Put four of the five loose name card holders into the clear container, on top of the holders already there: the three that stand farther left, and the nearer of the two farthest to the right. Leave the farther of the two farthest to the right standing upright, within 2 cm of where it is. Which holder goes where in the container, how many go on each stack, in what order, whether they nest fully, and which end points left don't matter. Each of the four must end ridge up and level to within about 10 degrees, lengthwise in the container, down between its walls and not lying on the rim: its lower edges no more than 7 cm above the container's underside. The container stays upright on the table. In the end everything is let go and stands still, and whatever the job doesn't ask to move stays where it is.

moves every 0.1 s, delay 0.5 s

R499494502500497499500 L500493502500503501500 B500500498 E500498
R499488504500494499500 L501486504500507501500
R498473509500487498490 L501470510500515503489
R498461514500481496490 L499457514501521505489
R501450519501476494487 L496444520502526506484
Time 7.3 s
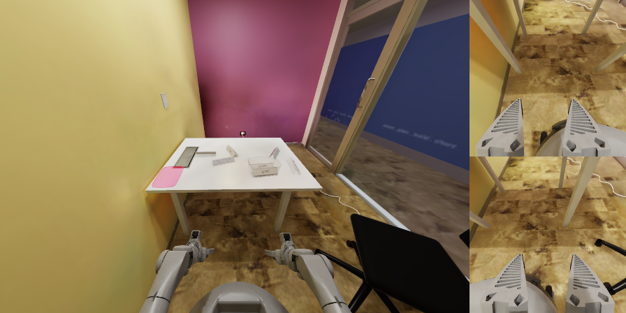C530 R564719345499586551600500503119e557610231 L456720347500588548600501498119e442610233 E500530

R502444522502473493492 L494437522502530508490
R504440524503473493487 L493433525504531508485
R504440525503473494491 L493432526504531507490
R503440525504472494487 L493432524504531507485
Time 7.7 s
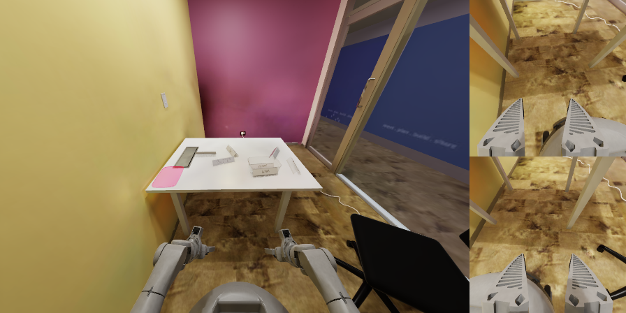C530 R562711347493586550599499516111e564610232 L459711349506588547599503483110e435608236 E500530

R504439525505472494491 L492430526505530507490
R504438524504473494488 L490431521502530508489
R505437522503473493493 L488431516499529510494
R509436517500474491492 L482427513498527513494
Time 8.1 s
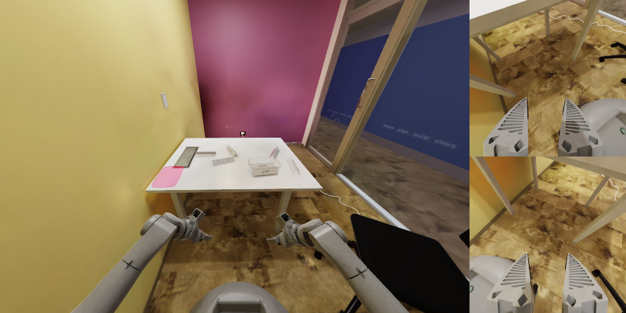C530 R560690354480586547585492551092e588608241 L460687357519588544582511444089e411596250 E500530

R513436513497475489500 L478425511497526516500
R518432512497477487500 L478422511498525518495
R521429513498478485500 L480419512499525518500e503403538
R519429510499477484495e514431546 L481423512501524517500e508395528
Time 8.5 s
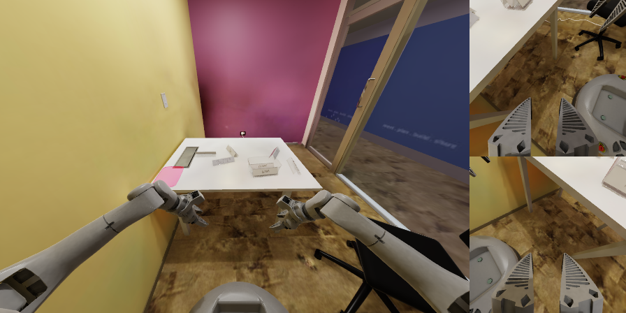C530 R560667361468586539558485580074e610595257 L460662362530590533548516414071e394572267 E500530

R517428510500477484495e516409542 L480419510502525517500e513388520
R519426512502478484500e513401534 L480426510503521515500e515399511
R520422511503477483500e508395528 L481433510503517513500e515413504
R518429511503481485500e504407519 L485447512504511509500e512435499
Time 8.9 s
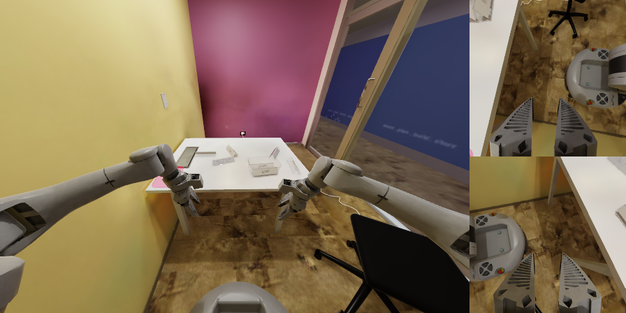C530 R563646360471594519522488597067e622575276 L454640360519597514510512401064e391546283 E500530

R517437511504484488500e502421512 L491462514505505505500e508457496
R512451513505490492500e501446505 L499477514505501501500
R505466515505496497500e500472502 L501493506
R500486508 L501499500
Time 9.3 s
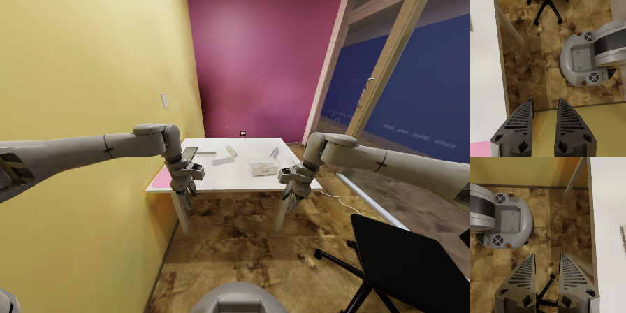C530 R567631359483598508495491599062e625553288 L451626359507599508486509401063e394522291 E500530

R500498501
hold
hold
B505499500
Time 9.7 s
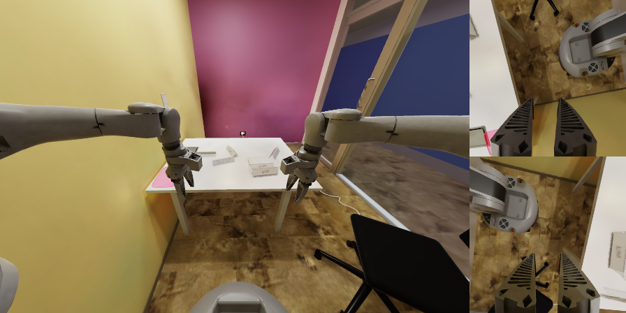C530 R572615361494600508478491597062e626532293 L447614362502599512478512403063e397507291 E500530

B510499500
B515498500
B519497500
B520497501
B521496501
B521496500
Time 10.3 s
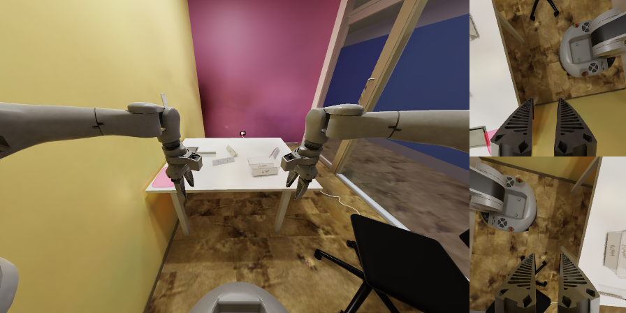C530 R572613362494599509477490597062e626530293 L448614362502599512479512403063e397507291 E500530

B521496500
B522496500
B522496500
B522496500
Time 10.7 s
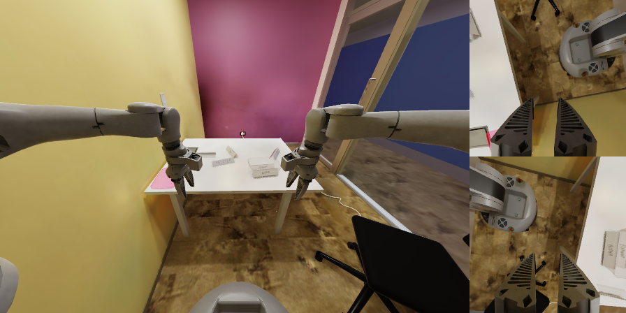C530 R570612360494599509479490597062e623529290 L446613362502599512477512403063e394506291 E500530

B522496501
B522496501
B521496501
B521496500
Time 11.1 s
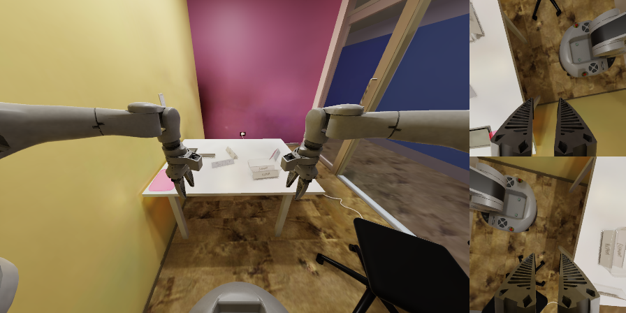C530 R568612360494599509479490597062e621529290 L444613362502599512477512403063e392505292 E500530

B521496500
B521496500
B522496500
B522496500
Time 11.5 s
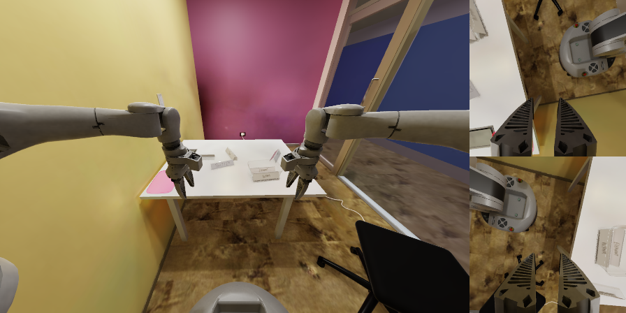C530 R570611362494599509478490597062e623529292 L446613363502599512478512403063e394505291 E500530

B522496501
B522496501
B522496500
B521496500
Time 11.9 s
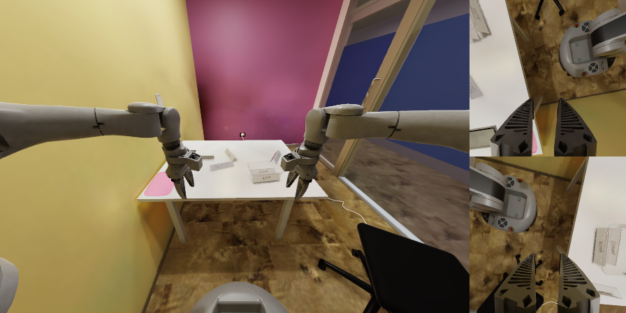C531 R570613360494599509478490597062e623531290 L446615361502599512478512403063e394507290 E500530

B521496501
B521496501
B521496501
B522496501
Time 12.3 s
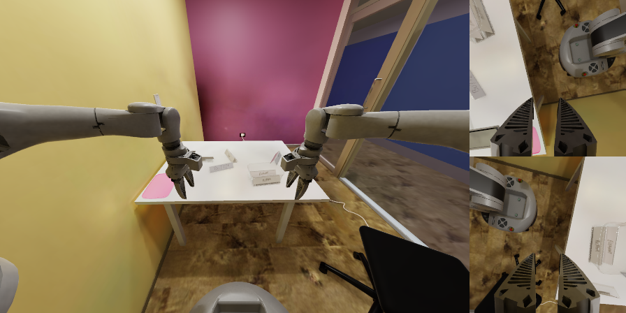C530 R568614362494599509478490597062e622531292 L444615363502599512478512403063e393508291 E500530

B522496500
B522496501
B522496501
B522496500
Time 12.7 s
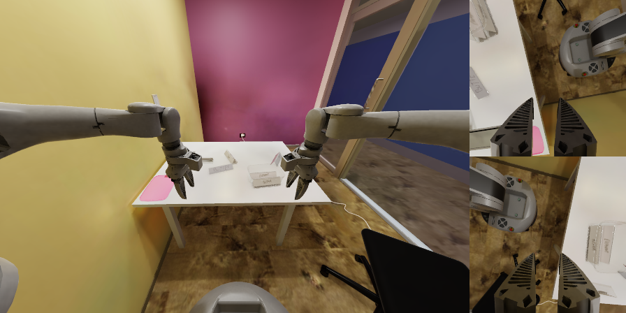C531 R567614359494599509479490597062e620531290 L443615361502599512477512403063e391508291 E500530

B521496501
B521496501
B521496501
B521496500
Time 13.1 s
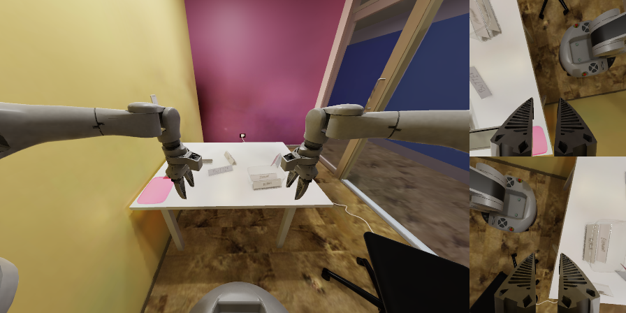C531 R568613355494599509479490597062e621530286 L444614357502599512477512403063e392507287 E500530

B522496501
B522496501
B522496501
B522496501
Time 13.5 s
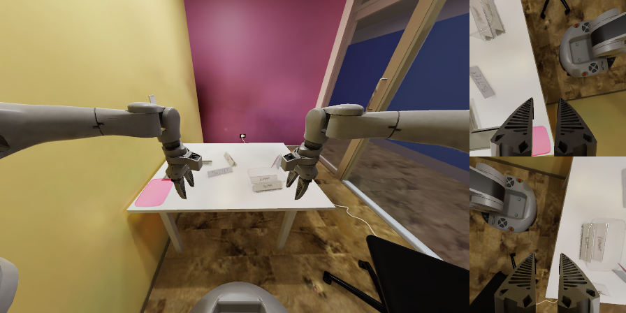C531 R568612361494599509478490597062e622529291 L444614361502599512478512403063e393506290 E500530

B522496501
B522496501
B521496501
B521496500
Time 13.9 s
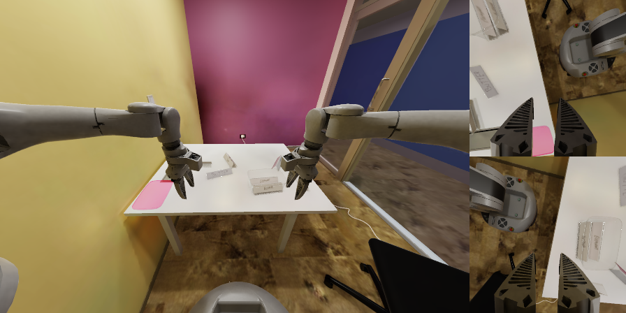C530 R567612354495599509480490598062e619529283 L443613358502599512476512404063e389506288 E500530

B521496500
B521496501
B522496501
B522496501
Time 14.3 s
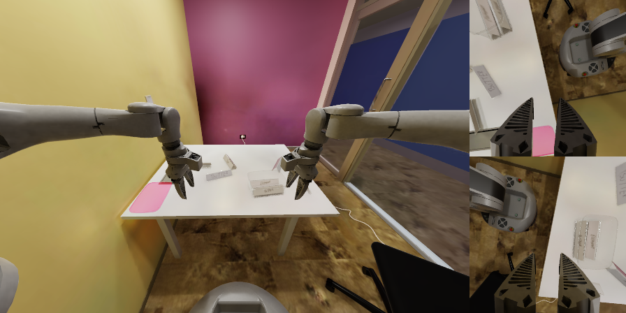C531 R566616364494599509479490597062e619533294 L442617366502599512477512403063e390509295 E500530

B522496501
B522496500
B522496501
B521496501
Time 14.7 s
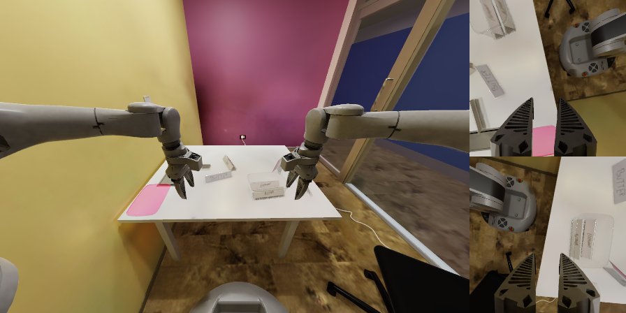C531 R569611361494599509478490597062e622528291 L444612362502599512478512403063e393505291 E500530

B521496501
B521496500
B521496500
B522496501
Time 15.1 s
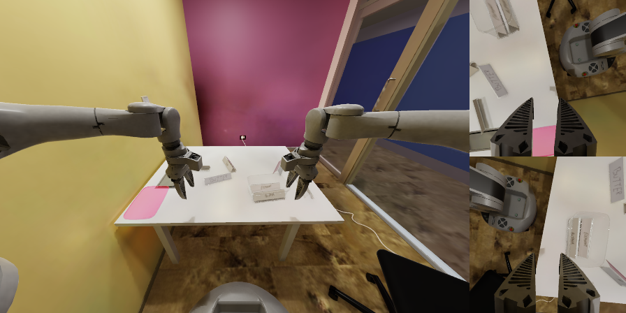C531 R568615360494599509478490597062e622532291 L444616361502599512478512403063e393509289 E500530

B522496501
B522496501
B522496501
B522496501
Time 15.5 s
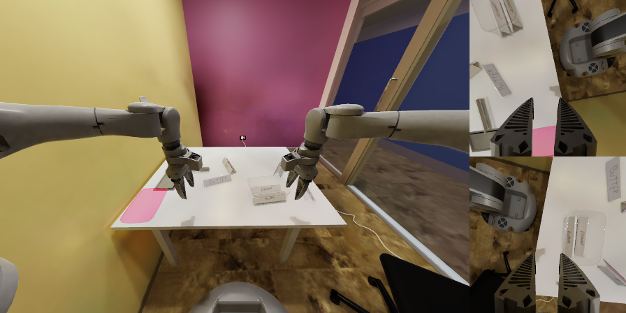C530 R568612358494599509478490597062e622529288 L444614360502599512478512403063e393506289 E500530

B521496500
B521496500
B521496501
B521496501
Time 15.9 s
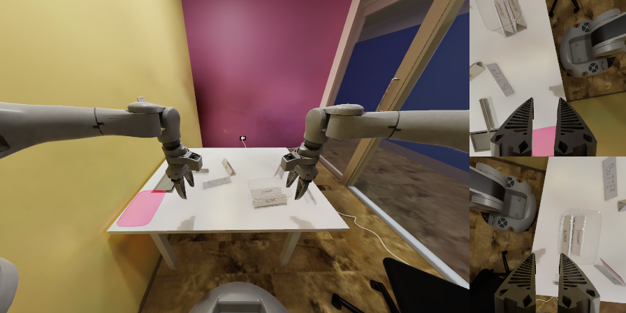C531 R569611363494599509479490597062e623529293 L445613365502599512477512403063e394505294 E500530

B522496501
B522496501
B522496501
B522496501
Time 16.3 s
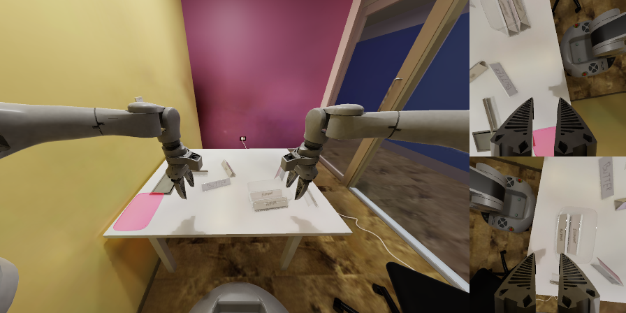C530 R569613360494599509479490597062e622531289 L445615363502599512477512404063e393507292 E500530

B521496501
B521495501
B521495500
B521496500
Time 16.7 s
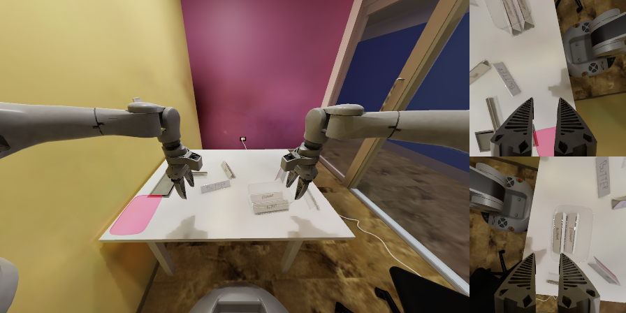C531 R571614360494599509478490597062e625532290 L447616361502599512478512403063e396508290 E500530

B522496501
B522496501
B522496501
B522496501
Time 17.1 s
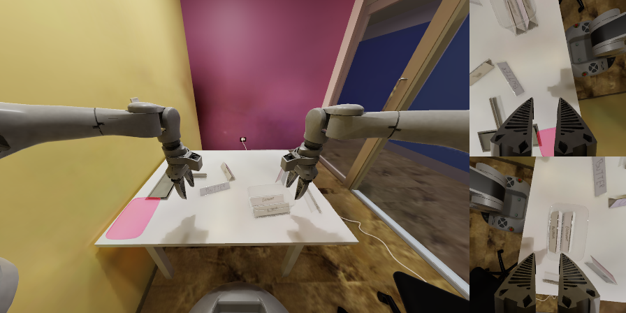C531 R570612362494599509478490597062e623529292 L445614363502599512478512403063e394506292 E500530

B522496501
B522496501
B521496500
B521496500
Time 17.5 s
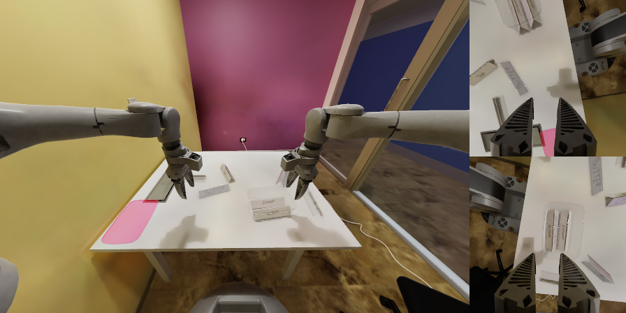C531 R568614361494599509479490597062e621531291 L444615363502599512477512403063e392508292 E500530

B521496501
B521496501
B522496501
B522496501
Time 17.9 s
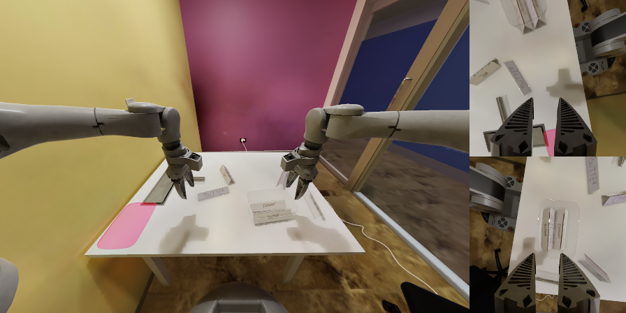C531 R570618358494599509479490597062e623535288 L446620360502599512477512403063e394512289 E500530

B522496501
B522496501
B522496500
B521496500
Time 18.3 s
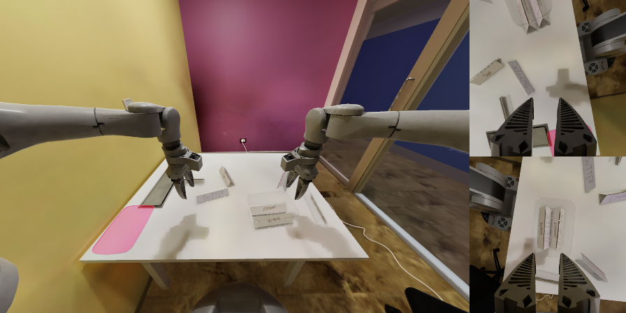C530 R567613363494599509478490597062e621530293 L443615364502599512478512403063e392507292 E500530

B521496501
B521496501
B521496501
B522496501
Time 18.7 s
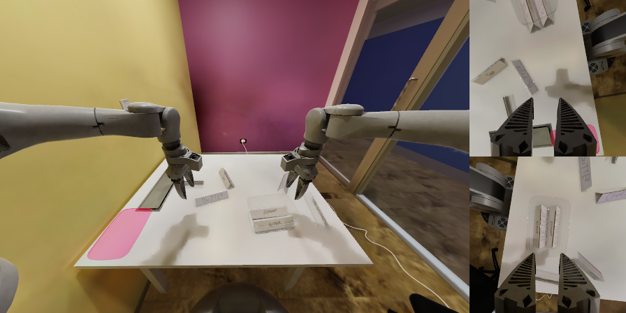C530 R569607362494599509479490597062e622524292 L445609365502599512477512403063e393501294 E500530

B522496501
B522496500
B522496501
B522496501
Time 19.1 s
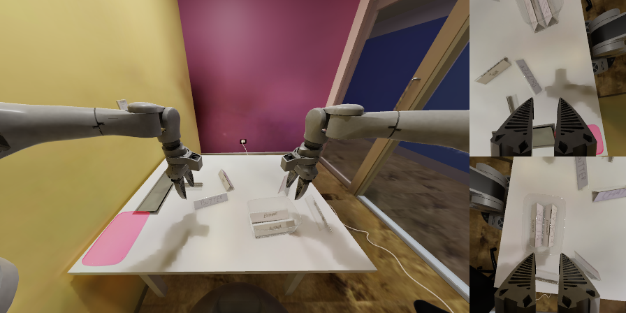C531 R567614362494599509478490597062e621531292 L443616362502599512478512403063e392508291 E500530

B521496501
B521496501
B521496500
B521496500
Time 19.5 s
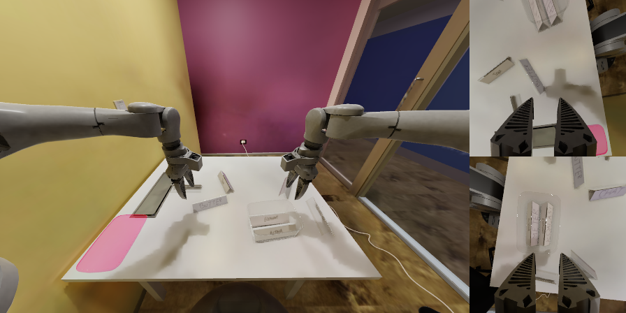C530 R566612363494599509479490597062e619530293 L442614365502599512477512403063e390506294 E500530

B522496501
B522496501
B522496501
B522495501
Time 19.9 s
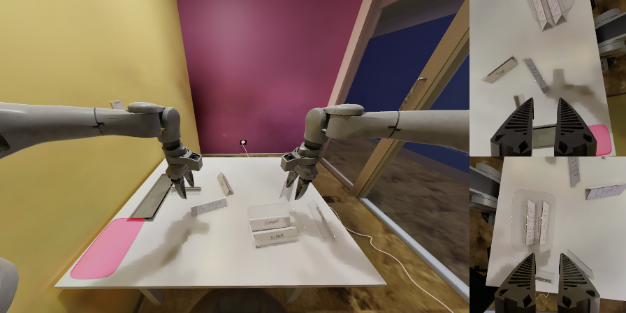C530 R570612360494599509478490597062e624529290 L446613362502599512477512403063e394506291 E500530

B521495500
B521496500
B521496501
B521496501
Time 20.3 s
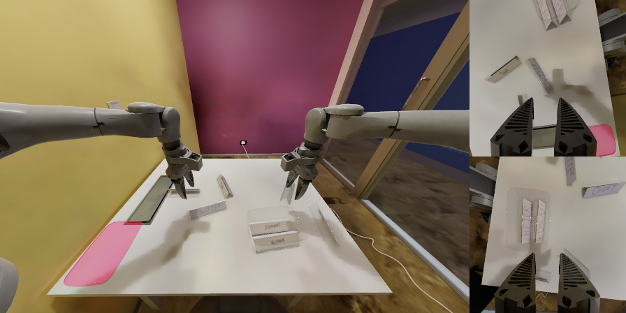C530 R570613362494599509478490597062e624531293 L446615363502599512478512403063e395507292 E500530

B522496501
B522496501
B522496501
B522496501
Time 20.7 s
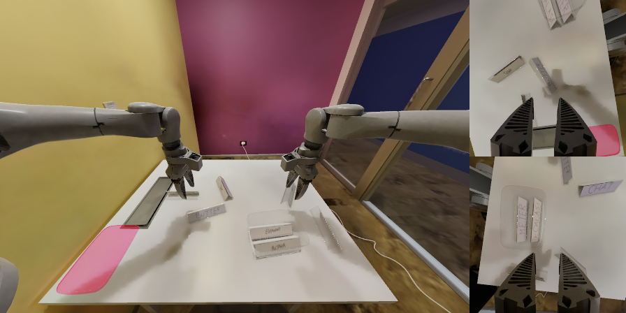C531 R569616360494599509480490597062e622534289 L445618363502599512476512404063e393510293 E500530

B522496500
B521496500
B521496501
B521496501
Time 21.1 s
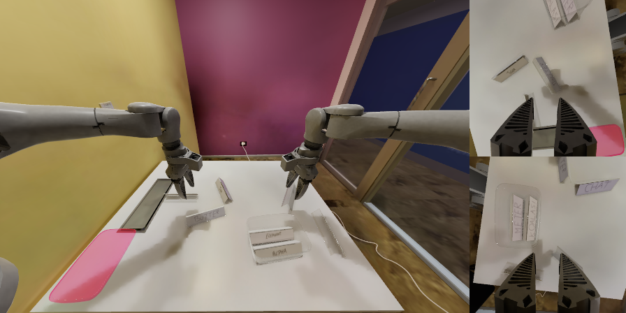C531 R570615362494599509478490597062e624532293 L446616363502599512478512403063e395508292 E500530

B521496501
B522496501
B522496501
B522496501
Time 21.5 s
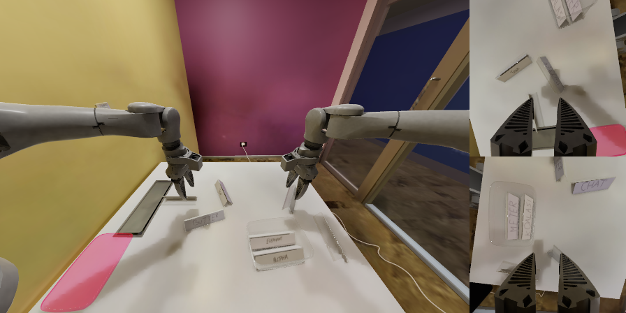C531 R570612359494599509478490597062e623529289 L445613360502599512478512403063e394506289 E500530

B522496500
B517496500
B512497501
B507498500
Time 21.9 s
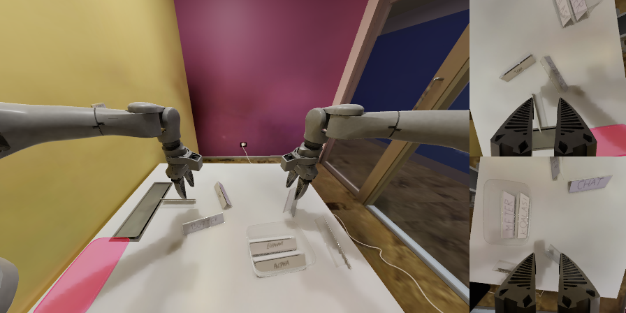C531 R575614358494599509479490597062e628531288 L451615361502599512477512403063e398508290 E500530

hold
hold
hold
hold
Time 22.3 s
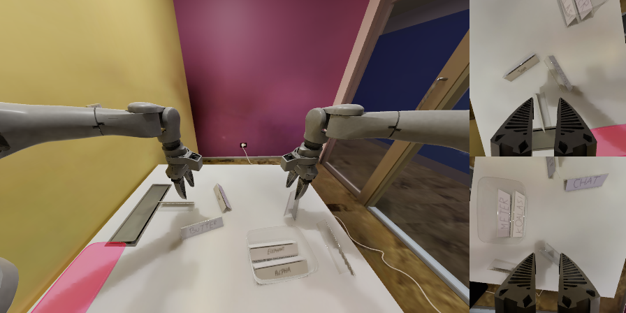C531 R570614359494599509478490597062e623532289 L446616360502599512478512403063e394508289 E500530

R505502497500496500500
R509505494500492500500
R521512487499485499500
R530518482499478499500e517502468
R538520478499471499506
R541518480500468500506
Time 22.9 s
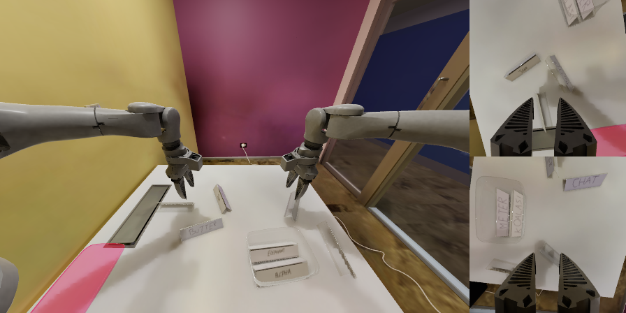C530 R568613359494599509478490597062e621530288 L444614362502599512476512404063e392506292 E500530

R545524473498467499508
R546528470498467498505
R545530469498466498507
R544530468498466499505
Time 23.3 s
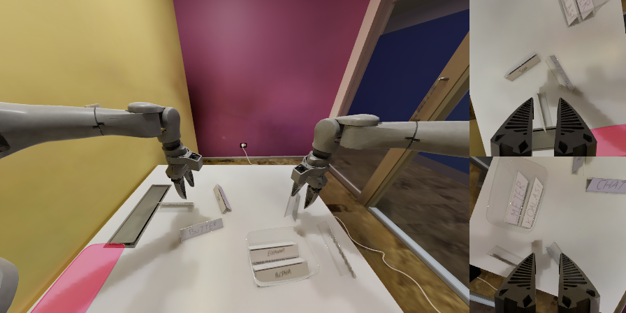C530 R577620352494600505454493588063e626532278 L444614362502599512476512404063e392506292 E500530

R540527470498470499506
R535524472498474498500
R523510488500483499500
R514499500502489500500
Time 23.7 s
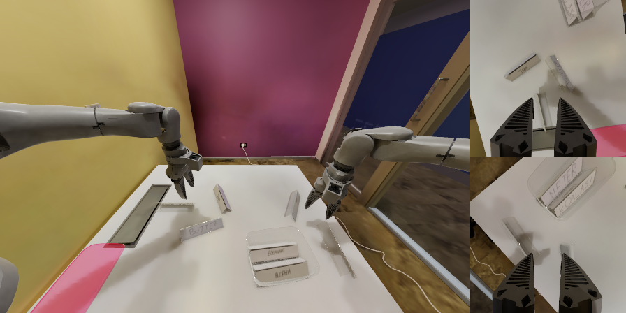C530 R594628344495600501417495556072e630537266 L444614362502599512476512404063e392506292 E500530

R508501500501495500500
R503497503
R501498503
hold
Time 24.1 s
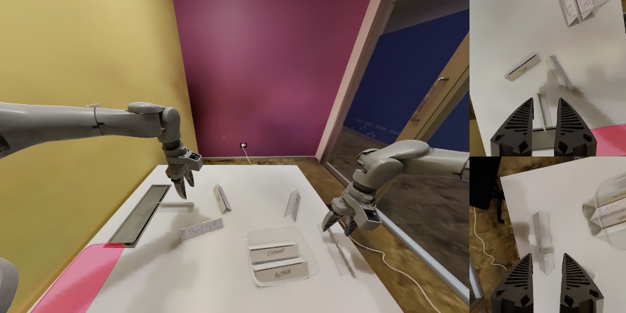C530 R608641332498600496402498518078e631538260 L444614362502599512476512404063e392506292 E500530

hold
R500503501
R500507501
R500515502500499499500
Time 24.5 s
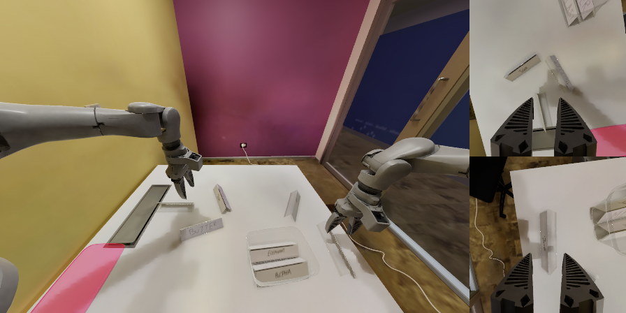C530 R610641332498600497401498511078e631537260 L444614362502599512476512404063e392506292 E500530

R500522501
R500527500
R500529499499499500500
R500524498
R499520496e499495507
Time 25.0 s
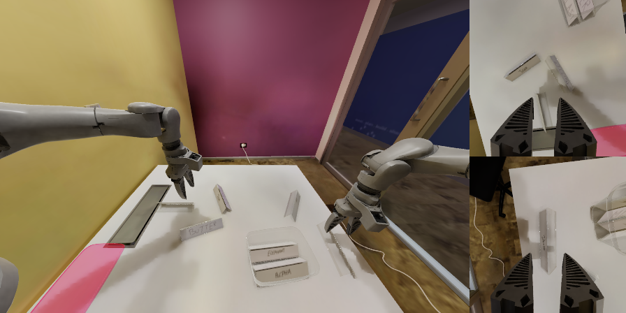C530 R610642332498600498401498511078e631537260 L444614362502599512476512404063e392506292 E500530

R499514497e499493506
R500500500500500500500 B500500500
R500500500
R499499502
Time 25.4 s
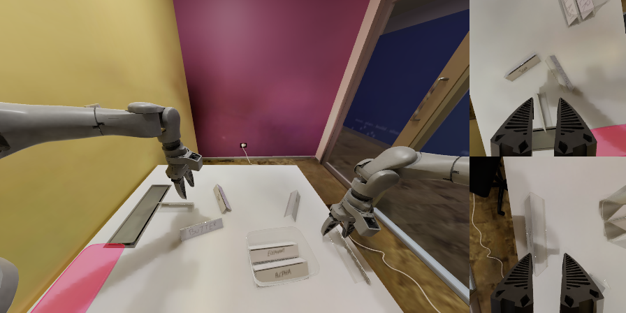C530 R610651334498600498400498509079e630537263 L444614362502599512476512404063e392506292 E500530

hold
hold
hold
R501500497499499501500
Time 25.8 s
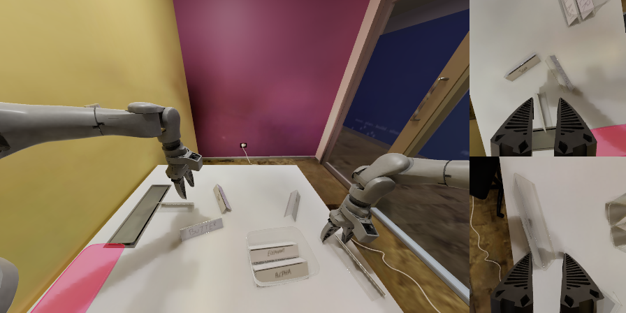C530 R610656331498600495400498509080e630536264 L444614362502599512476512404063e392506292 E500530

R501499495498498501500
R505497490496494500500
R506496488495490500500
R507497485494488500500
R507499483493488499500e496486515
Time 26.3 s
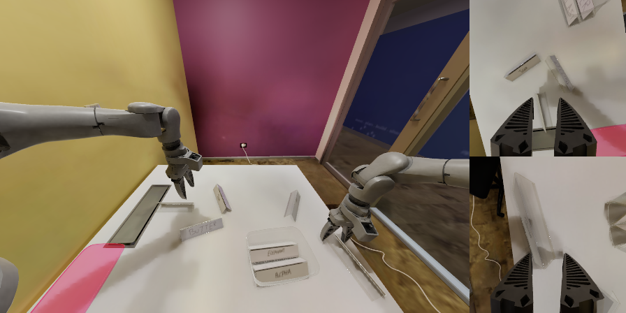C530 R610656331498600495400498509080e630536265 L444614362502599512476512404063e392506292 E500530

R507502483493489499500e496484516
R507498494496490499500
R505499496497493499500
R503501494497495499500
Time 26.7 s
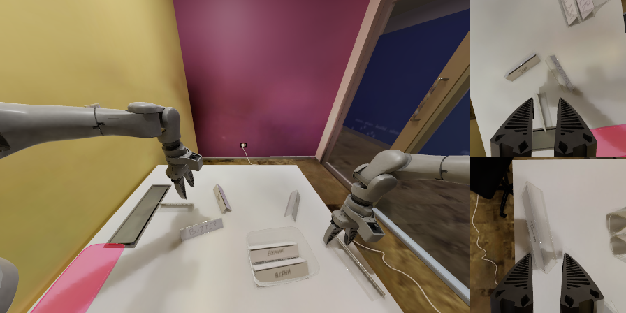C530 R611655327498599489400498499080e630535267 L444614362502599512476512404063e392506292 E500530

R502501496e498491505
Re499491503
R501497506
R500498505
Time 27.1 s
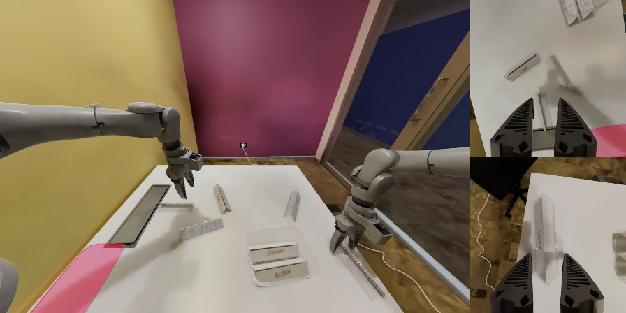C530 R613656322500598481401498485080e628531272 L444614362502599512476512404063e392506292 E500530

R500499502
hold
hold
hold
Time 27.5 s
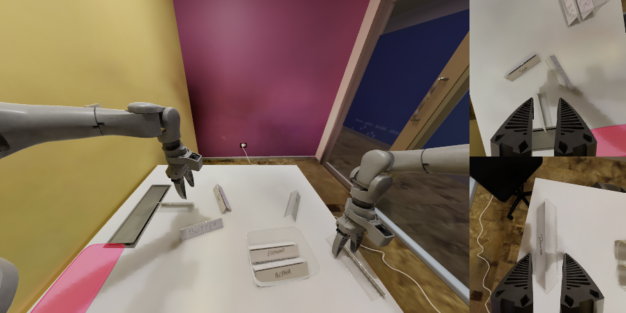C530 R614657319502598478402498482080e628529274 L444614362502599512476512404063e392506292 E500530

hold
R500501500
R500502500
R500503500
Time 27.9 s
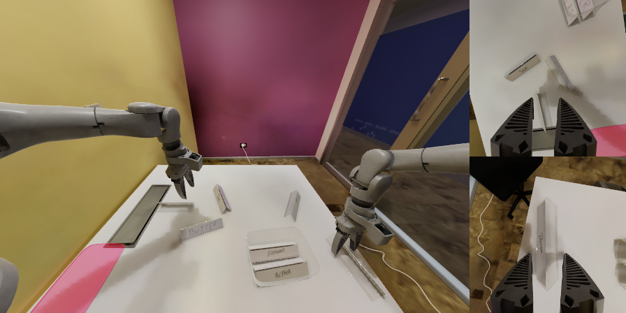C530 R614656320502598479402498482080e628529274 L444614362502599512476512404063e392506292 E500530

R500503499
R501504498e499493502
R501504498e499493502
R500500505
R499501504
R500502501
R500503499
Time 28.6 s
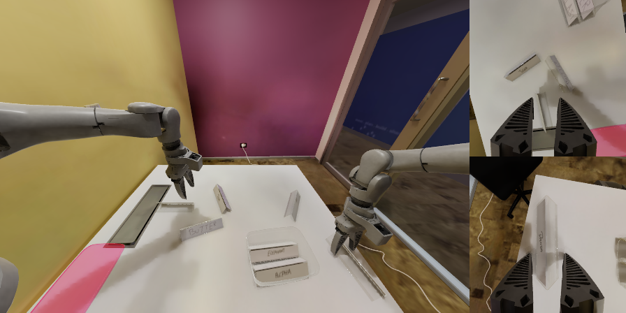C530 R614657320502598479402498482080e628528275 L444614362502599512476512404063e392506292 E500530

R500504499
R500504499
R499503499
R500500500
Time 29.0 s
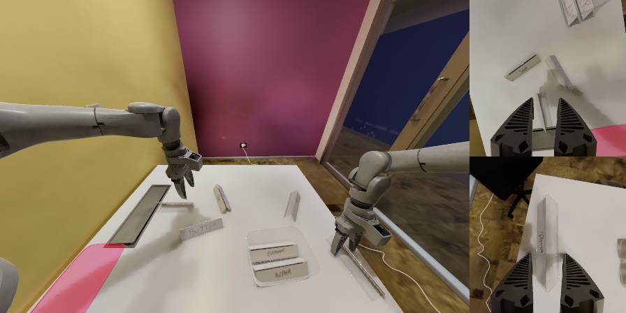C530 R614658320502598479402498482080e627527276 L444614362502599512476512404063e392506292 E500530

hold
R500499500
R500498499
R500498499
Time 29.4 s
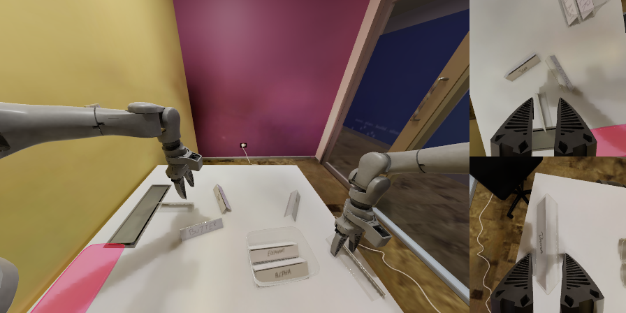C530 R614659320502598479402498482080e627527276 L444614362502599512476512404063e392506292 E500530

R500498499
hold
hold
hold
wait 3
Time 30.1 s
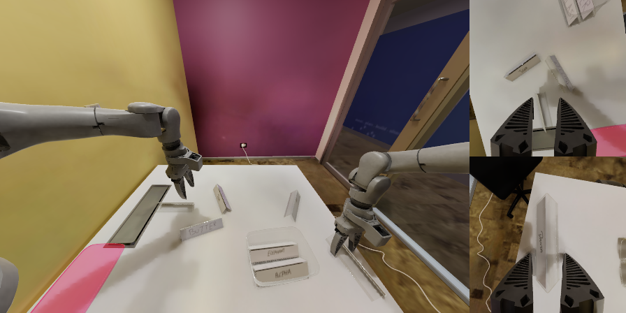C530 R614658321502598480402498482080e627527276 L444614362502599512476512404063e392506292 E500530

hold
hold
R499500500500500500495
R499501500500500500495
R499501500500500500494
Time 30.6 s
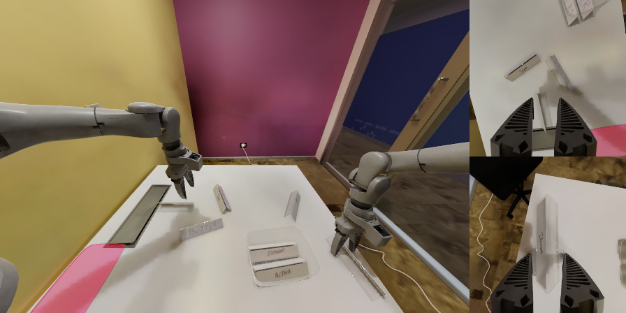C530 R614658320502598479402498482080e627527276 L444614362502599512476512404063e392506292 E500530

R499501500500500500494
R499501500500500500494
R499501500500500500494
R500500501500500500494
R500500501500500500494
R500500500500500500494
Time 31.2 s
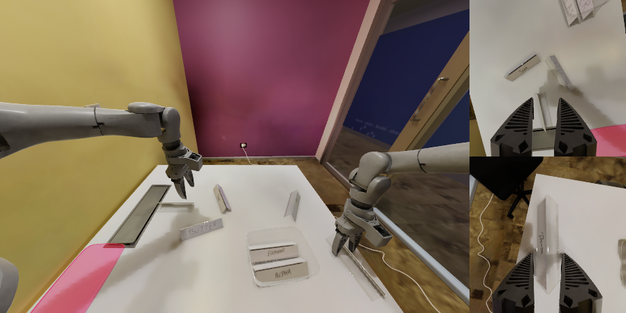C530 R614658320502598479402498482071e627527276 L444614362502599512476512404063e392506292 E500530

R500500500500500500494
R500500500500500500494
R500500500500500500495
R500501500500500500495
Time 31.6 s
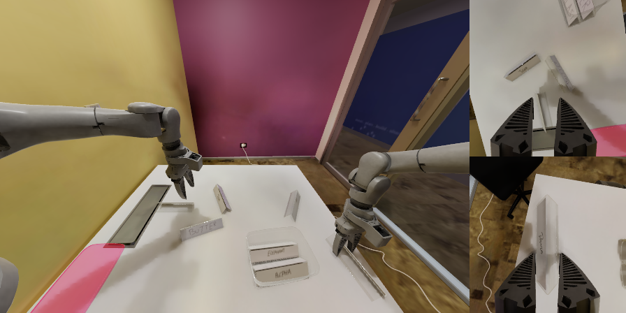C530 R614658320502598479402498482061e627527276 L444614362502599512476512404063e392506292 E500530

R500501500500500500507
hold
hold
hold
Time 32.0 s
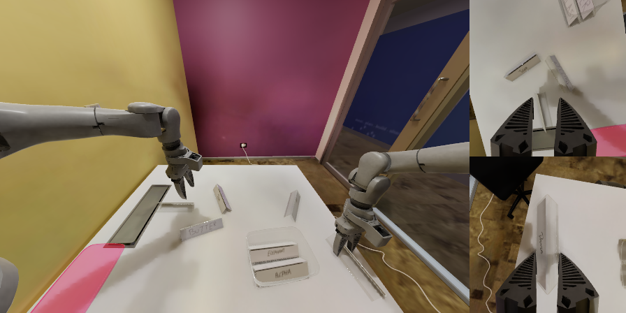C530 R614658320502598479402498482057e627527276 L444614362502599512476512404063e392506292 E500530

hold
R499496500
R499492500
R497478500500503500500
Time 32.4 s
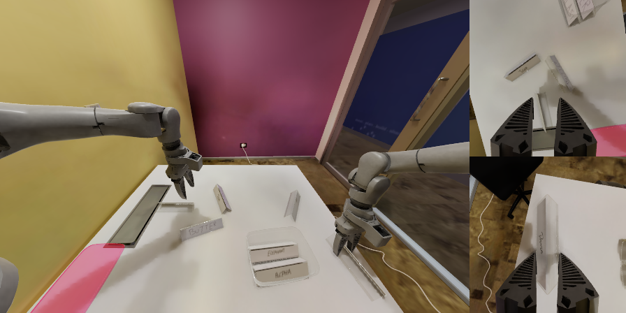C530 R614659320502598479402498482057e627527276 L444614362502599512476512404063e392506292 E500530

R495467499500505500500
R491458501501508500500
R487452502501511500500
R481457504501515500500
R477465506501518499500
R473478508502522498500
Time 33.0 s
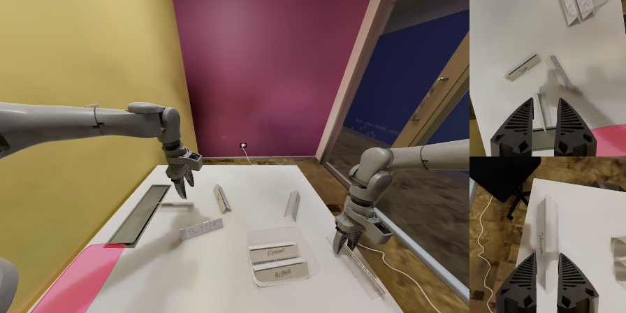C530 R612653320501598479401498485057e627525275 L444614362502599512476512404063e392506292 E500530

R470487507502524498500e505502484
R467493505502526499500e507515481
R462498501501528501500
R462499502501528500500
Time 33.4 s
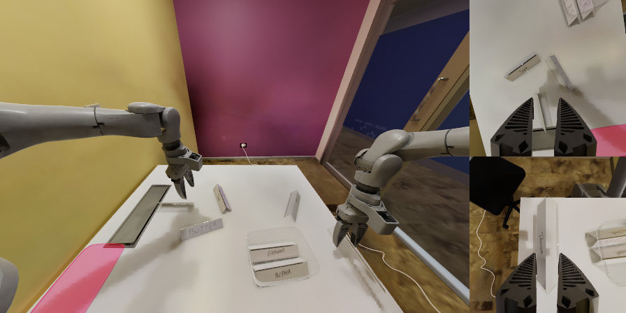C530 R605638318496597477400497504057e628519270 L444614362502599512476512404063e392506292 E500530

R463498502501528500500
R463498501501528500500
R463498501500527500500
R465499500500526500500
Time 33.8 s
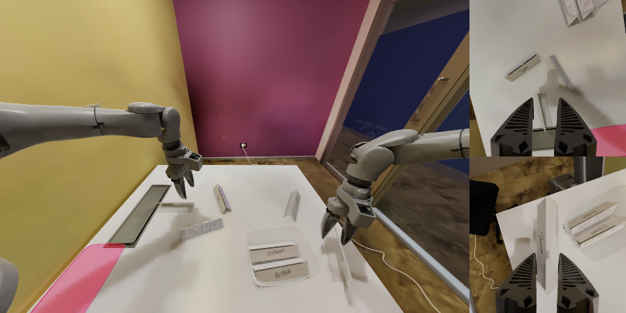C530 R592633320490598481408498540057e630517266 L444614362502599512476512404063e392506292 E500530

R466501500500525500500
R468501498500524500500
R471503495499523499500
R474503495499521499500
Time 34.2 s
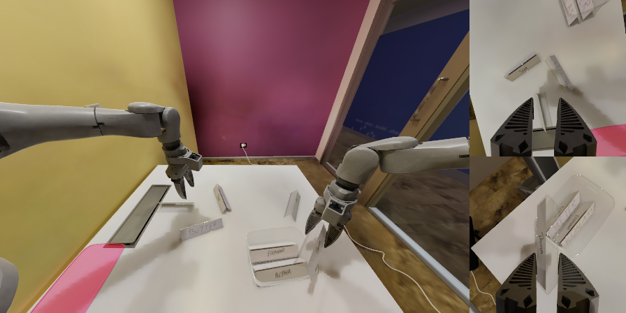C530 R578633320483598487432498573057e630518263 L444614362502599512476512404063e392506292 E500530

R477505493499519499500
R483505494499514499500
R490505493498509499500
R496503496499504499500
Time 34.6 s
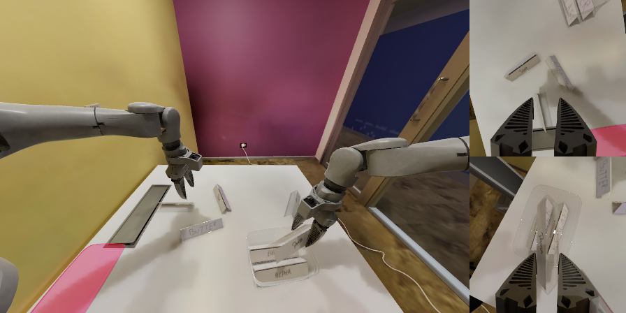C530 R563632321479598495463497593057e630519266 L444614362502599512476512404063e392506292 E500530

R500502497
hold
hold
hold
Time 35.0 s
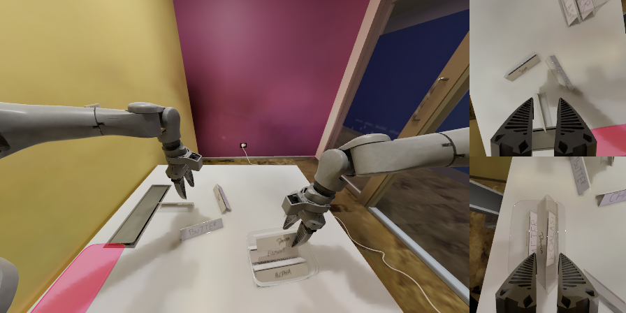C530 R554632320478598500487497599057e628519273 L444614362502599512476512404063e392506292 E500530

hold
R498503500
R498505501
R498514500502499501500
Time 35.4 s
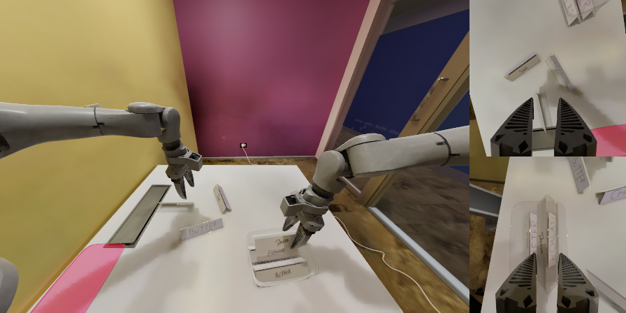C530 R554633319479598500489498599057e627519275 L444614362502599512476512404063e392506292 E500530

R498521501504499501500
R497529498505499501500
R498533497505499501500
R499530494503500501500
R498525495
R498517496501500501500
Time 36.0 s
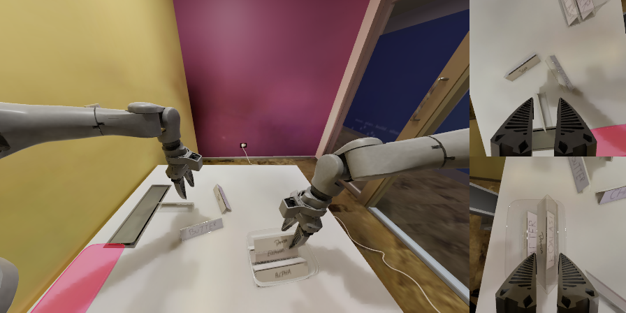C530 R553636320479598502488495599057e627521275 L444614362502599512476512404063e392506292 E500530

R499510498
R499504498500499500514
R499502499500499500508e499497503
hold
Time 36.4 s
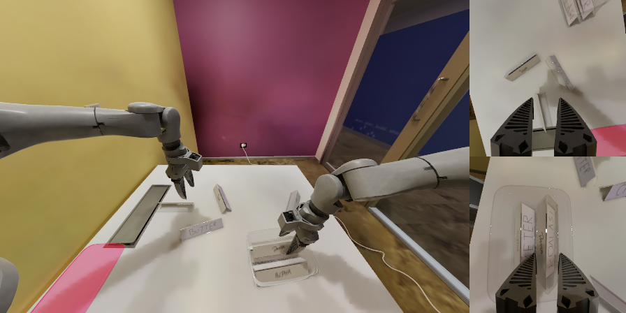C530 R553648320478597509488489599057e627526275 L444614362502599512476512404063e392506292 E500530

hold
hold
hold
hold
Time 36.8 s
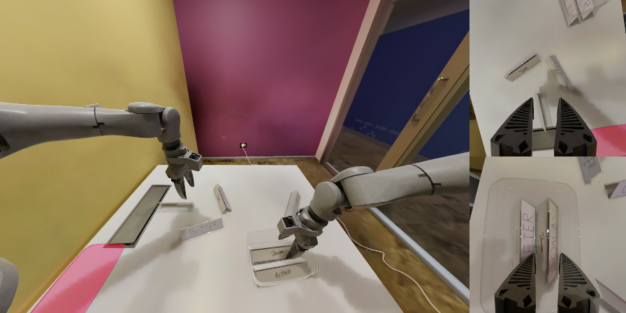C530 R553651319478597509488488599064e627527275 L444614362502599512476512404063e392506292 E500530

hold
hold
hold
R500494499 L503505497499498500500
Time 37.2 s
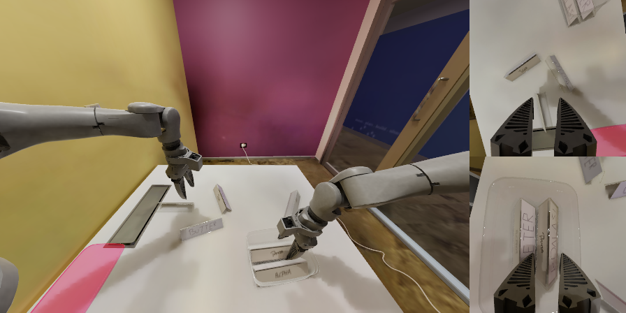C530 R552652319478597509488488598065e627527276 L444614362502599512476512404063e392506292 E500530

R500489499 L505510495499495500500
R500476497 L512522488498488500500
R502466496 L517532482497482500500e516502520
R505459503 L521542475496477501511e520512526
R508456508 L522543477496475501511
R518464522503502499500 L519545473495477501511
R527473532503503498500 L515547470494480501507
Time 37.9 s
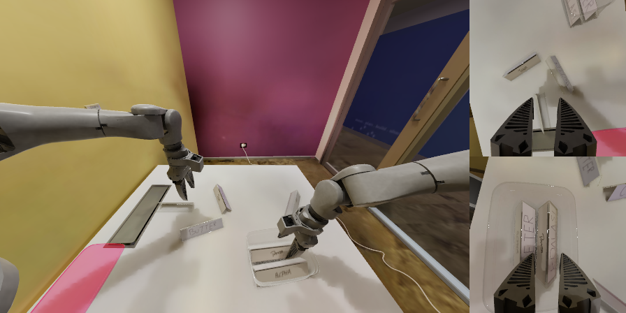C530 R552648318478597509487488598065e628525274 L446617361502599511482512402063e393507294 E500530

R537484542503503497495 L511529486498484501506
R544492548503503497495 L509520492499487501500e516499512
R547496548502503497495 L504510498500493501500e511495507
R548498547502503496500 L501502504
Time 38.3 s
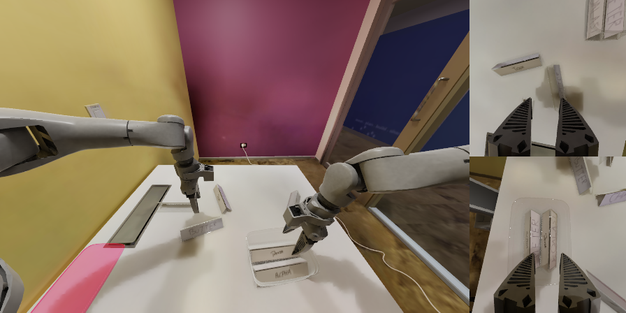C530 R555634317478597508488489599065e630521267 L455631353500600507514507401073e400512303 E500530

R549499546501503496500 L502498504
R549501543500503496500e497504513
R544503538500503496500e497507514 Le507484501
R538507528499503497500 Le509480501
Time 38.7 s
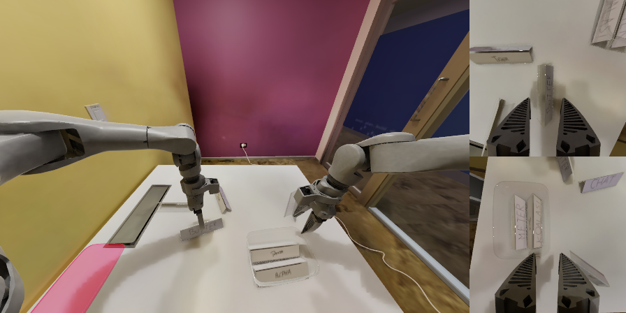C530 R571629333482598511492487599059e630519264 L458643344498600502532502405079e406515308 E500530

R527506519499502498495 L503493509
R518504512500501498495
R508502504 L496503497
R502501501 L498502497e506488501
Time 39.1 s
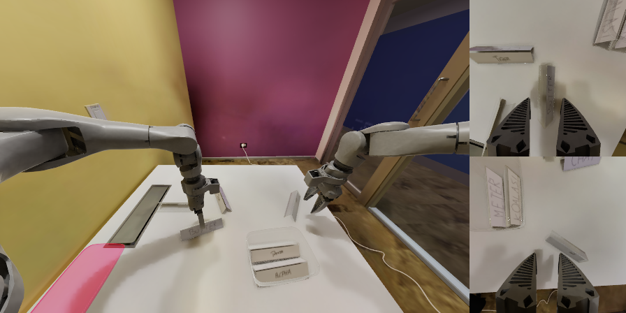C530 R590627353488598515495484599057e629518268 L458643344498600502533502406079e407513309 E500530

Le506488500
L502497505
hold
L499501498
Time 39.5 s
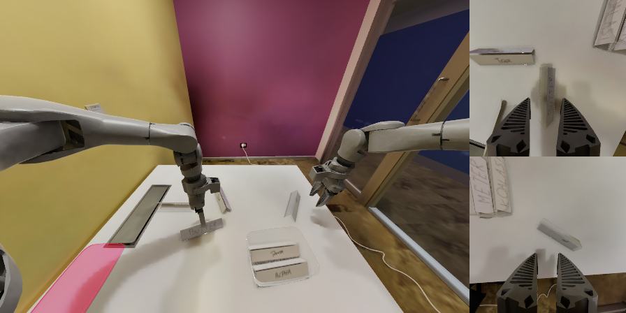C530 R600628361491598515498484599052e628519272 L459642346499600503533504406079e409509309 E500530

L499501498
hold
hold
hold
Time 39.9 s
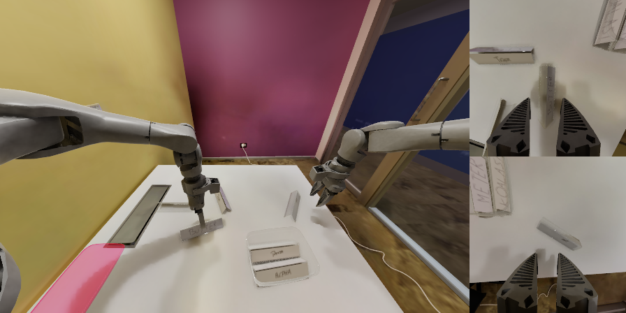C530 R601628361491598515498484599052e628519272 L459642346499600503533503406079e410507309 E500530

hold
L500504500
L500507500
L500516499
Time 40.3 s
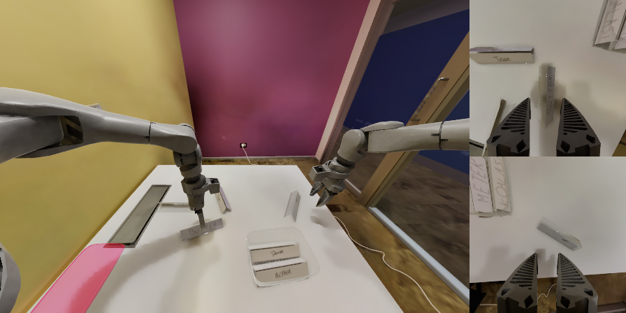C530 R601628361491598515497484599052e628519272 L459642346499600503533503406079e410507309 E500530

L500523499e511502507
L500528499499501500500e513503508
L503524505
L502521503
L500519497
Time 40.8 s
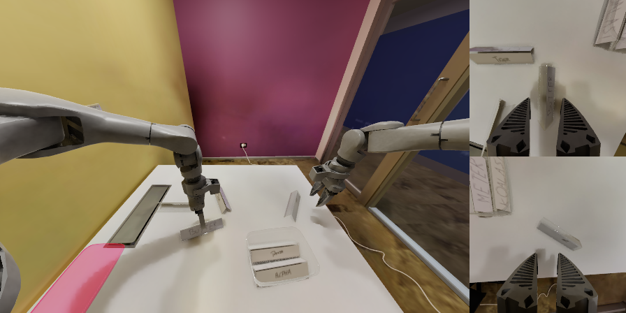C530 R601628361491598515497485599052e628519272 L459644346499600503533503406079e411507310 E500530

L499513500
L498509500
L499505500e504497501
L499502501e504495501
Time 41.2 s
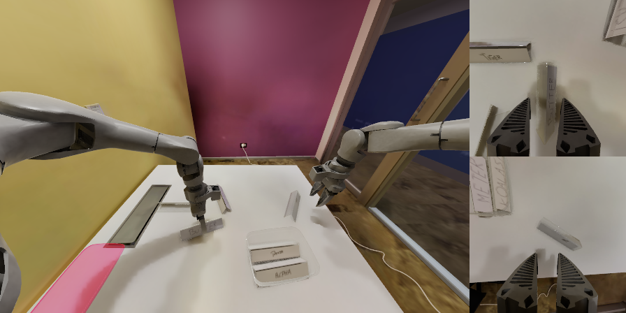C530 R601628361491598515497485599052e628519272 L459654346499600502533503406079e414510312 E500530

L501498503
L501499502
hold
hold
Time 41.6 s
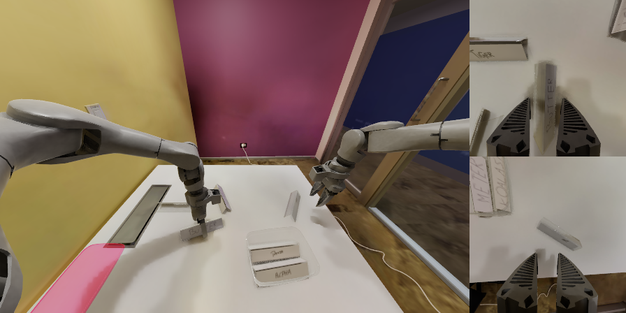C530 R601628361491598515497485599052e628519272 L459659345499600502533502405079e415513313 E500530

hold
hold
L500501499
L500502500
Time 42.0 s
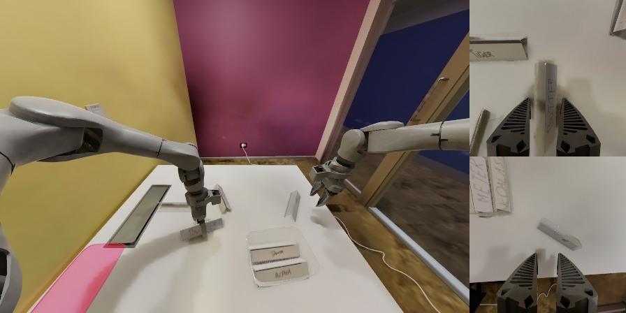C530 R601628361491598515497485599052e628519272 L459659346499600502532503405079e416512314 E500530

L500503500
L500503499
L499503499
L499503500
L499504500
L499504500
L499503501e504496501
L499503501e505496501
L500500500
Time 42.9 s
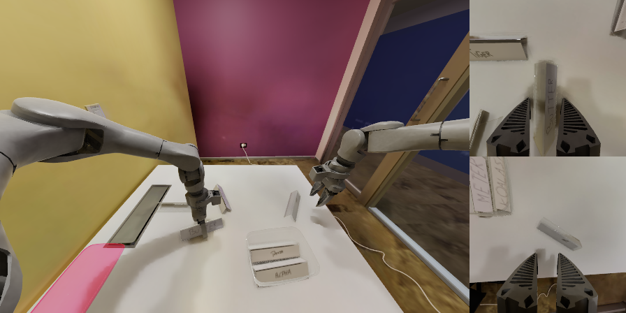C530 R601628361491598515497485599052e628519272 L459660345499600502532502405079e417513314 E500530

hold
L500500500
L500499500
hold
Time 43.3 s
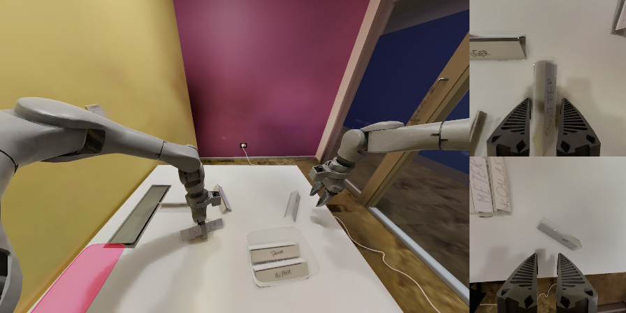C531 R602630361491598515496484599052e631521273 L461663343499600502534502406079e420514311 E500530

hold
hold
hold
hold
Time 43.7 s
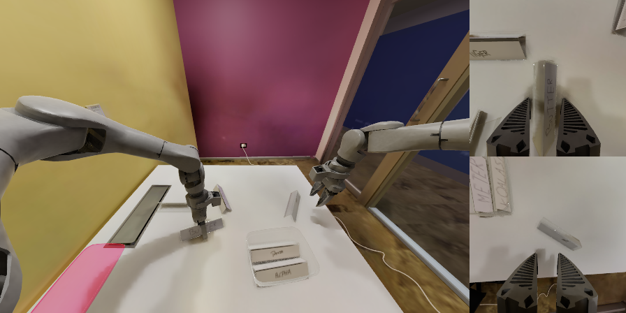C531 R602630361491598515496484599052e631521273 L461663343499600502534503406079e420514312 E500530

hold
L500500499499500500495
L500500499499500500495
L500500500500500500494
L499500501500500500494
L499500501500500500494
L500500500500500500494
L500500500500500500494
L500501500500500500494
L500501501500500500494
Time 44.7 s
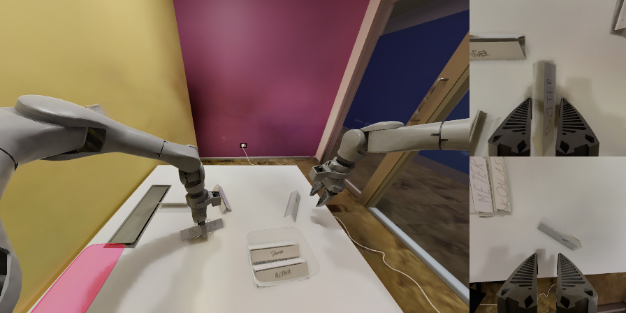C531 R602630361491598515496484599052e631521273 L461663343499600502534502406072e420514312 E500530

L500500500500500500494
L500500500500500500494
L500501500500500500495
L500501500500500500495
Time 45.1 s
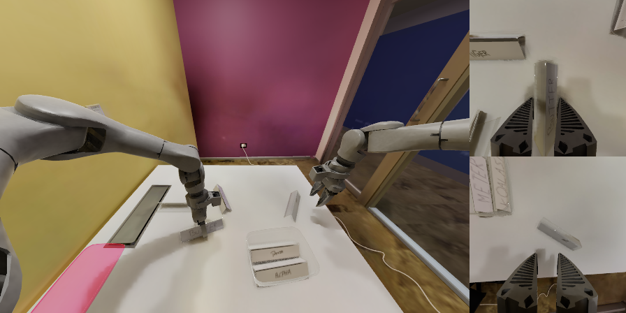C531 R602630361491598515496484599052e631521273 L461663343499600502534502406062e420514312 E500530

L500501500500500500507
hold
hold
hold
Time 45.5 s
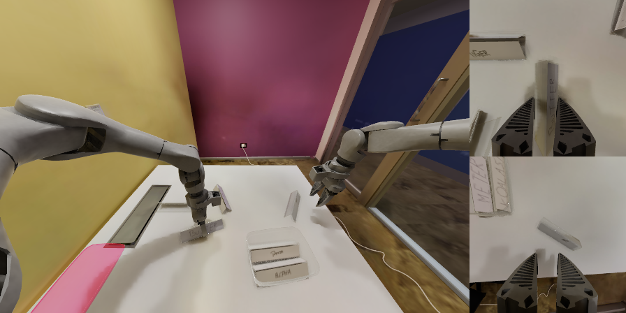C531 R602630361491598515496484599052e631521273 L461663343499600502534502406058e420514312 E500530

hold
L500497500
L501492500
L503478499
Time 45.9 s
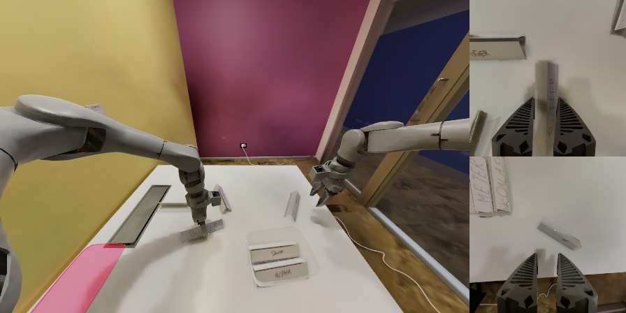C531 R602630361491598515496484599052e631521273 L461663343499600502534502406058e420513311 E500530

L506466498
L511455497500501500500
L515450495
L525457493500502500500
L532467491501503501500
L542482486501504501500e536479505
L549492484500505501500e546483508
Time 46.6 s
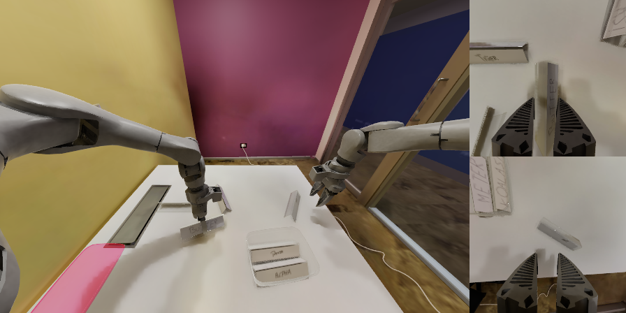C531 R602630361491598515496484599052e631521273 L463653342499600502534502406058e420508310 E500530

L555495487501506500500
L557498485501506500500
L557500482500505500500
L557501481500505501500
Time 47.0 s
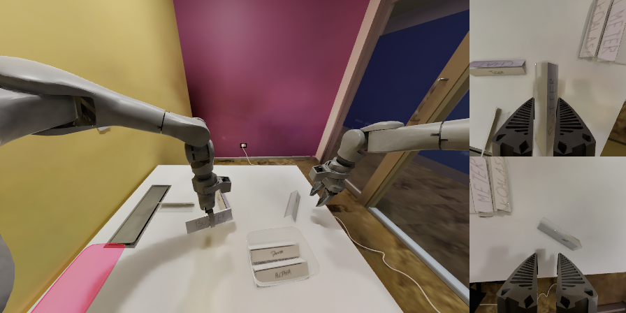C531 R602630361491598515496484599052e631521273 L475638338499600502532502405058e425499308 E500530

L557502482500505501500
L558502481500505500500
L558502480500505500500
L557501480500505500500
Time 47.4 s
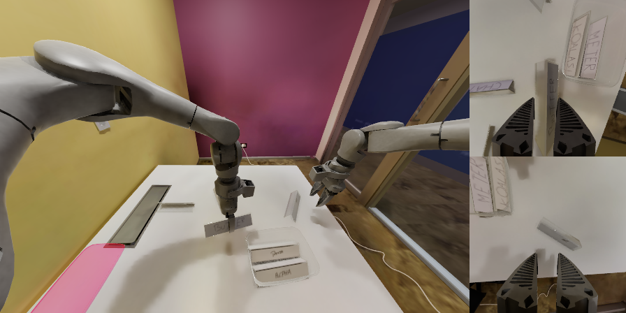C531 R602630361491598515496484599052e631521273 L496636332499600503525503403058e444495311 E500530

L550501481500505501500
L543502483500504501500e543507484
L530502485
L520501488499502500500
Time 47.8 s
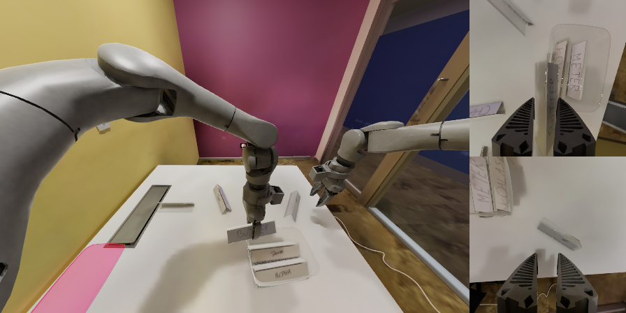C531 R602630361491598515496484599052e631521273 L520636326500600503519503402058e464496310 E500530

L509500493
L502500496
hold
hold
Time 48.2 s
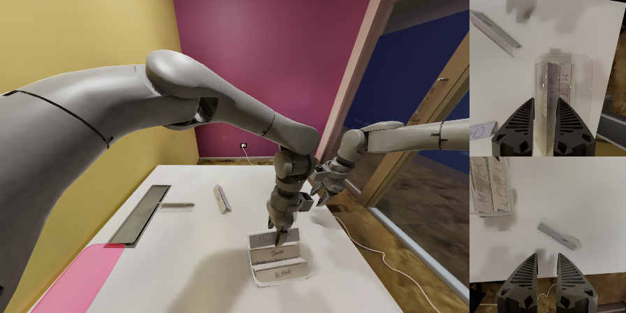C531 R602630361491598515496484599052e631521273 L539637321500600504514504401058e481499306 E500530

L498501499
L497503499501500501500
L496511499503500502500
L496518498504500501500
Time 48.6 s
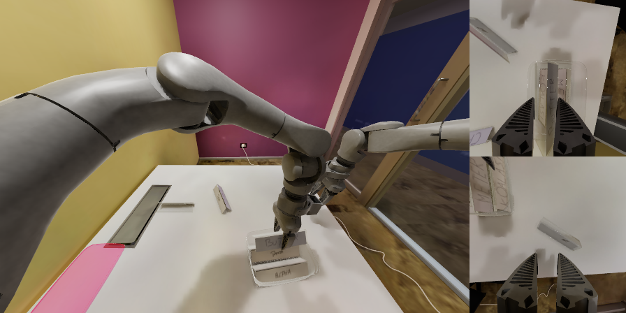C531 R602630361491598515496484599052e631521273 L543637318500600503513503401058e485500304 E500530

L498525497504501501500
L499531497505501501500
L500528495504500501500e503524508
L501523494e498526511
L499517492
L499510498
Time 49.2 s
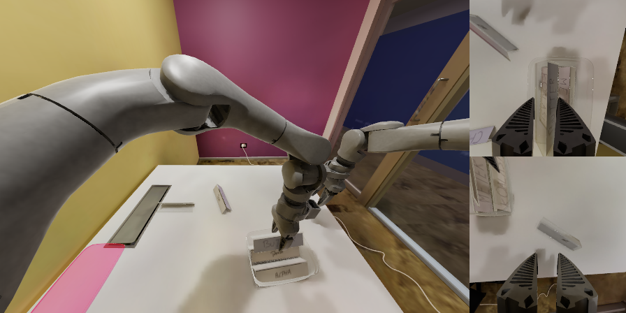C531 R602630361491598515496484599052e631521273 L541642320498600509513509401058e487502304 E500530

L499504501501500500514
L499501501501500500508e497505504
Le497505504
L498501498
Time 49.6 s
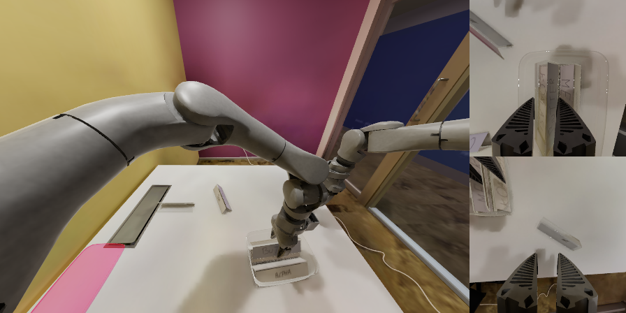C531 R602630361491598515496484599052e631521273 L542652318497599513512513402058e488509306 E500530

hold
hold
hold
hold
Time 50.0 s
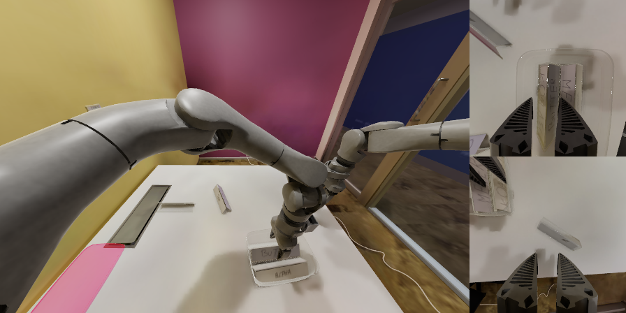C531 R602630361491598515496484599052e631521273 L542653319498599514513514402066e488511307 E500530

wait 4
L500495499
L501489498
L500476498
L500466498e491481499
L493461503e484478501
L485463505
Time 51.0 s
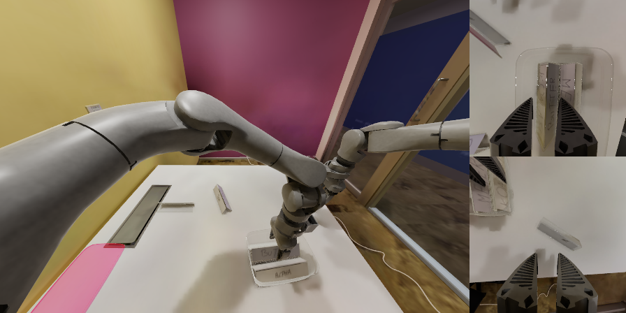C531 R602630361491598515496484599052e631521273 L541653318497599514512514402066e487511307 E500530

L470473514500501500500
L459482521
L447492526498501500500
L442497528
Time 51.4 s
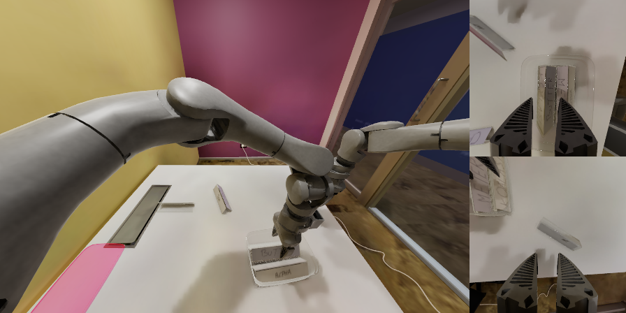C531 R602630361491598515496484599052e631521273 L542643316498599513512513402066e484506307 E500530

L437502527497500500500e442495507
L438502526497501500500e444494501
L441499529498501499505
L439501527498500499505
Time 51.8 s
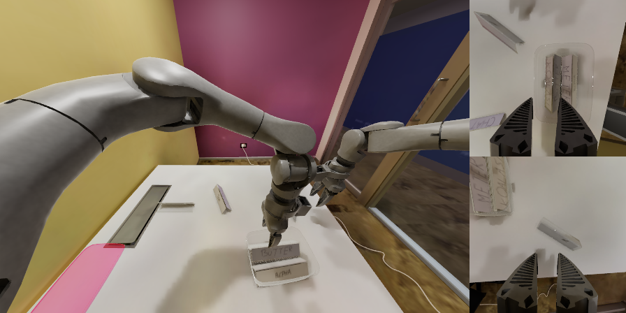C531 R602630361491598515496484599052e631521273 L529633322498599513510513401066e470500310 E500530

L438506523497500499505e450498490
L438508523e460491485
L445503528499501499500
L446502529499501499500
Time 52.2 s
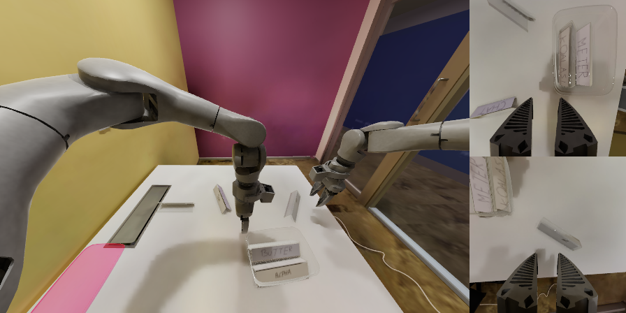C531 R602630361491598515496484599052e631521273 L504634335498599511507511401067e448499313 E500530

L445504529498501498505
L445504531499501498505
L445503531499501498500
L445503531499501498500e477511491
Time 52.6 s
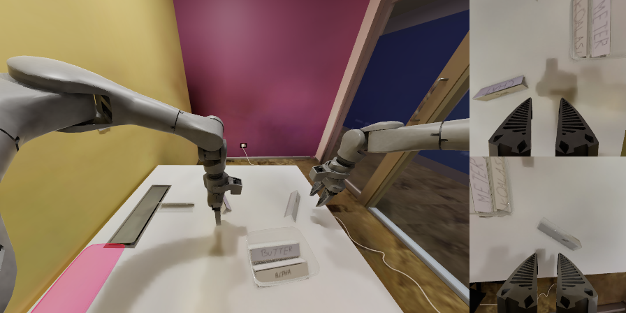C531 R602630361491598515496484599052e631521273 L478637345498600508505508400071e428499310 E500530

L443505531500502499500e479515493
L441509527498501499500
L448509523498501499505
L454507522499501500505
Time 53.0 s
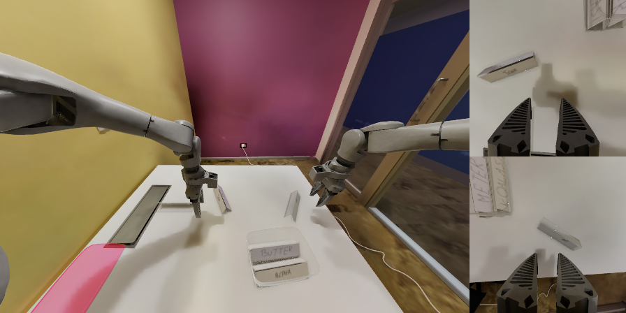C531 R602630361491598515496484599052e631521273 L454640356498600505503505400075e418499305 E500530

L468506514
L478504508
L489503503
L496502500
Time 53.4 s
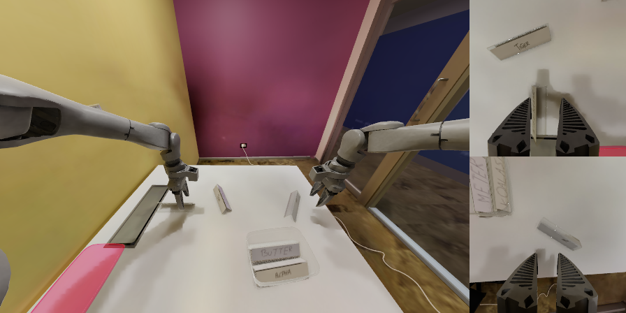C531 R602630361491598515496484599052e631521273 L431642369499600504500504400076e411503303 E500530

hold
hold
hold
L497503499
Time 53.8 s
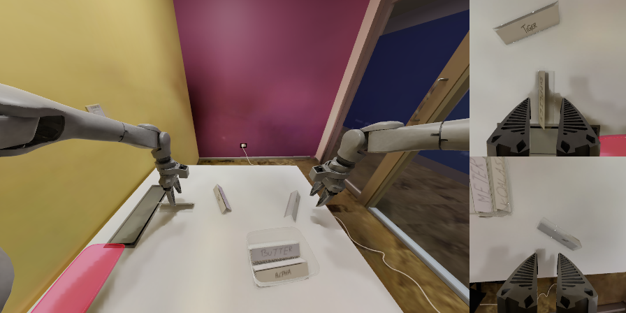C531 R602630361491598515496484599052e631521273 L420644374500600504500504400079e411507304 E500530

L494506499
L491514499499499499500
L489521499
L491527499499498500500
L494530500
L498527499
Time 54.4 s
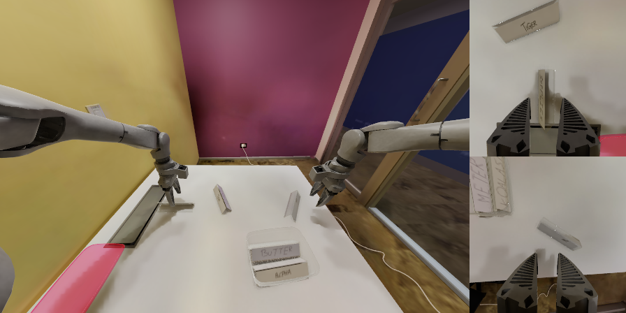C531 R602630361491598515496484599052e631521273 L419645374500600504499504400079e410508304 E500530

L501522498
L502514500
L503508501
L503504501
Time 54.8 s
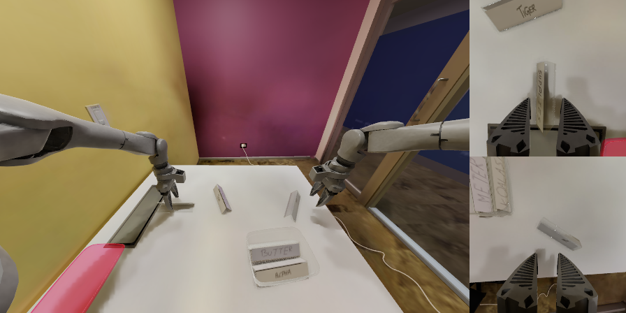C531 R602630361491598515496484599052e631521273 L414653374499600502501502400079e411513306 E500530

L503501501
L503500501
L503500502
L502500502
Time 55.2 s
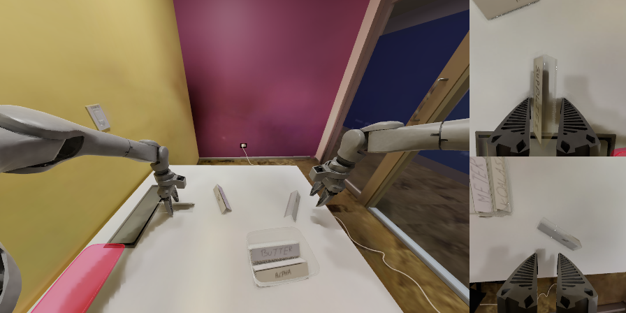C531 R602630361491598515496484599052e631521273 L413661373499600502501502400079e412518308 E500530

L503500501
L502500501
hold
hold
hold
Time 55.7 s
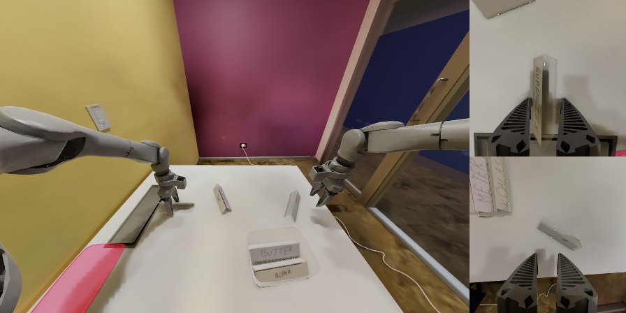C531 R602630361491598515496484599052e631521273 L414662373499600502501502400079e412519308 E500530

hold
hold
L500502500501500500500
L500503500
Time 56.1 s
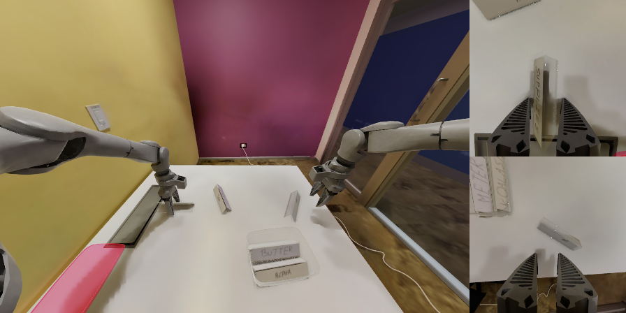C531 R602630361491598515496484599052e631521273 L414662374500600502501502400079e412519308 E500530

L499503499
L498503499
L498503498
L498503499
L498503499
L498504499
L500500500
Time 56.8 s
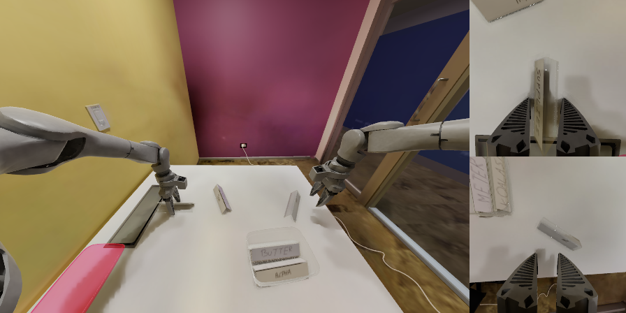C531 R602630361491598515496484599052e631521273 L415662374500600503501503400079e412519308 E500530

hold
hold
hold
hold
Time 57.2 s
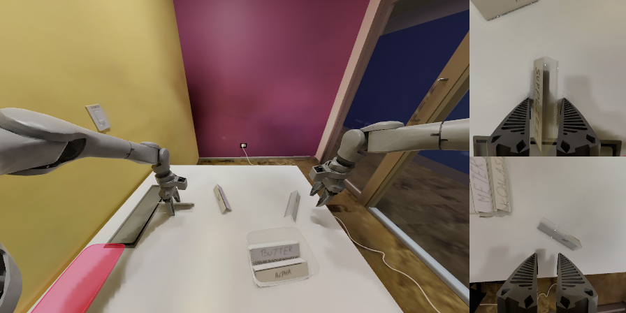C531 R602630361491598515496484599052e631521273 L415663374500600503501503400080e412519308 E500530

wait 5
L499501500500500500495
L499501500500500500495
L500500500500500500494
L499500500500500500494
L499500500500500500494
L499500500500500500494
L499500500500500500494
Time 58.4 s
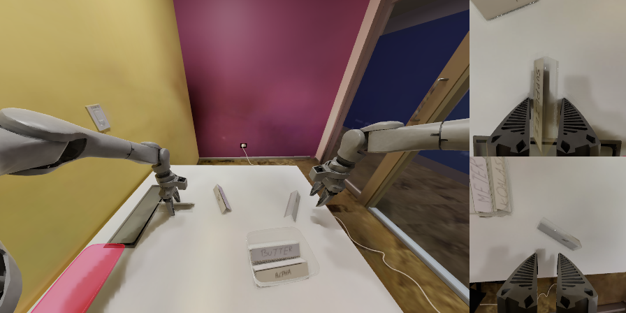C531 R602630361491598515496484599052e631521273 L415663374500600503501503400079e412519308 E500530

L499500500500500500494
L499500500500500500494
L500500500500500500494
L500500500500500500494
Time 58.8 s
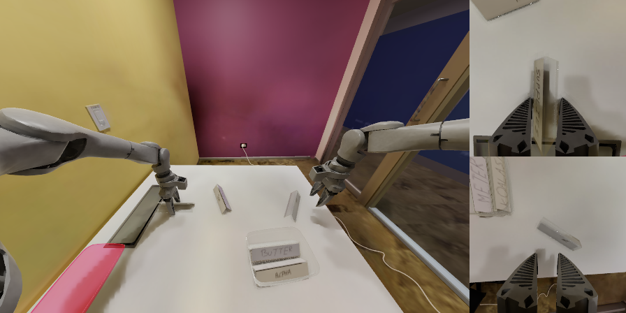C531 R602630361491598515496484599052e631521273 L415663374500600503501503400071e412519308 E500530

L499501500500500500494
L499501500500500500494
L500500500500500500495
L500500500500500500495
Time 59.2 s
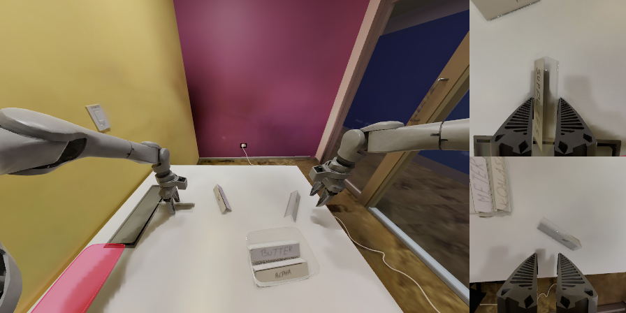C531 R602630361491598515496484599052e631521273 L415663374500600503501503400062e412519308 E500530

L500500500500500500507
hold
hold
hold
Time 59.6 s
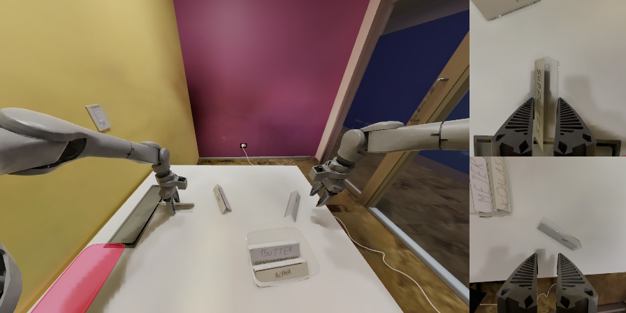C531 R602630361491598515496484599052e631521273 L415663374500600503501503400060e412519308 E500530

hold
hold
L500496500
L500492500
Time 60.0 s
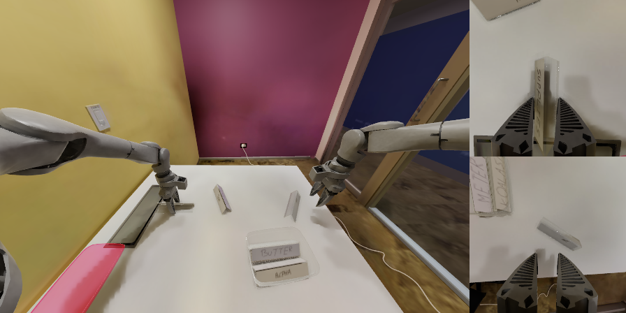C531 R602630361491598515496484599052e631521273 L415663374500600503501503400059e412519308 E500530

L502479499
L504469497
L509457498
L512451496
L520455493
L527463490e493478486
L537477485500499500500e497486491
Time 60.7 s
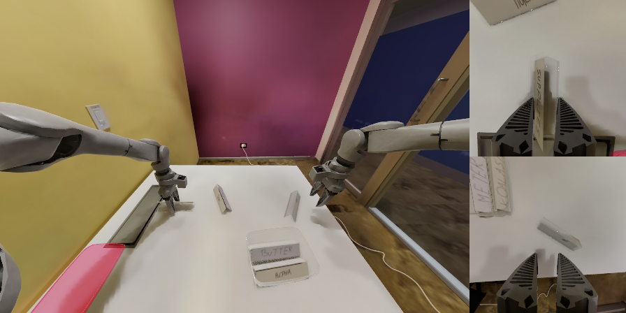C531 R602630361491598515496484599052e631521273 L416658373500600503501503400059e411516307 E500530

L542489481500498500500
L546496478
L549498478
L550499477500499501500
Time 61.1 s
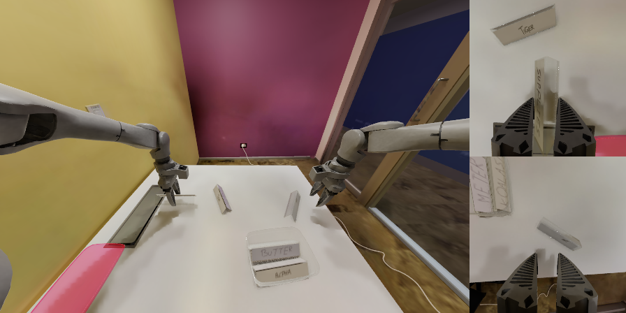C531 R602630361491598515496484599052e631521273 L423641370500600503501503400059e409505302 E500530

L549502475
L547503475e513508513
L548503475500499501500e515511514
L547506472
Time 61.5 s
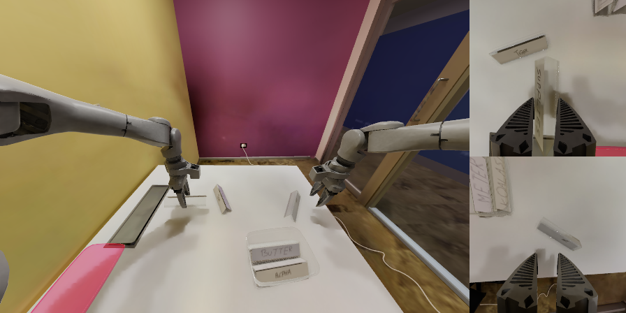C531 R602630361491598515496484599052e631521273 L441637362501600503504503400059e410501301 E500530

L547505473
L548505473499500501500
L548505473
L547506474499499502500e538510516
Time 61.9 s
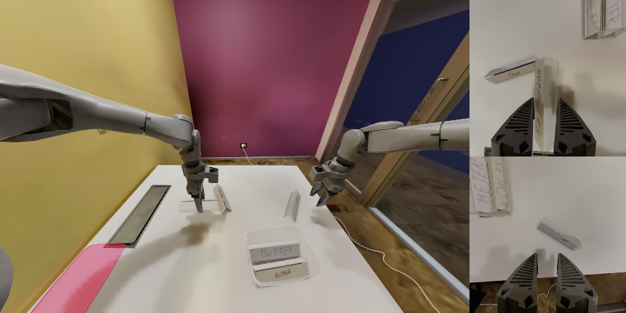C531 R602630361491598515496484599052e631521273 L462635354501600504506504400059e416501305 E500530

L547505475e543506514
L550501480
L551501478500500500500
L551502477
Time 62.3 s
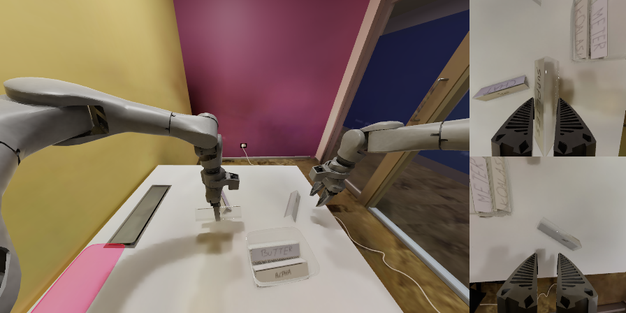C531 R602630361491598515496484599052e631521273 L483635344501600505507504400059e425506311 E500530

L553501479500499500500e557484495
L554501479e561480489
L557496485
L550497484
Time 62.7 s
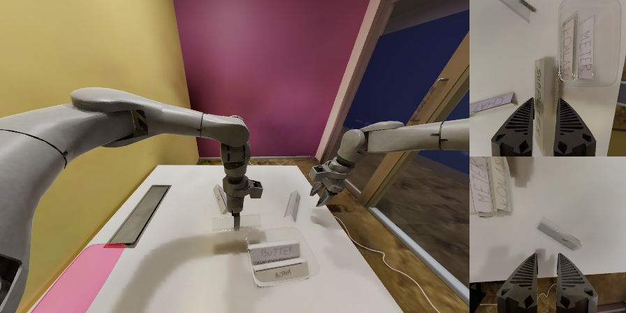C531 R602630361491598515496484599052e631521273 L503636334500600503509503400059e441508316 E500530

L543499484501500500500
L530500489e535490482
L520500494e526488484
L512497499
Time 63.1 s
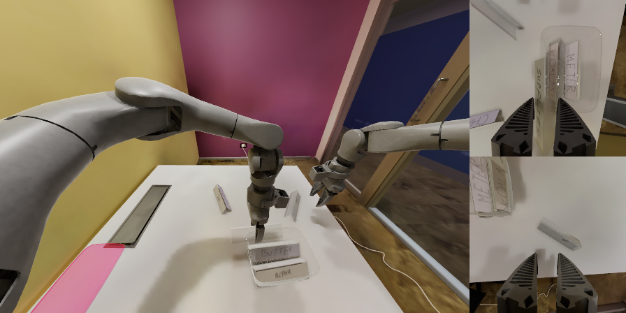C531 R602630361491598515496484599052e631521273 L523637324500600502511502401059e462505315 E500530

L506498500
hold
hold
hold
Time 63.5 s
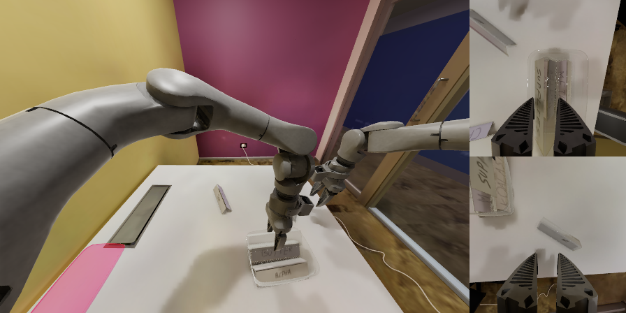C531 R602630361491598515496484599052e631521273 L537637318499600503511503401059e478503309 E500530

L502502500501499500500
L502504501
L503510502503500500500
L503517502505500500500
L502523498505500500500
L502527497505500501500
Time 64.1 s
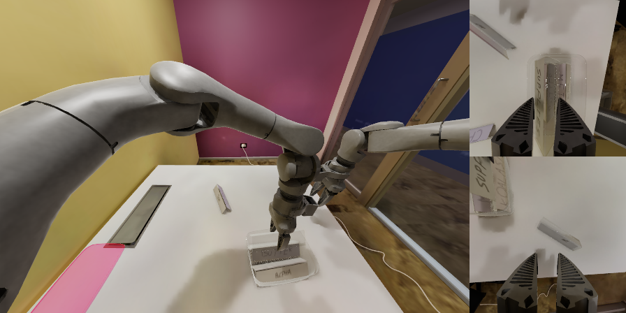C531 R602630361491598515496484599052e631521273 L539637318499600503511503401059e481502307 E500530

L501524497504500501500
L502520496
L501513496e497516507
L501508498e494515508
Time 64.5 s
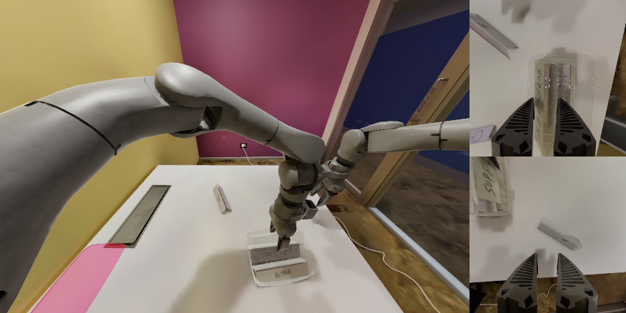C531 R602630361491598515496484599052e631521273 L540642319499600509512509401059e483503307 E500530

L500504500500500500514
L500502501500500500508
hold
hold
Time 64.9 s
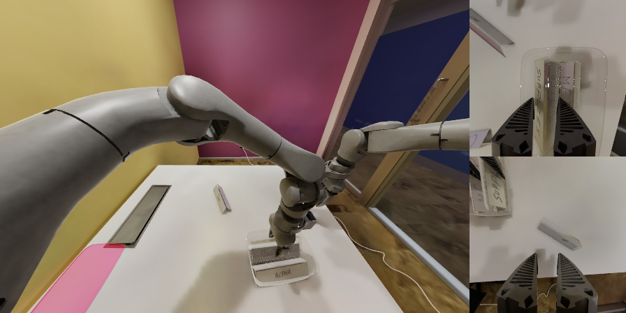C531 R602630361491598515496484599052e631521273 L540650319498599513513513402059e486507306 E500530

hold
hold
hold
hold
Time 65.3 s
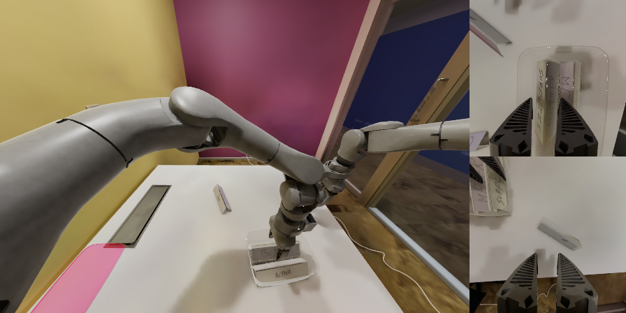C531 R602630361491598515496484599052e631521273 L540651318498599513513513402068e485510308 E500530

hold
hold
L500495499
L500490499
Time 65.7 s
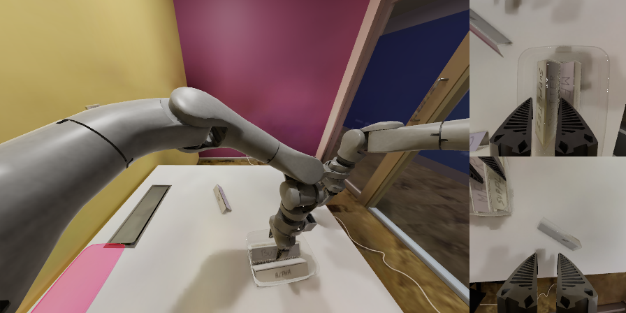C531 R602630361491598515496484599052e631521273 L540652318498599513513513402068e485511308 E500530

L499477497
L499468496
L495465503501497500500e486478499
L490465509501493499500e481478501
L480475520500485497500
L475484531501479496500
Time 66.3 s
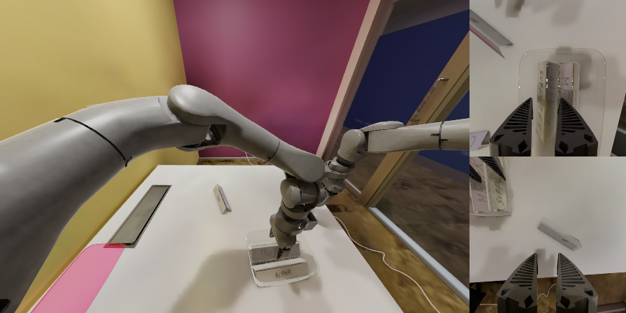C531 R602630361491598515496484599052e631521273 L540649318498599513513513402068e484509308 E500530

L469493542502474495500
L466497546502470493500
L464501547502468493504
L464502547503469494500
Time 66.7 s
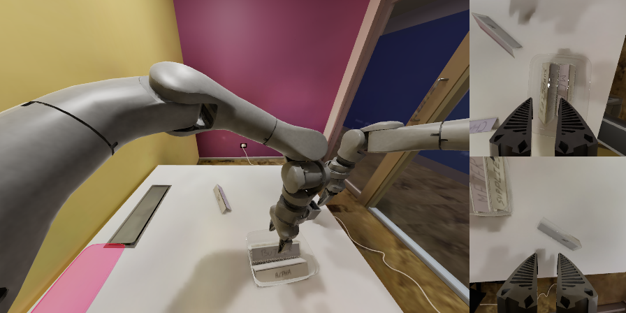C531 R602630361491598515496484599052e631521273 L538636318499599512520512403068e478501308 E500530

L464504546503469494505
L464506546504468494500
L463508546504468495500
L463510544504469495500
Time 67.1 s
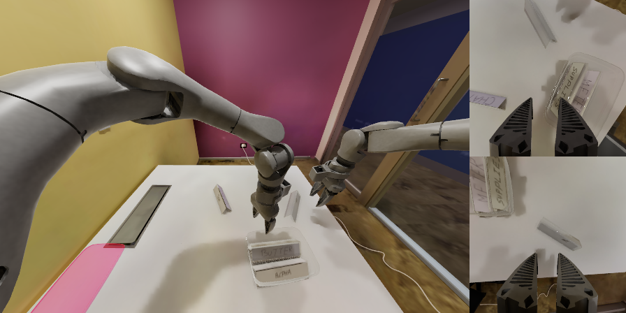C531 R602630361491598515496484599052e631521273 L525634333501599514555511417068e463497311 E500530

L463510544505469496500
L463510544505468497500e485512503
L463511543505468498506
L461511544506468498506
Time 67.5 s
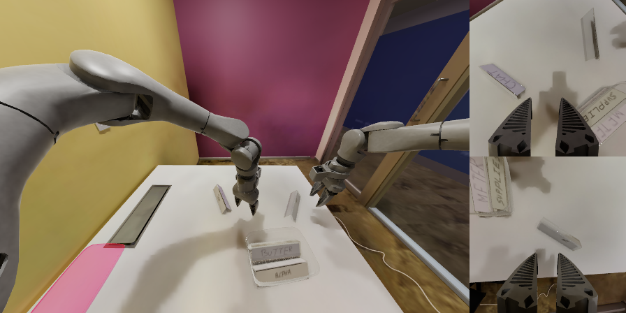C531 R602630361491598515496484599052e631521273 L511636352502598520586509449072e448499313 E500530

L465511539505471499505
L468510533504475500500
L479508522503483500500e497519505
L488505513502489500500e495516504
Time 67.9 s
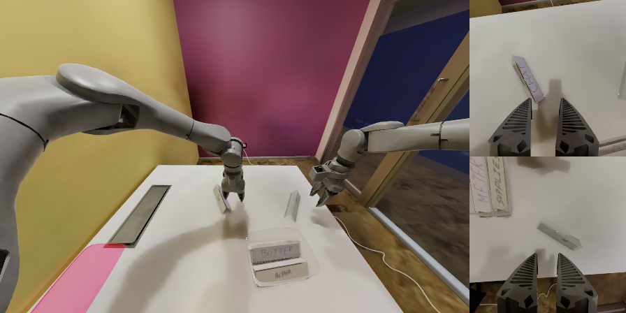C531 R602630361491598515496484599052e631521273 L497640370497596527599506492073e441503314 E500530

L491506504500494500500
L495503501
hold
hold
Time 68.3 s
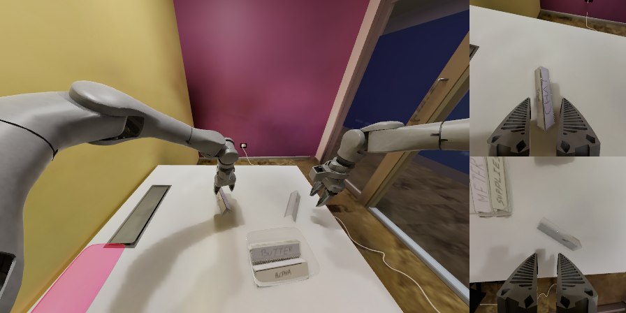C531 R602630361491598515496484599052e631521273 L485643386487594531596504529078e440509316 E500530

hold
hold
L499504499
L499508500
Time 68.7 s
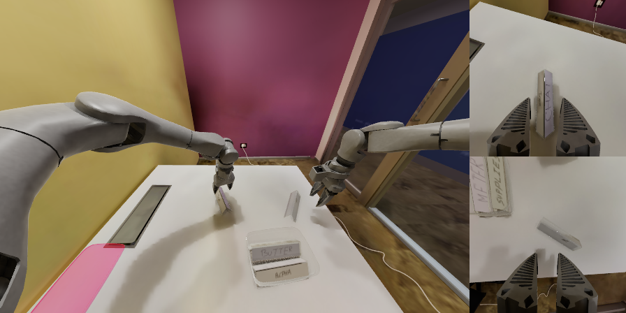C531 R602630361491598515496484599052e631521273 L482644388485594531593503536078e439513317 E500530

L498516501
L497523502
L496528502500499501500
L497530502e503526504
L499526502e501523503
L497523498
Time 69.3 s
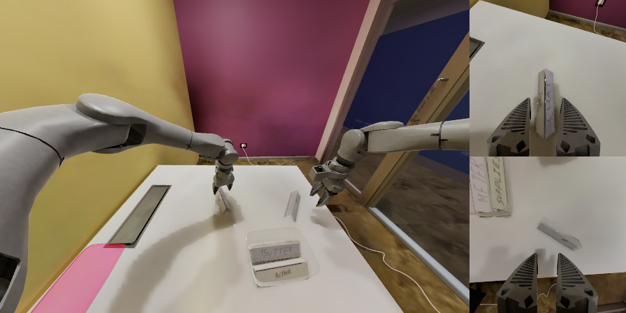C531 R602630361491598515496484599052e631521273 L482646388485594531593503536078e439514317 E500530

L498514500
L501509500
L501504500
L501502499
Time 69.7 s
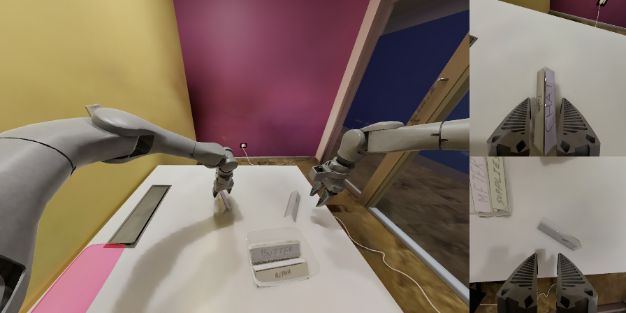C531 R602630361491598515496484599052e631521273 L481656390484594531593504537078e440521319 E500530

hold
hold
hold
hold
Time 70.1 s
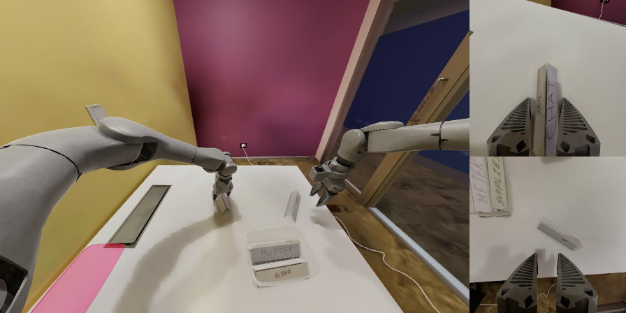C531 R602630361491598515496484599052e631521273 L480661390484594530593504538078e441525319 E500530

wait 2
L501502500
L501503500500500499500
L500503500
L498503500
L498503500
L499503500
L499503501
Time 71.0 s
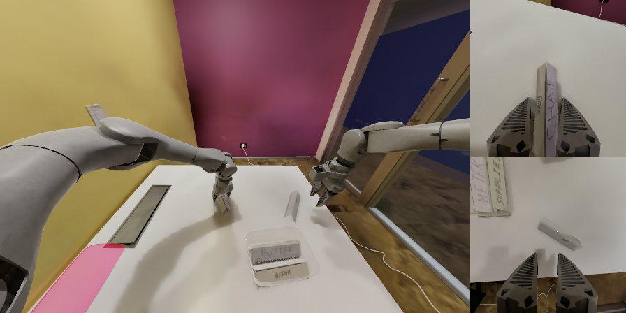C531 R602630361491598515496484599052e631521273 L480661390484594531593504537078e441526319 E500530

L498503501
L500500500
hold
L500499500
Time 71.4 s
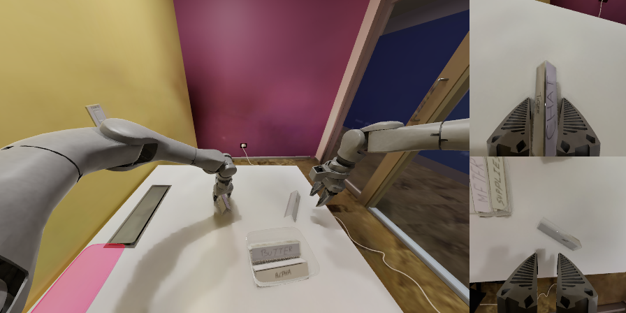C531 R602630361491598515496484599052e631521273 L480662389485594531593503537078e441526319 E500530

L500499499
L499499500
hold
hold
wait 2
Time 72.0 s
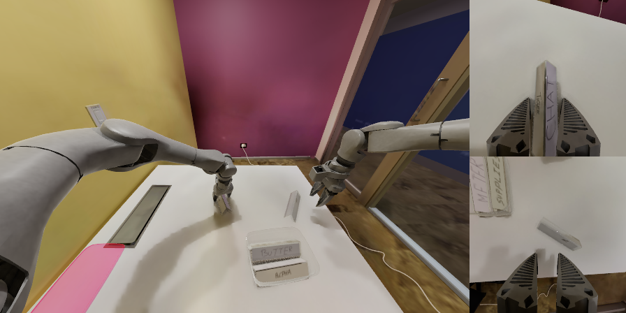C531 R602630361491598515496484599052e631521273 L480663389485594531593503537079e441526319 E500530

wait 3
L500500499500500500495
L500501499500500500495
L500501500500500500494
L500500500500500500494
L500501500500500500494
L500501500500500500494
L500501500500500500494
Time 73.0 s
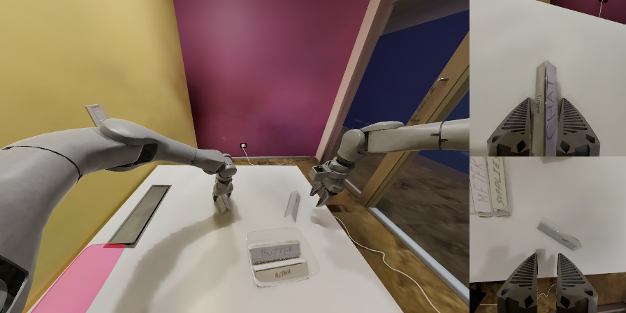C531 R602630361491598515496484599052e631521273 L480662389485594531593503537076e441526319 E500530

L500500501500500500494
L501500501500500500494
L501501501500500500494
L502501500500501499494
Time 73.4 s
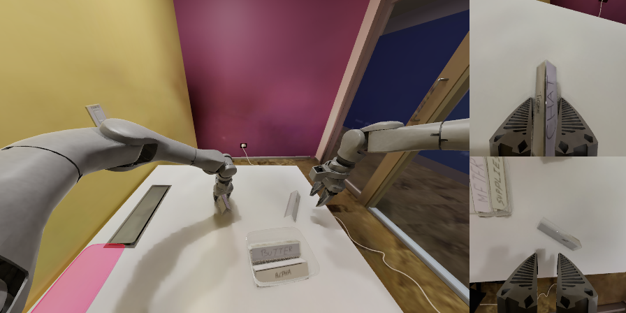C531 R602630361491598515496484599052e631521273 L480662389485594531593503537067e441526319 E500530

L501501499500500499495
L500501499500500500495
L500501499500500500507
hold
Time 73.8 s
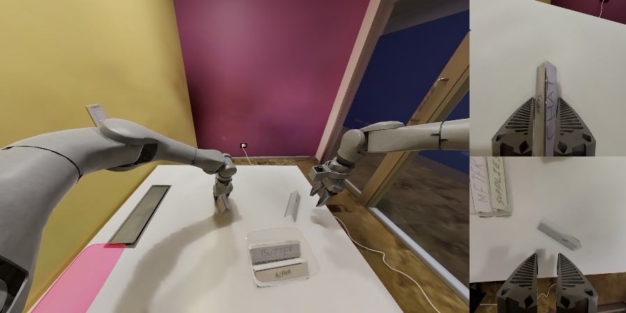C531 R602630361491598515496484599052e631521273 L480662389484594531593503537058e441526319 E500530

L500496499
L501492499
L502478498500502500500
L504467496500503500500
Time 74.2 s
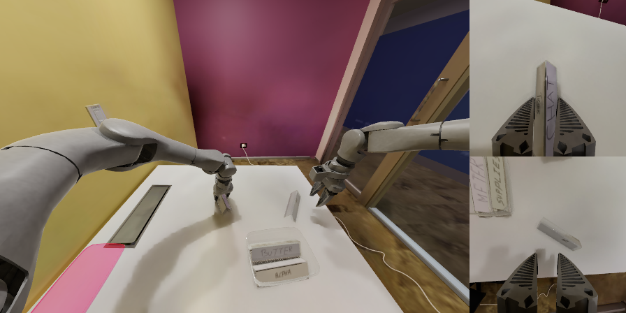C531 R602630361491598515496484599052e631521273 L480662390485594531593503537058e441526319 E500530

L508455494500506500500
L510449491500509500500
L517455484501514500500
L522464477501518500500
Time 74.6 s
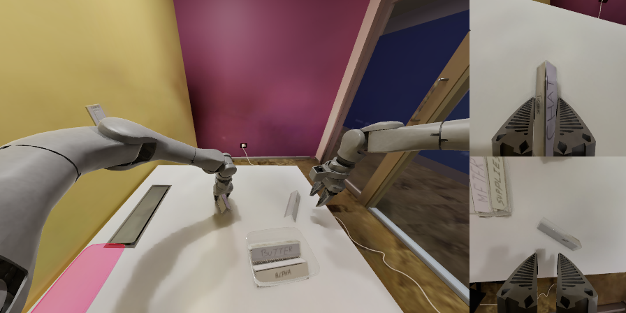C531 R602630361491598515496484599052e631521273 L480661389485594531593503536058e440524319 E500530

L528478469500524500500
L534487464501528500500
L536495458500530500500
L538497457500531500500e506481495
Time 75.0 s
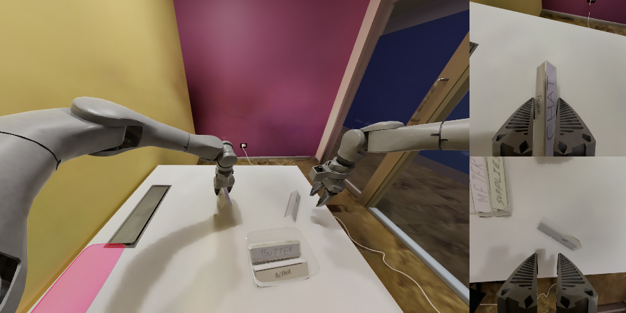C531 R602630361491598515496484599052e631521273 L484644384488594531597503526058e435514317 E500530

L537498457500531500500e511481496
L539496457501532500500
L538498456500532500500
L537499455500531501500
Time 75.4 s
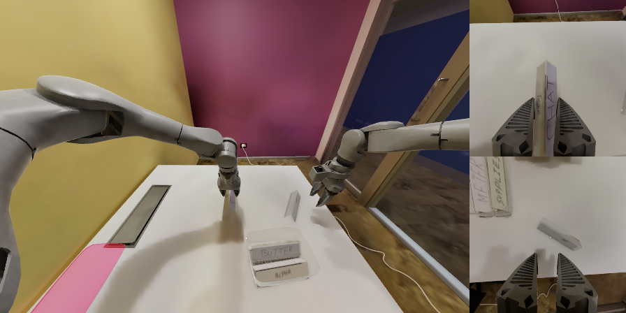C531 R602630361491598515496484599052e631521273 L496637371500594534600503491058e432505313 E500530

L538498456500531500500
L539500454500532500500
L537500454500532501500
L537500453500531501500e520505505
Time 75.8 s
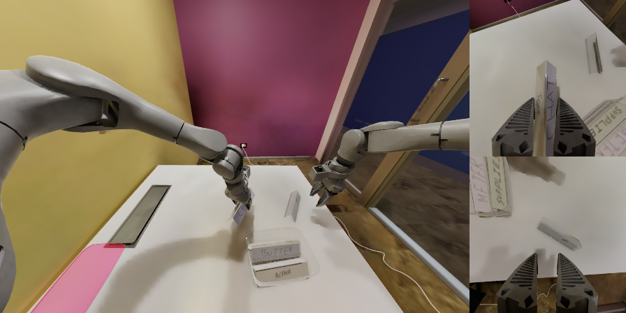C531 R602630361491598515496484599052e631521273 L511637353515594531586503449058e435500312 E500530

L533501459500528501500e518508505
L527505462499524501500
L519503474499517500500
L513501483500511500500
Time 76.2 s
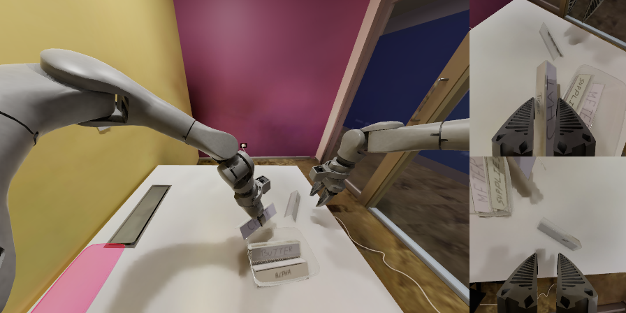C531 R602630361491598515496484599052e631521273 L527636336527594521555503416058e441498312 E500530

L506501493500505500500
L503500498
hold
hold
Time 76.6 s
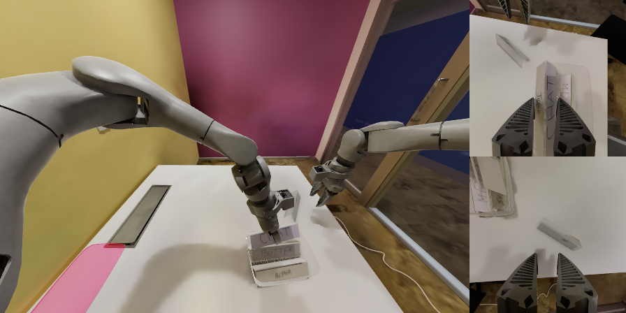C531 R602630361491598515496484599052e631521273 L540636321532594510520503402058e449499314 E500530

hold
L501504501502500500500
L501509501503500500500
L501517500505500500500
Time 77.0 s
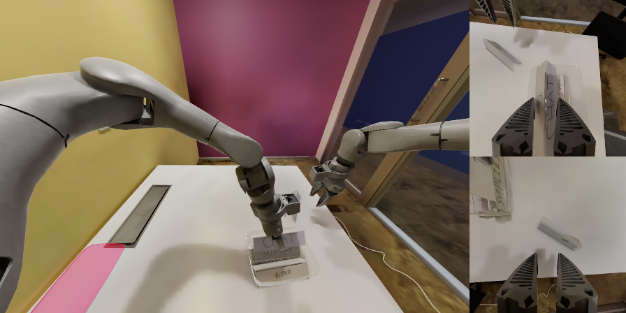C531 R602630361491598515496484599052e631521273 L542637318533594507514503401058e451500314 E500530

L501523499507501501500
L502524497506501500500
L502523497504501500500
L501516497
L502509498e500512504
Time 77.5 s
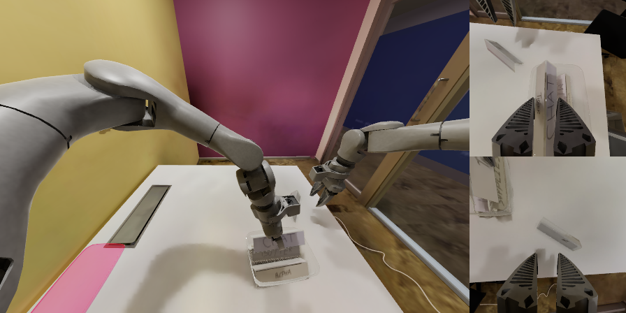C531 R602630361491598515496484599052e631521273 L542639319533594511514507401058e452501314 E500530

L502504501501500499514e498508503
L500502501500499500508
hold
hold
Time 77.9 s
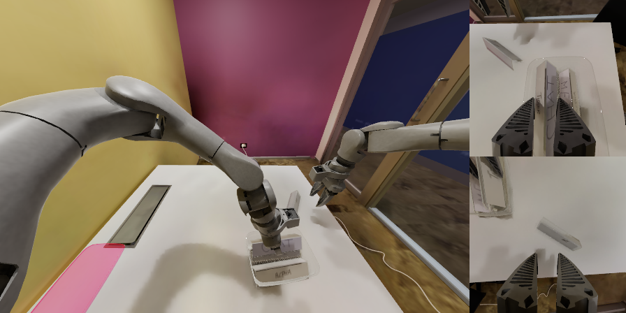C531 R602630361491598515496484599052e631521273 L542648319532593517512514402058e456507316 E500530

hold
hold
hold
hold
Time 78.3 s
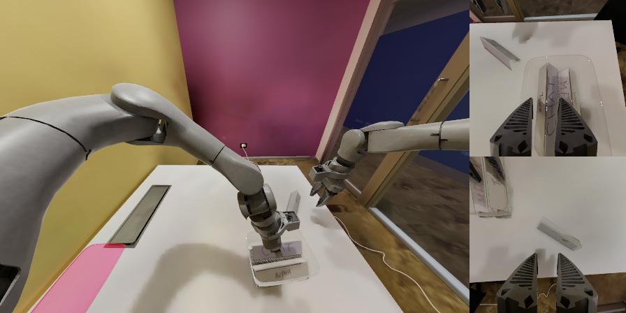C531 R602630361491598515496484599052e631521273 L542649319532593518512514402066e456509317 E500530

hold
hold
L500494499
L500489498
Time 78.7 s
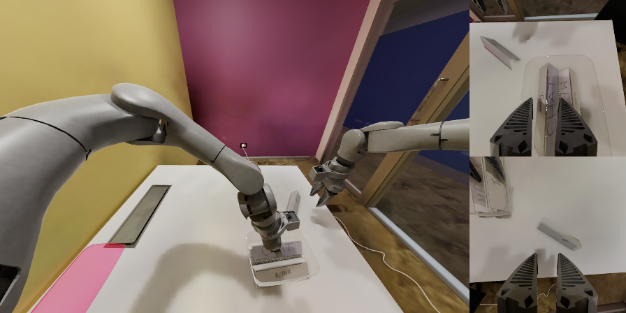C531 R602630361491598515496484599052e631521273 L542649319532593518513514402066e456509317 E500530

L498477498
L496468497
L485466504
L473470509
L456480516500499502500e453489492
L446488522e444497491
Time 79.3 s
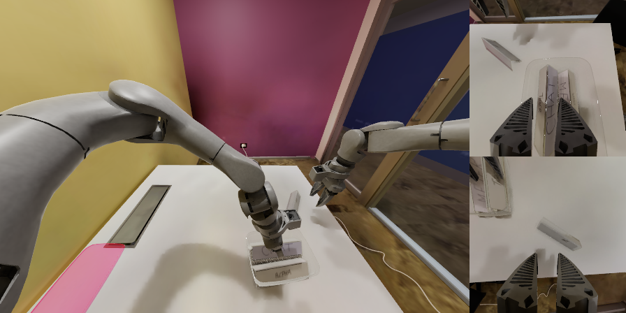C531 R602630361491598515496484599052e631521273 L543646318532593517513514402066e455507316 E500530

L437495525499499502500
L435497526499498502500
L435496528499498502500
L435496526499498502500e443511475
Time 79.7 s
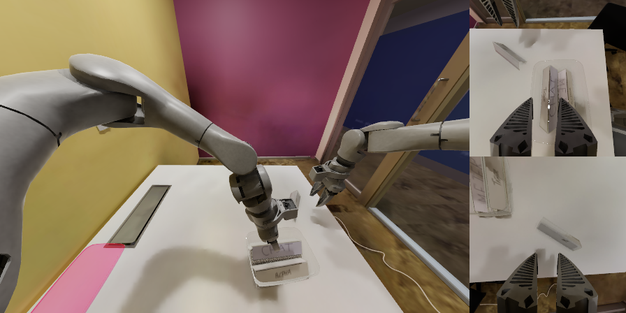C531 R602630361491598515496484599052e631521273 L535634319531593517513514402066e446498313 E500530

L435496527500497502500e446514471
L433499524498497502500
L441499520498498502500
L449496521
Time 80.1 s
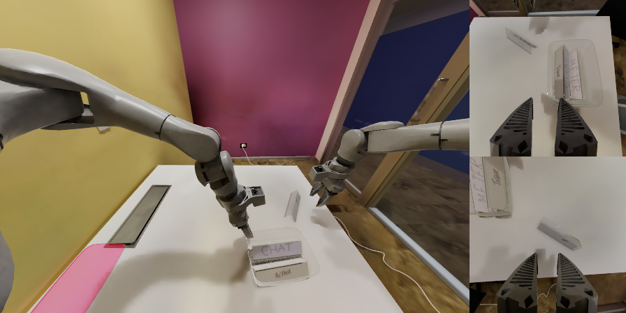C531 R602630361491598515496484599052e631521273 L511633329528594517513513402066e424498307 E500530

L465496516e479507481
L480496511500498500500
L490498505
L495500502
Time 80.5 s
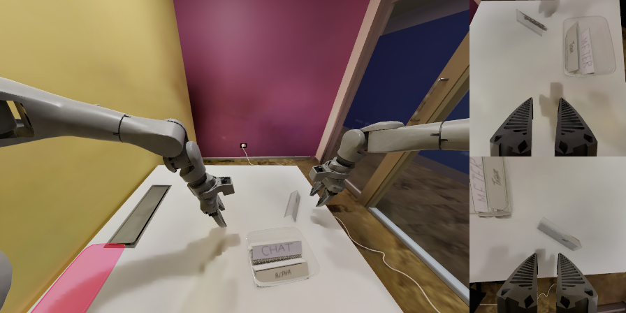C531 R602630361491598515496484599052e631521273 L485632339525596516514512402066e405501297 E500530

L497500501
L498500501
L498501501
L498501501
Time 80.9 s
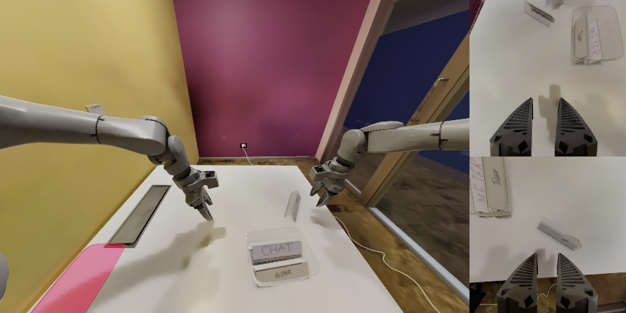C531 R602630361491598515496484599052e631521273 L473631344524596516516512402066e397503290 E500530

hold
hold
hold
hold
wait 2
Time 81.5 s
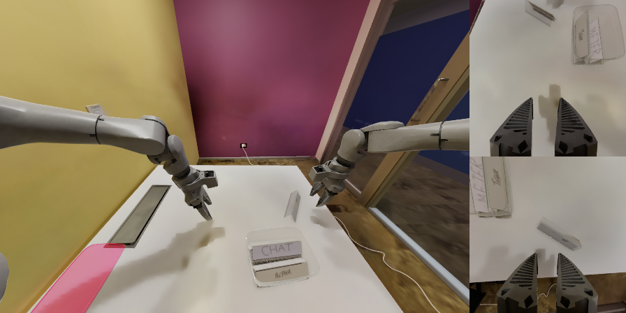C531 R602630361491598515496484599052e631521273 L472631345524596516516512402066e397503290 E500530

hold
hold
hold
hold
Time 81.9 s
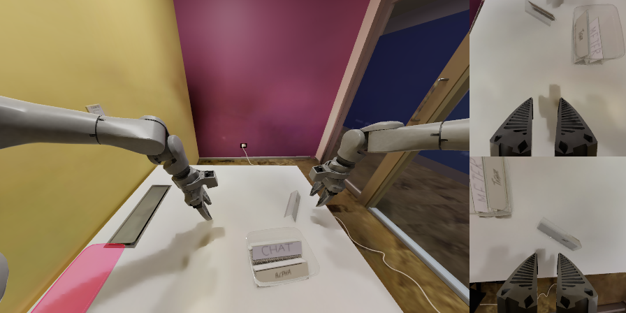C531 R602630361491598515496484599052e631521273 L472631345524596516516512402066e397503290 E500530

hold
hold
hold
hold
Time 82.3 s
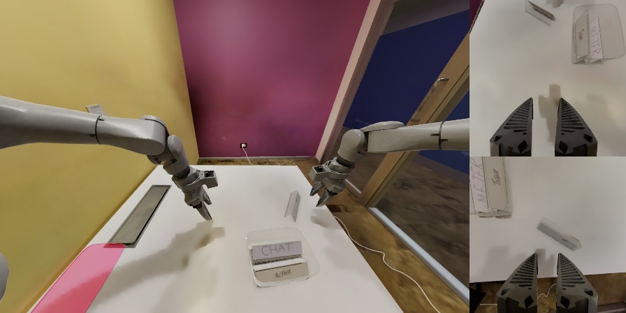C531 R602630361491598515496484599052e631521273 L472631345524596516516512402066e397503290 E500530

done
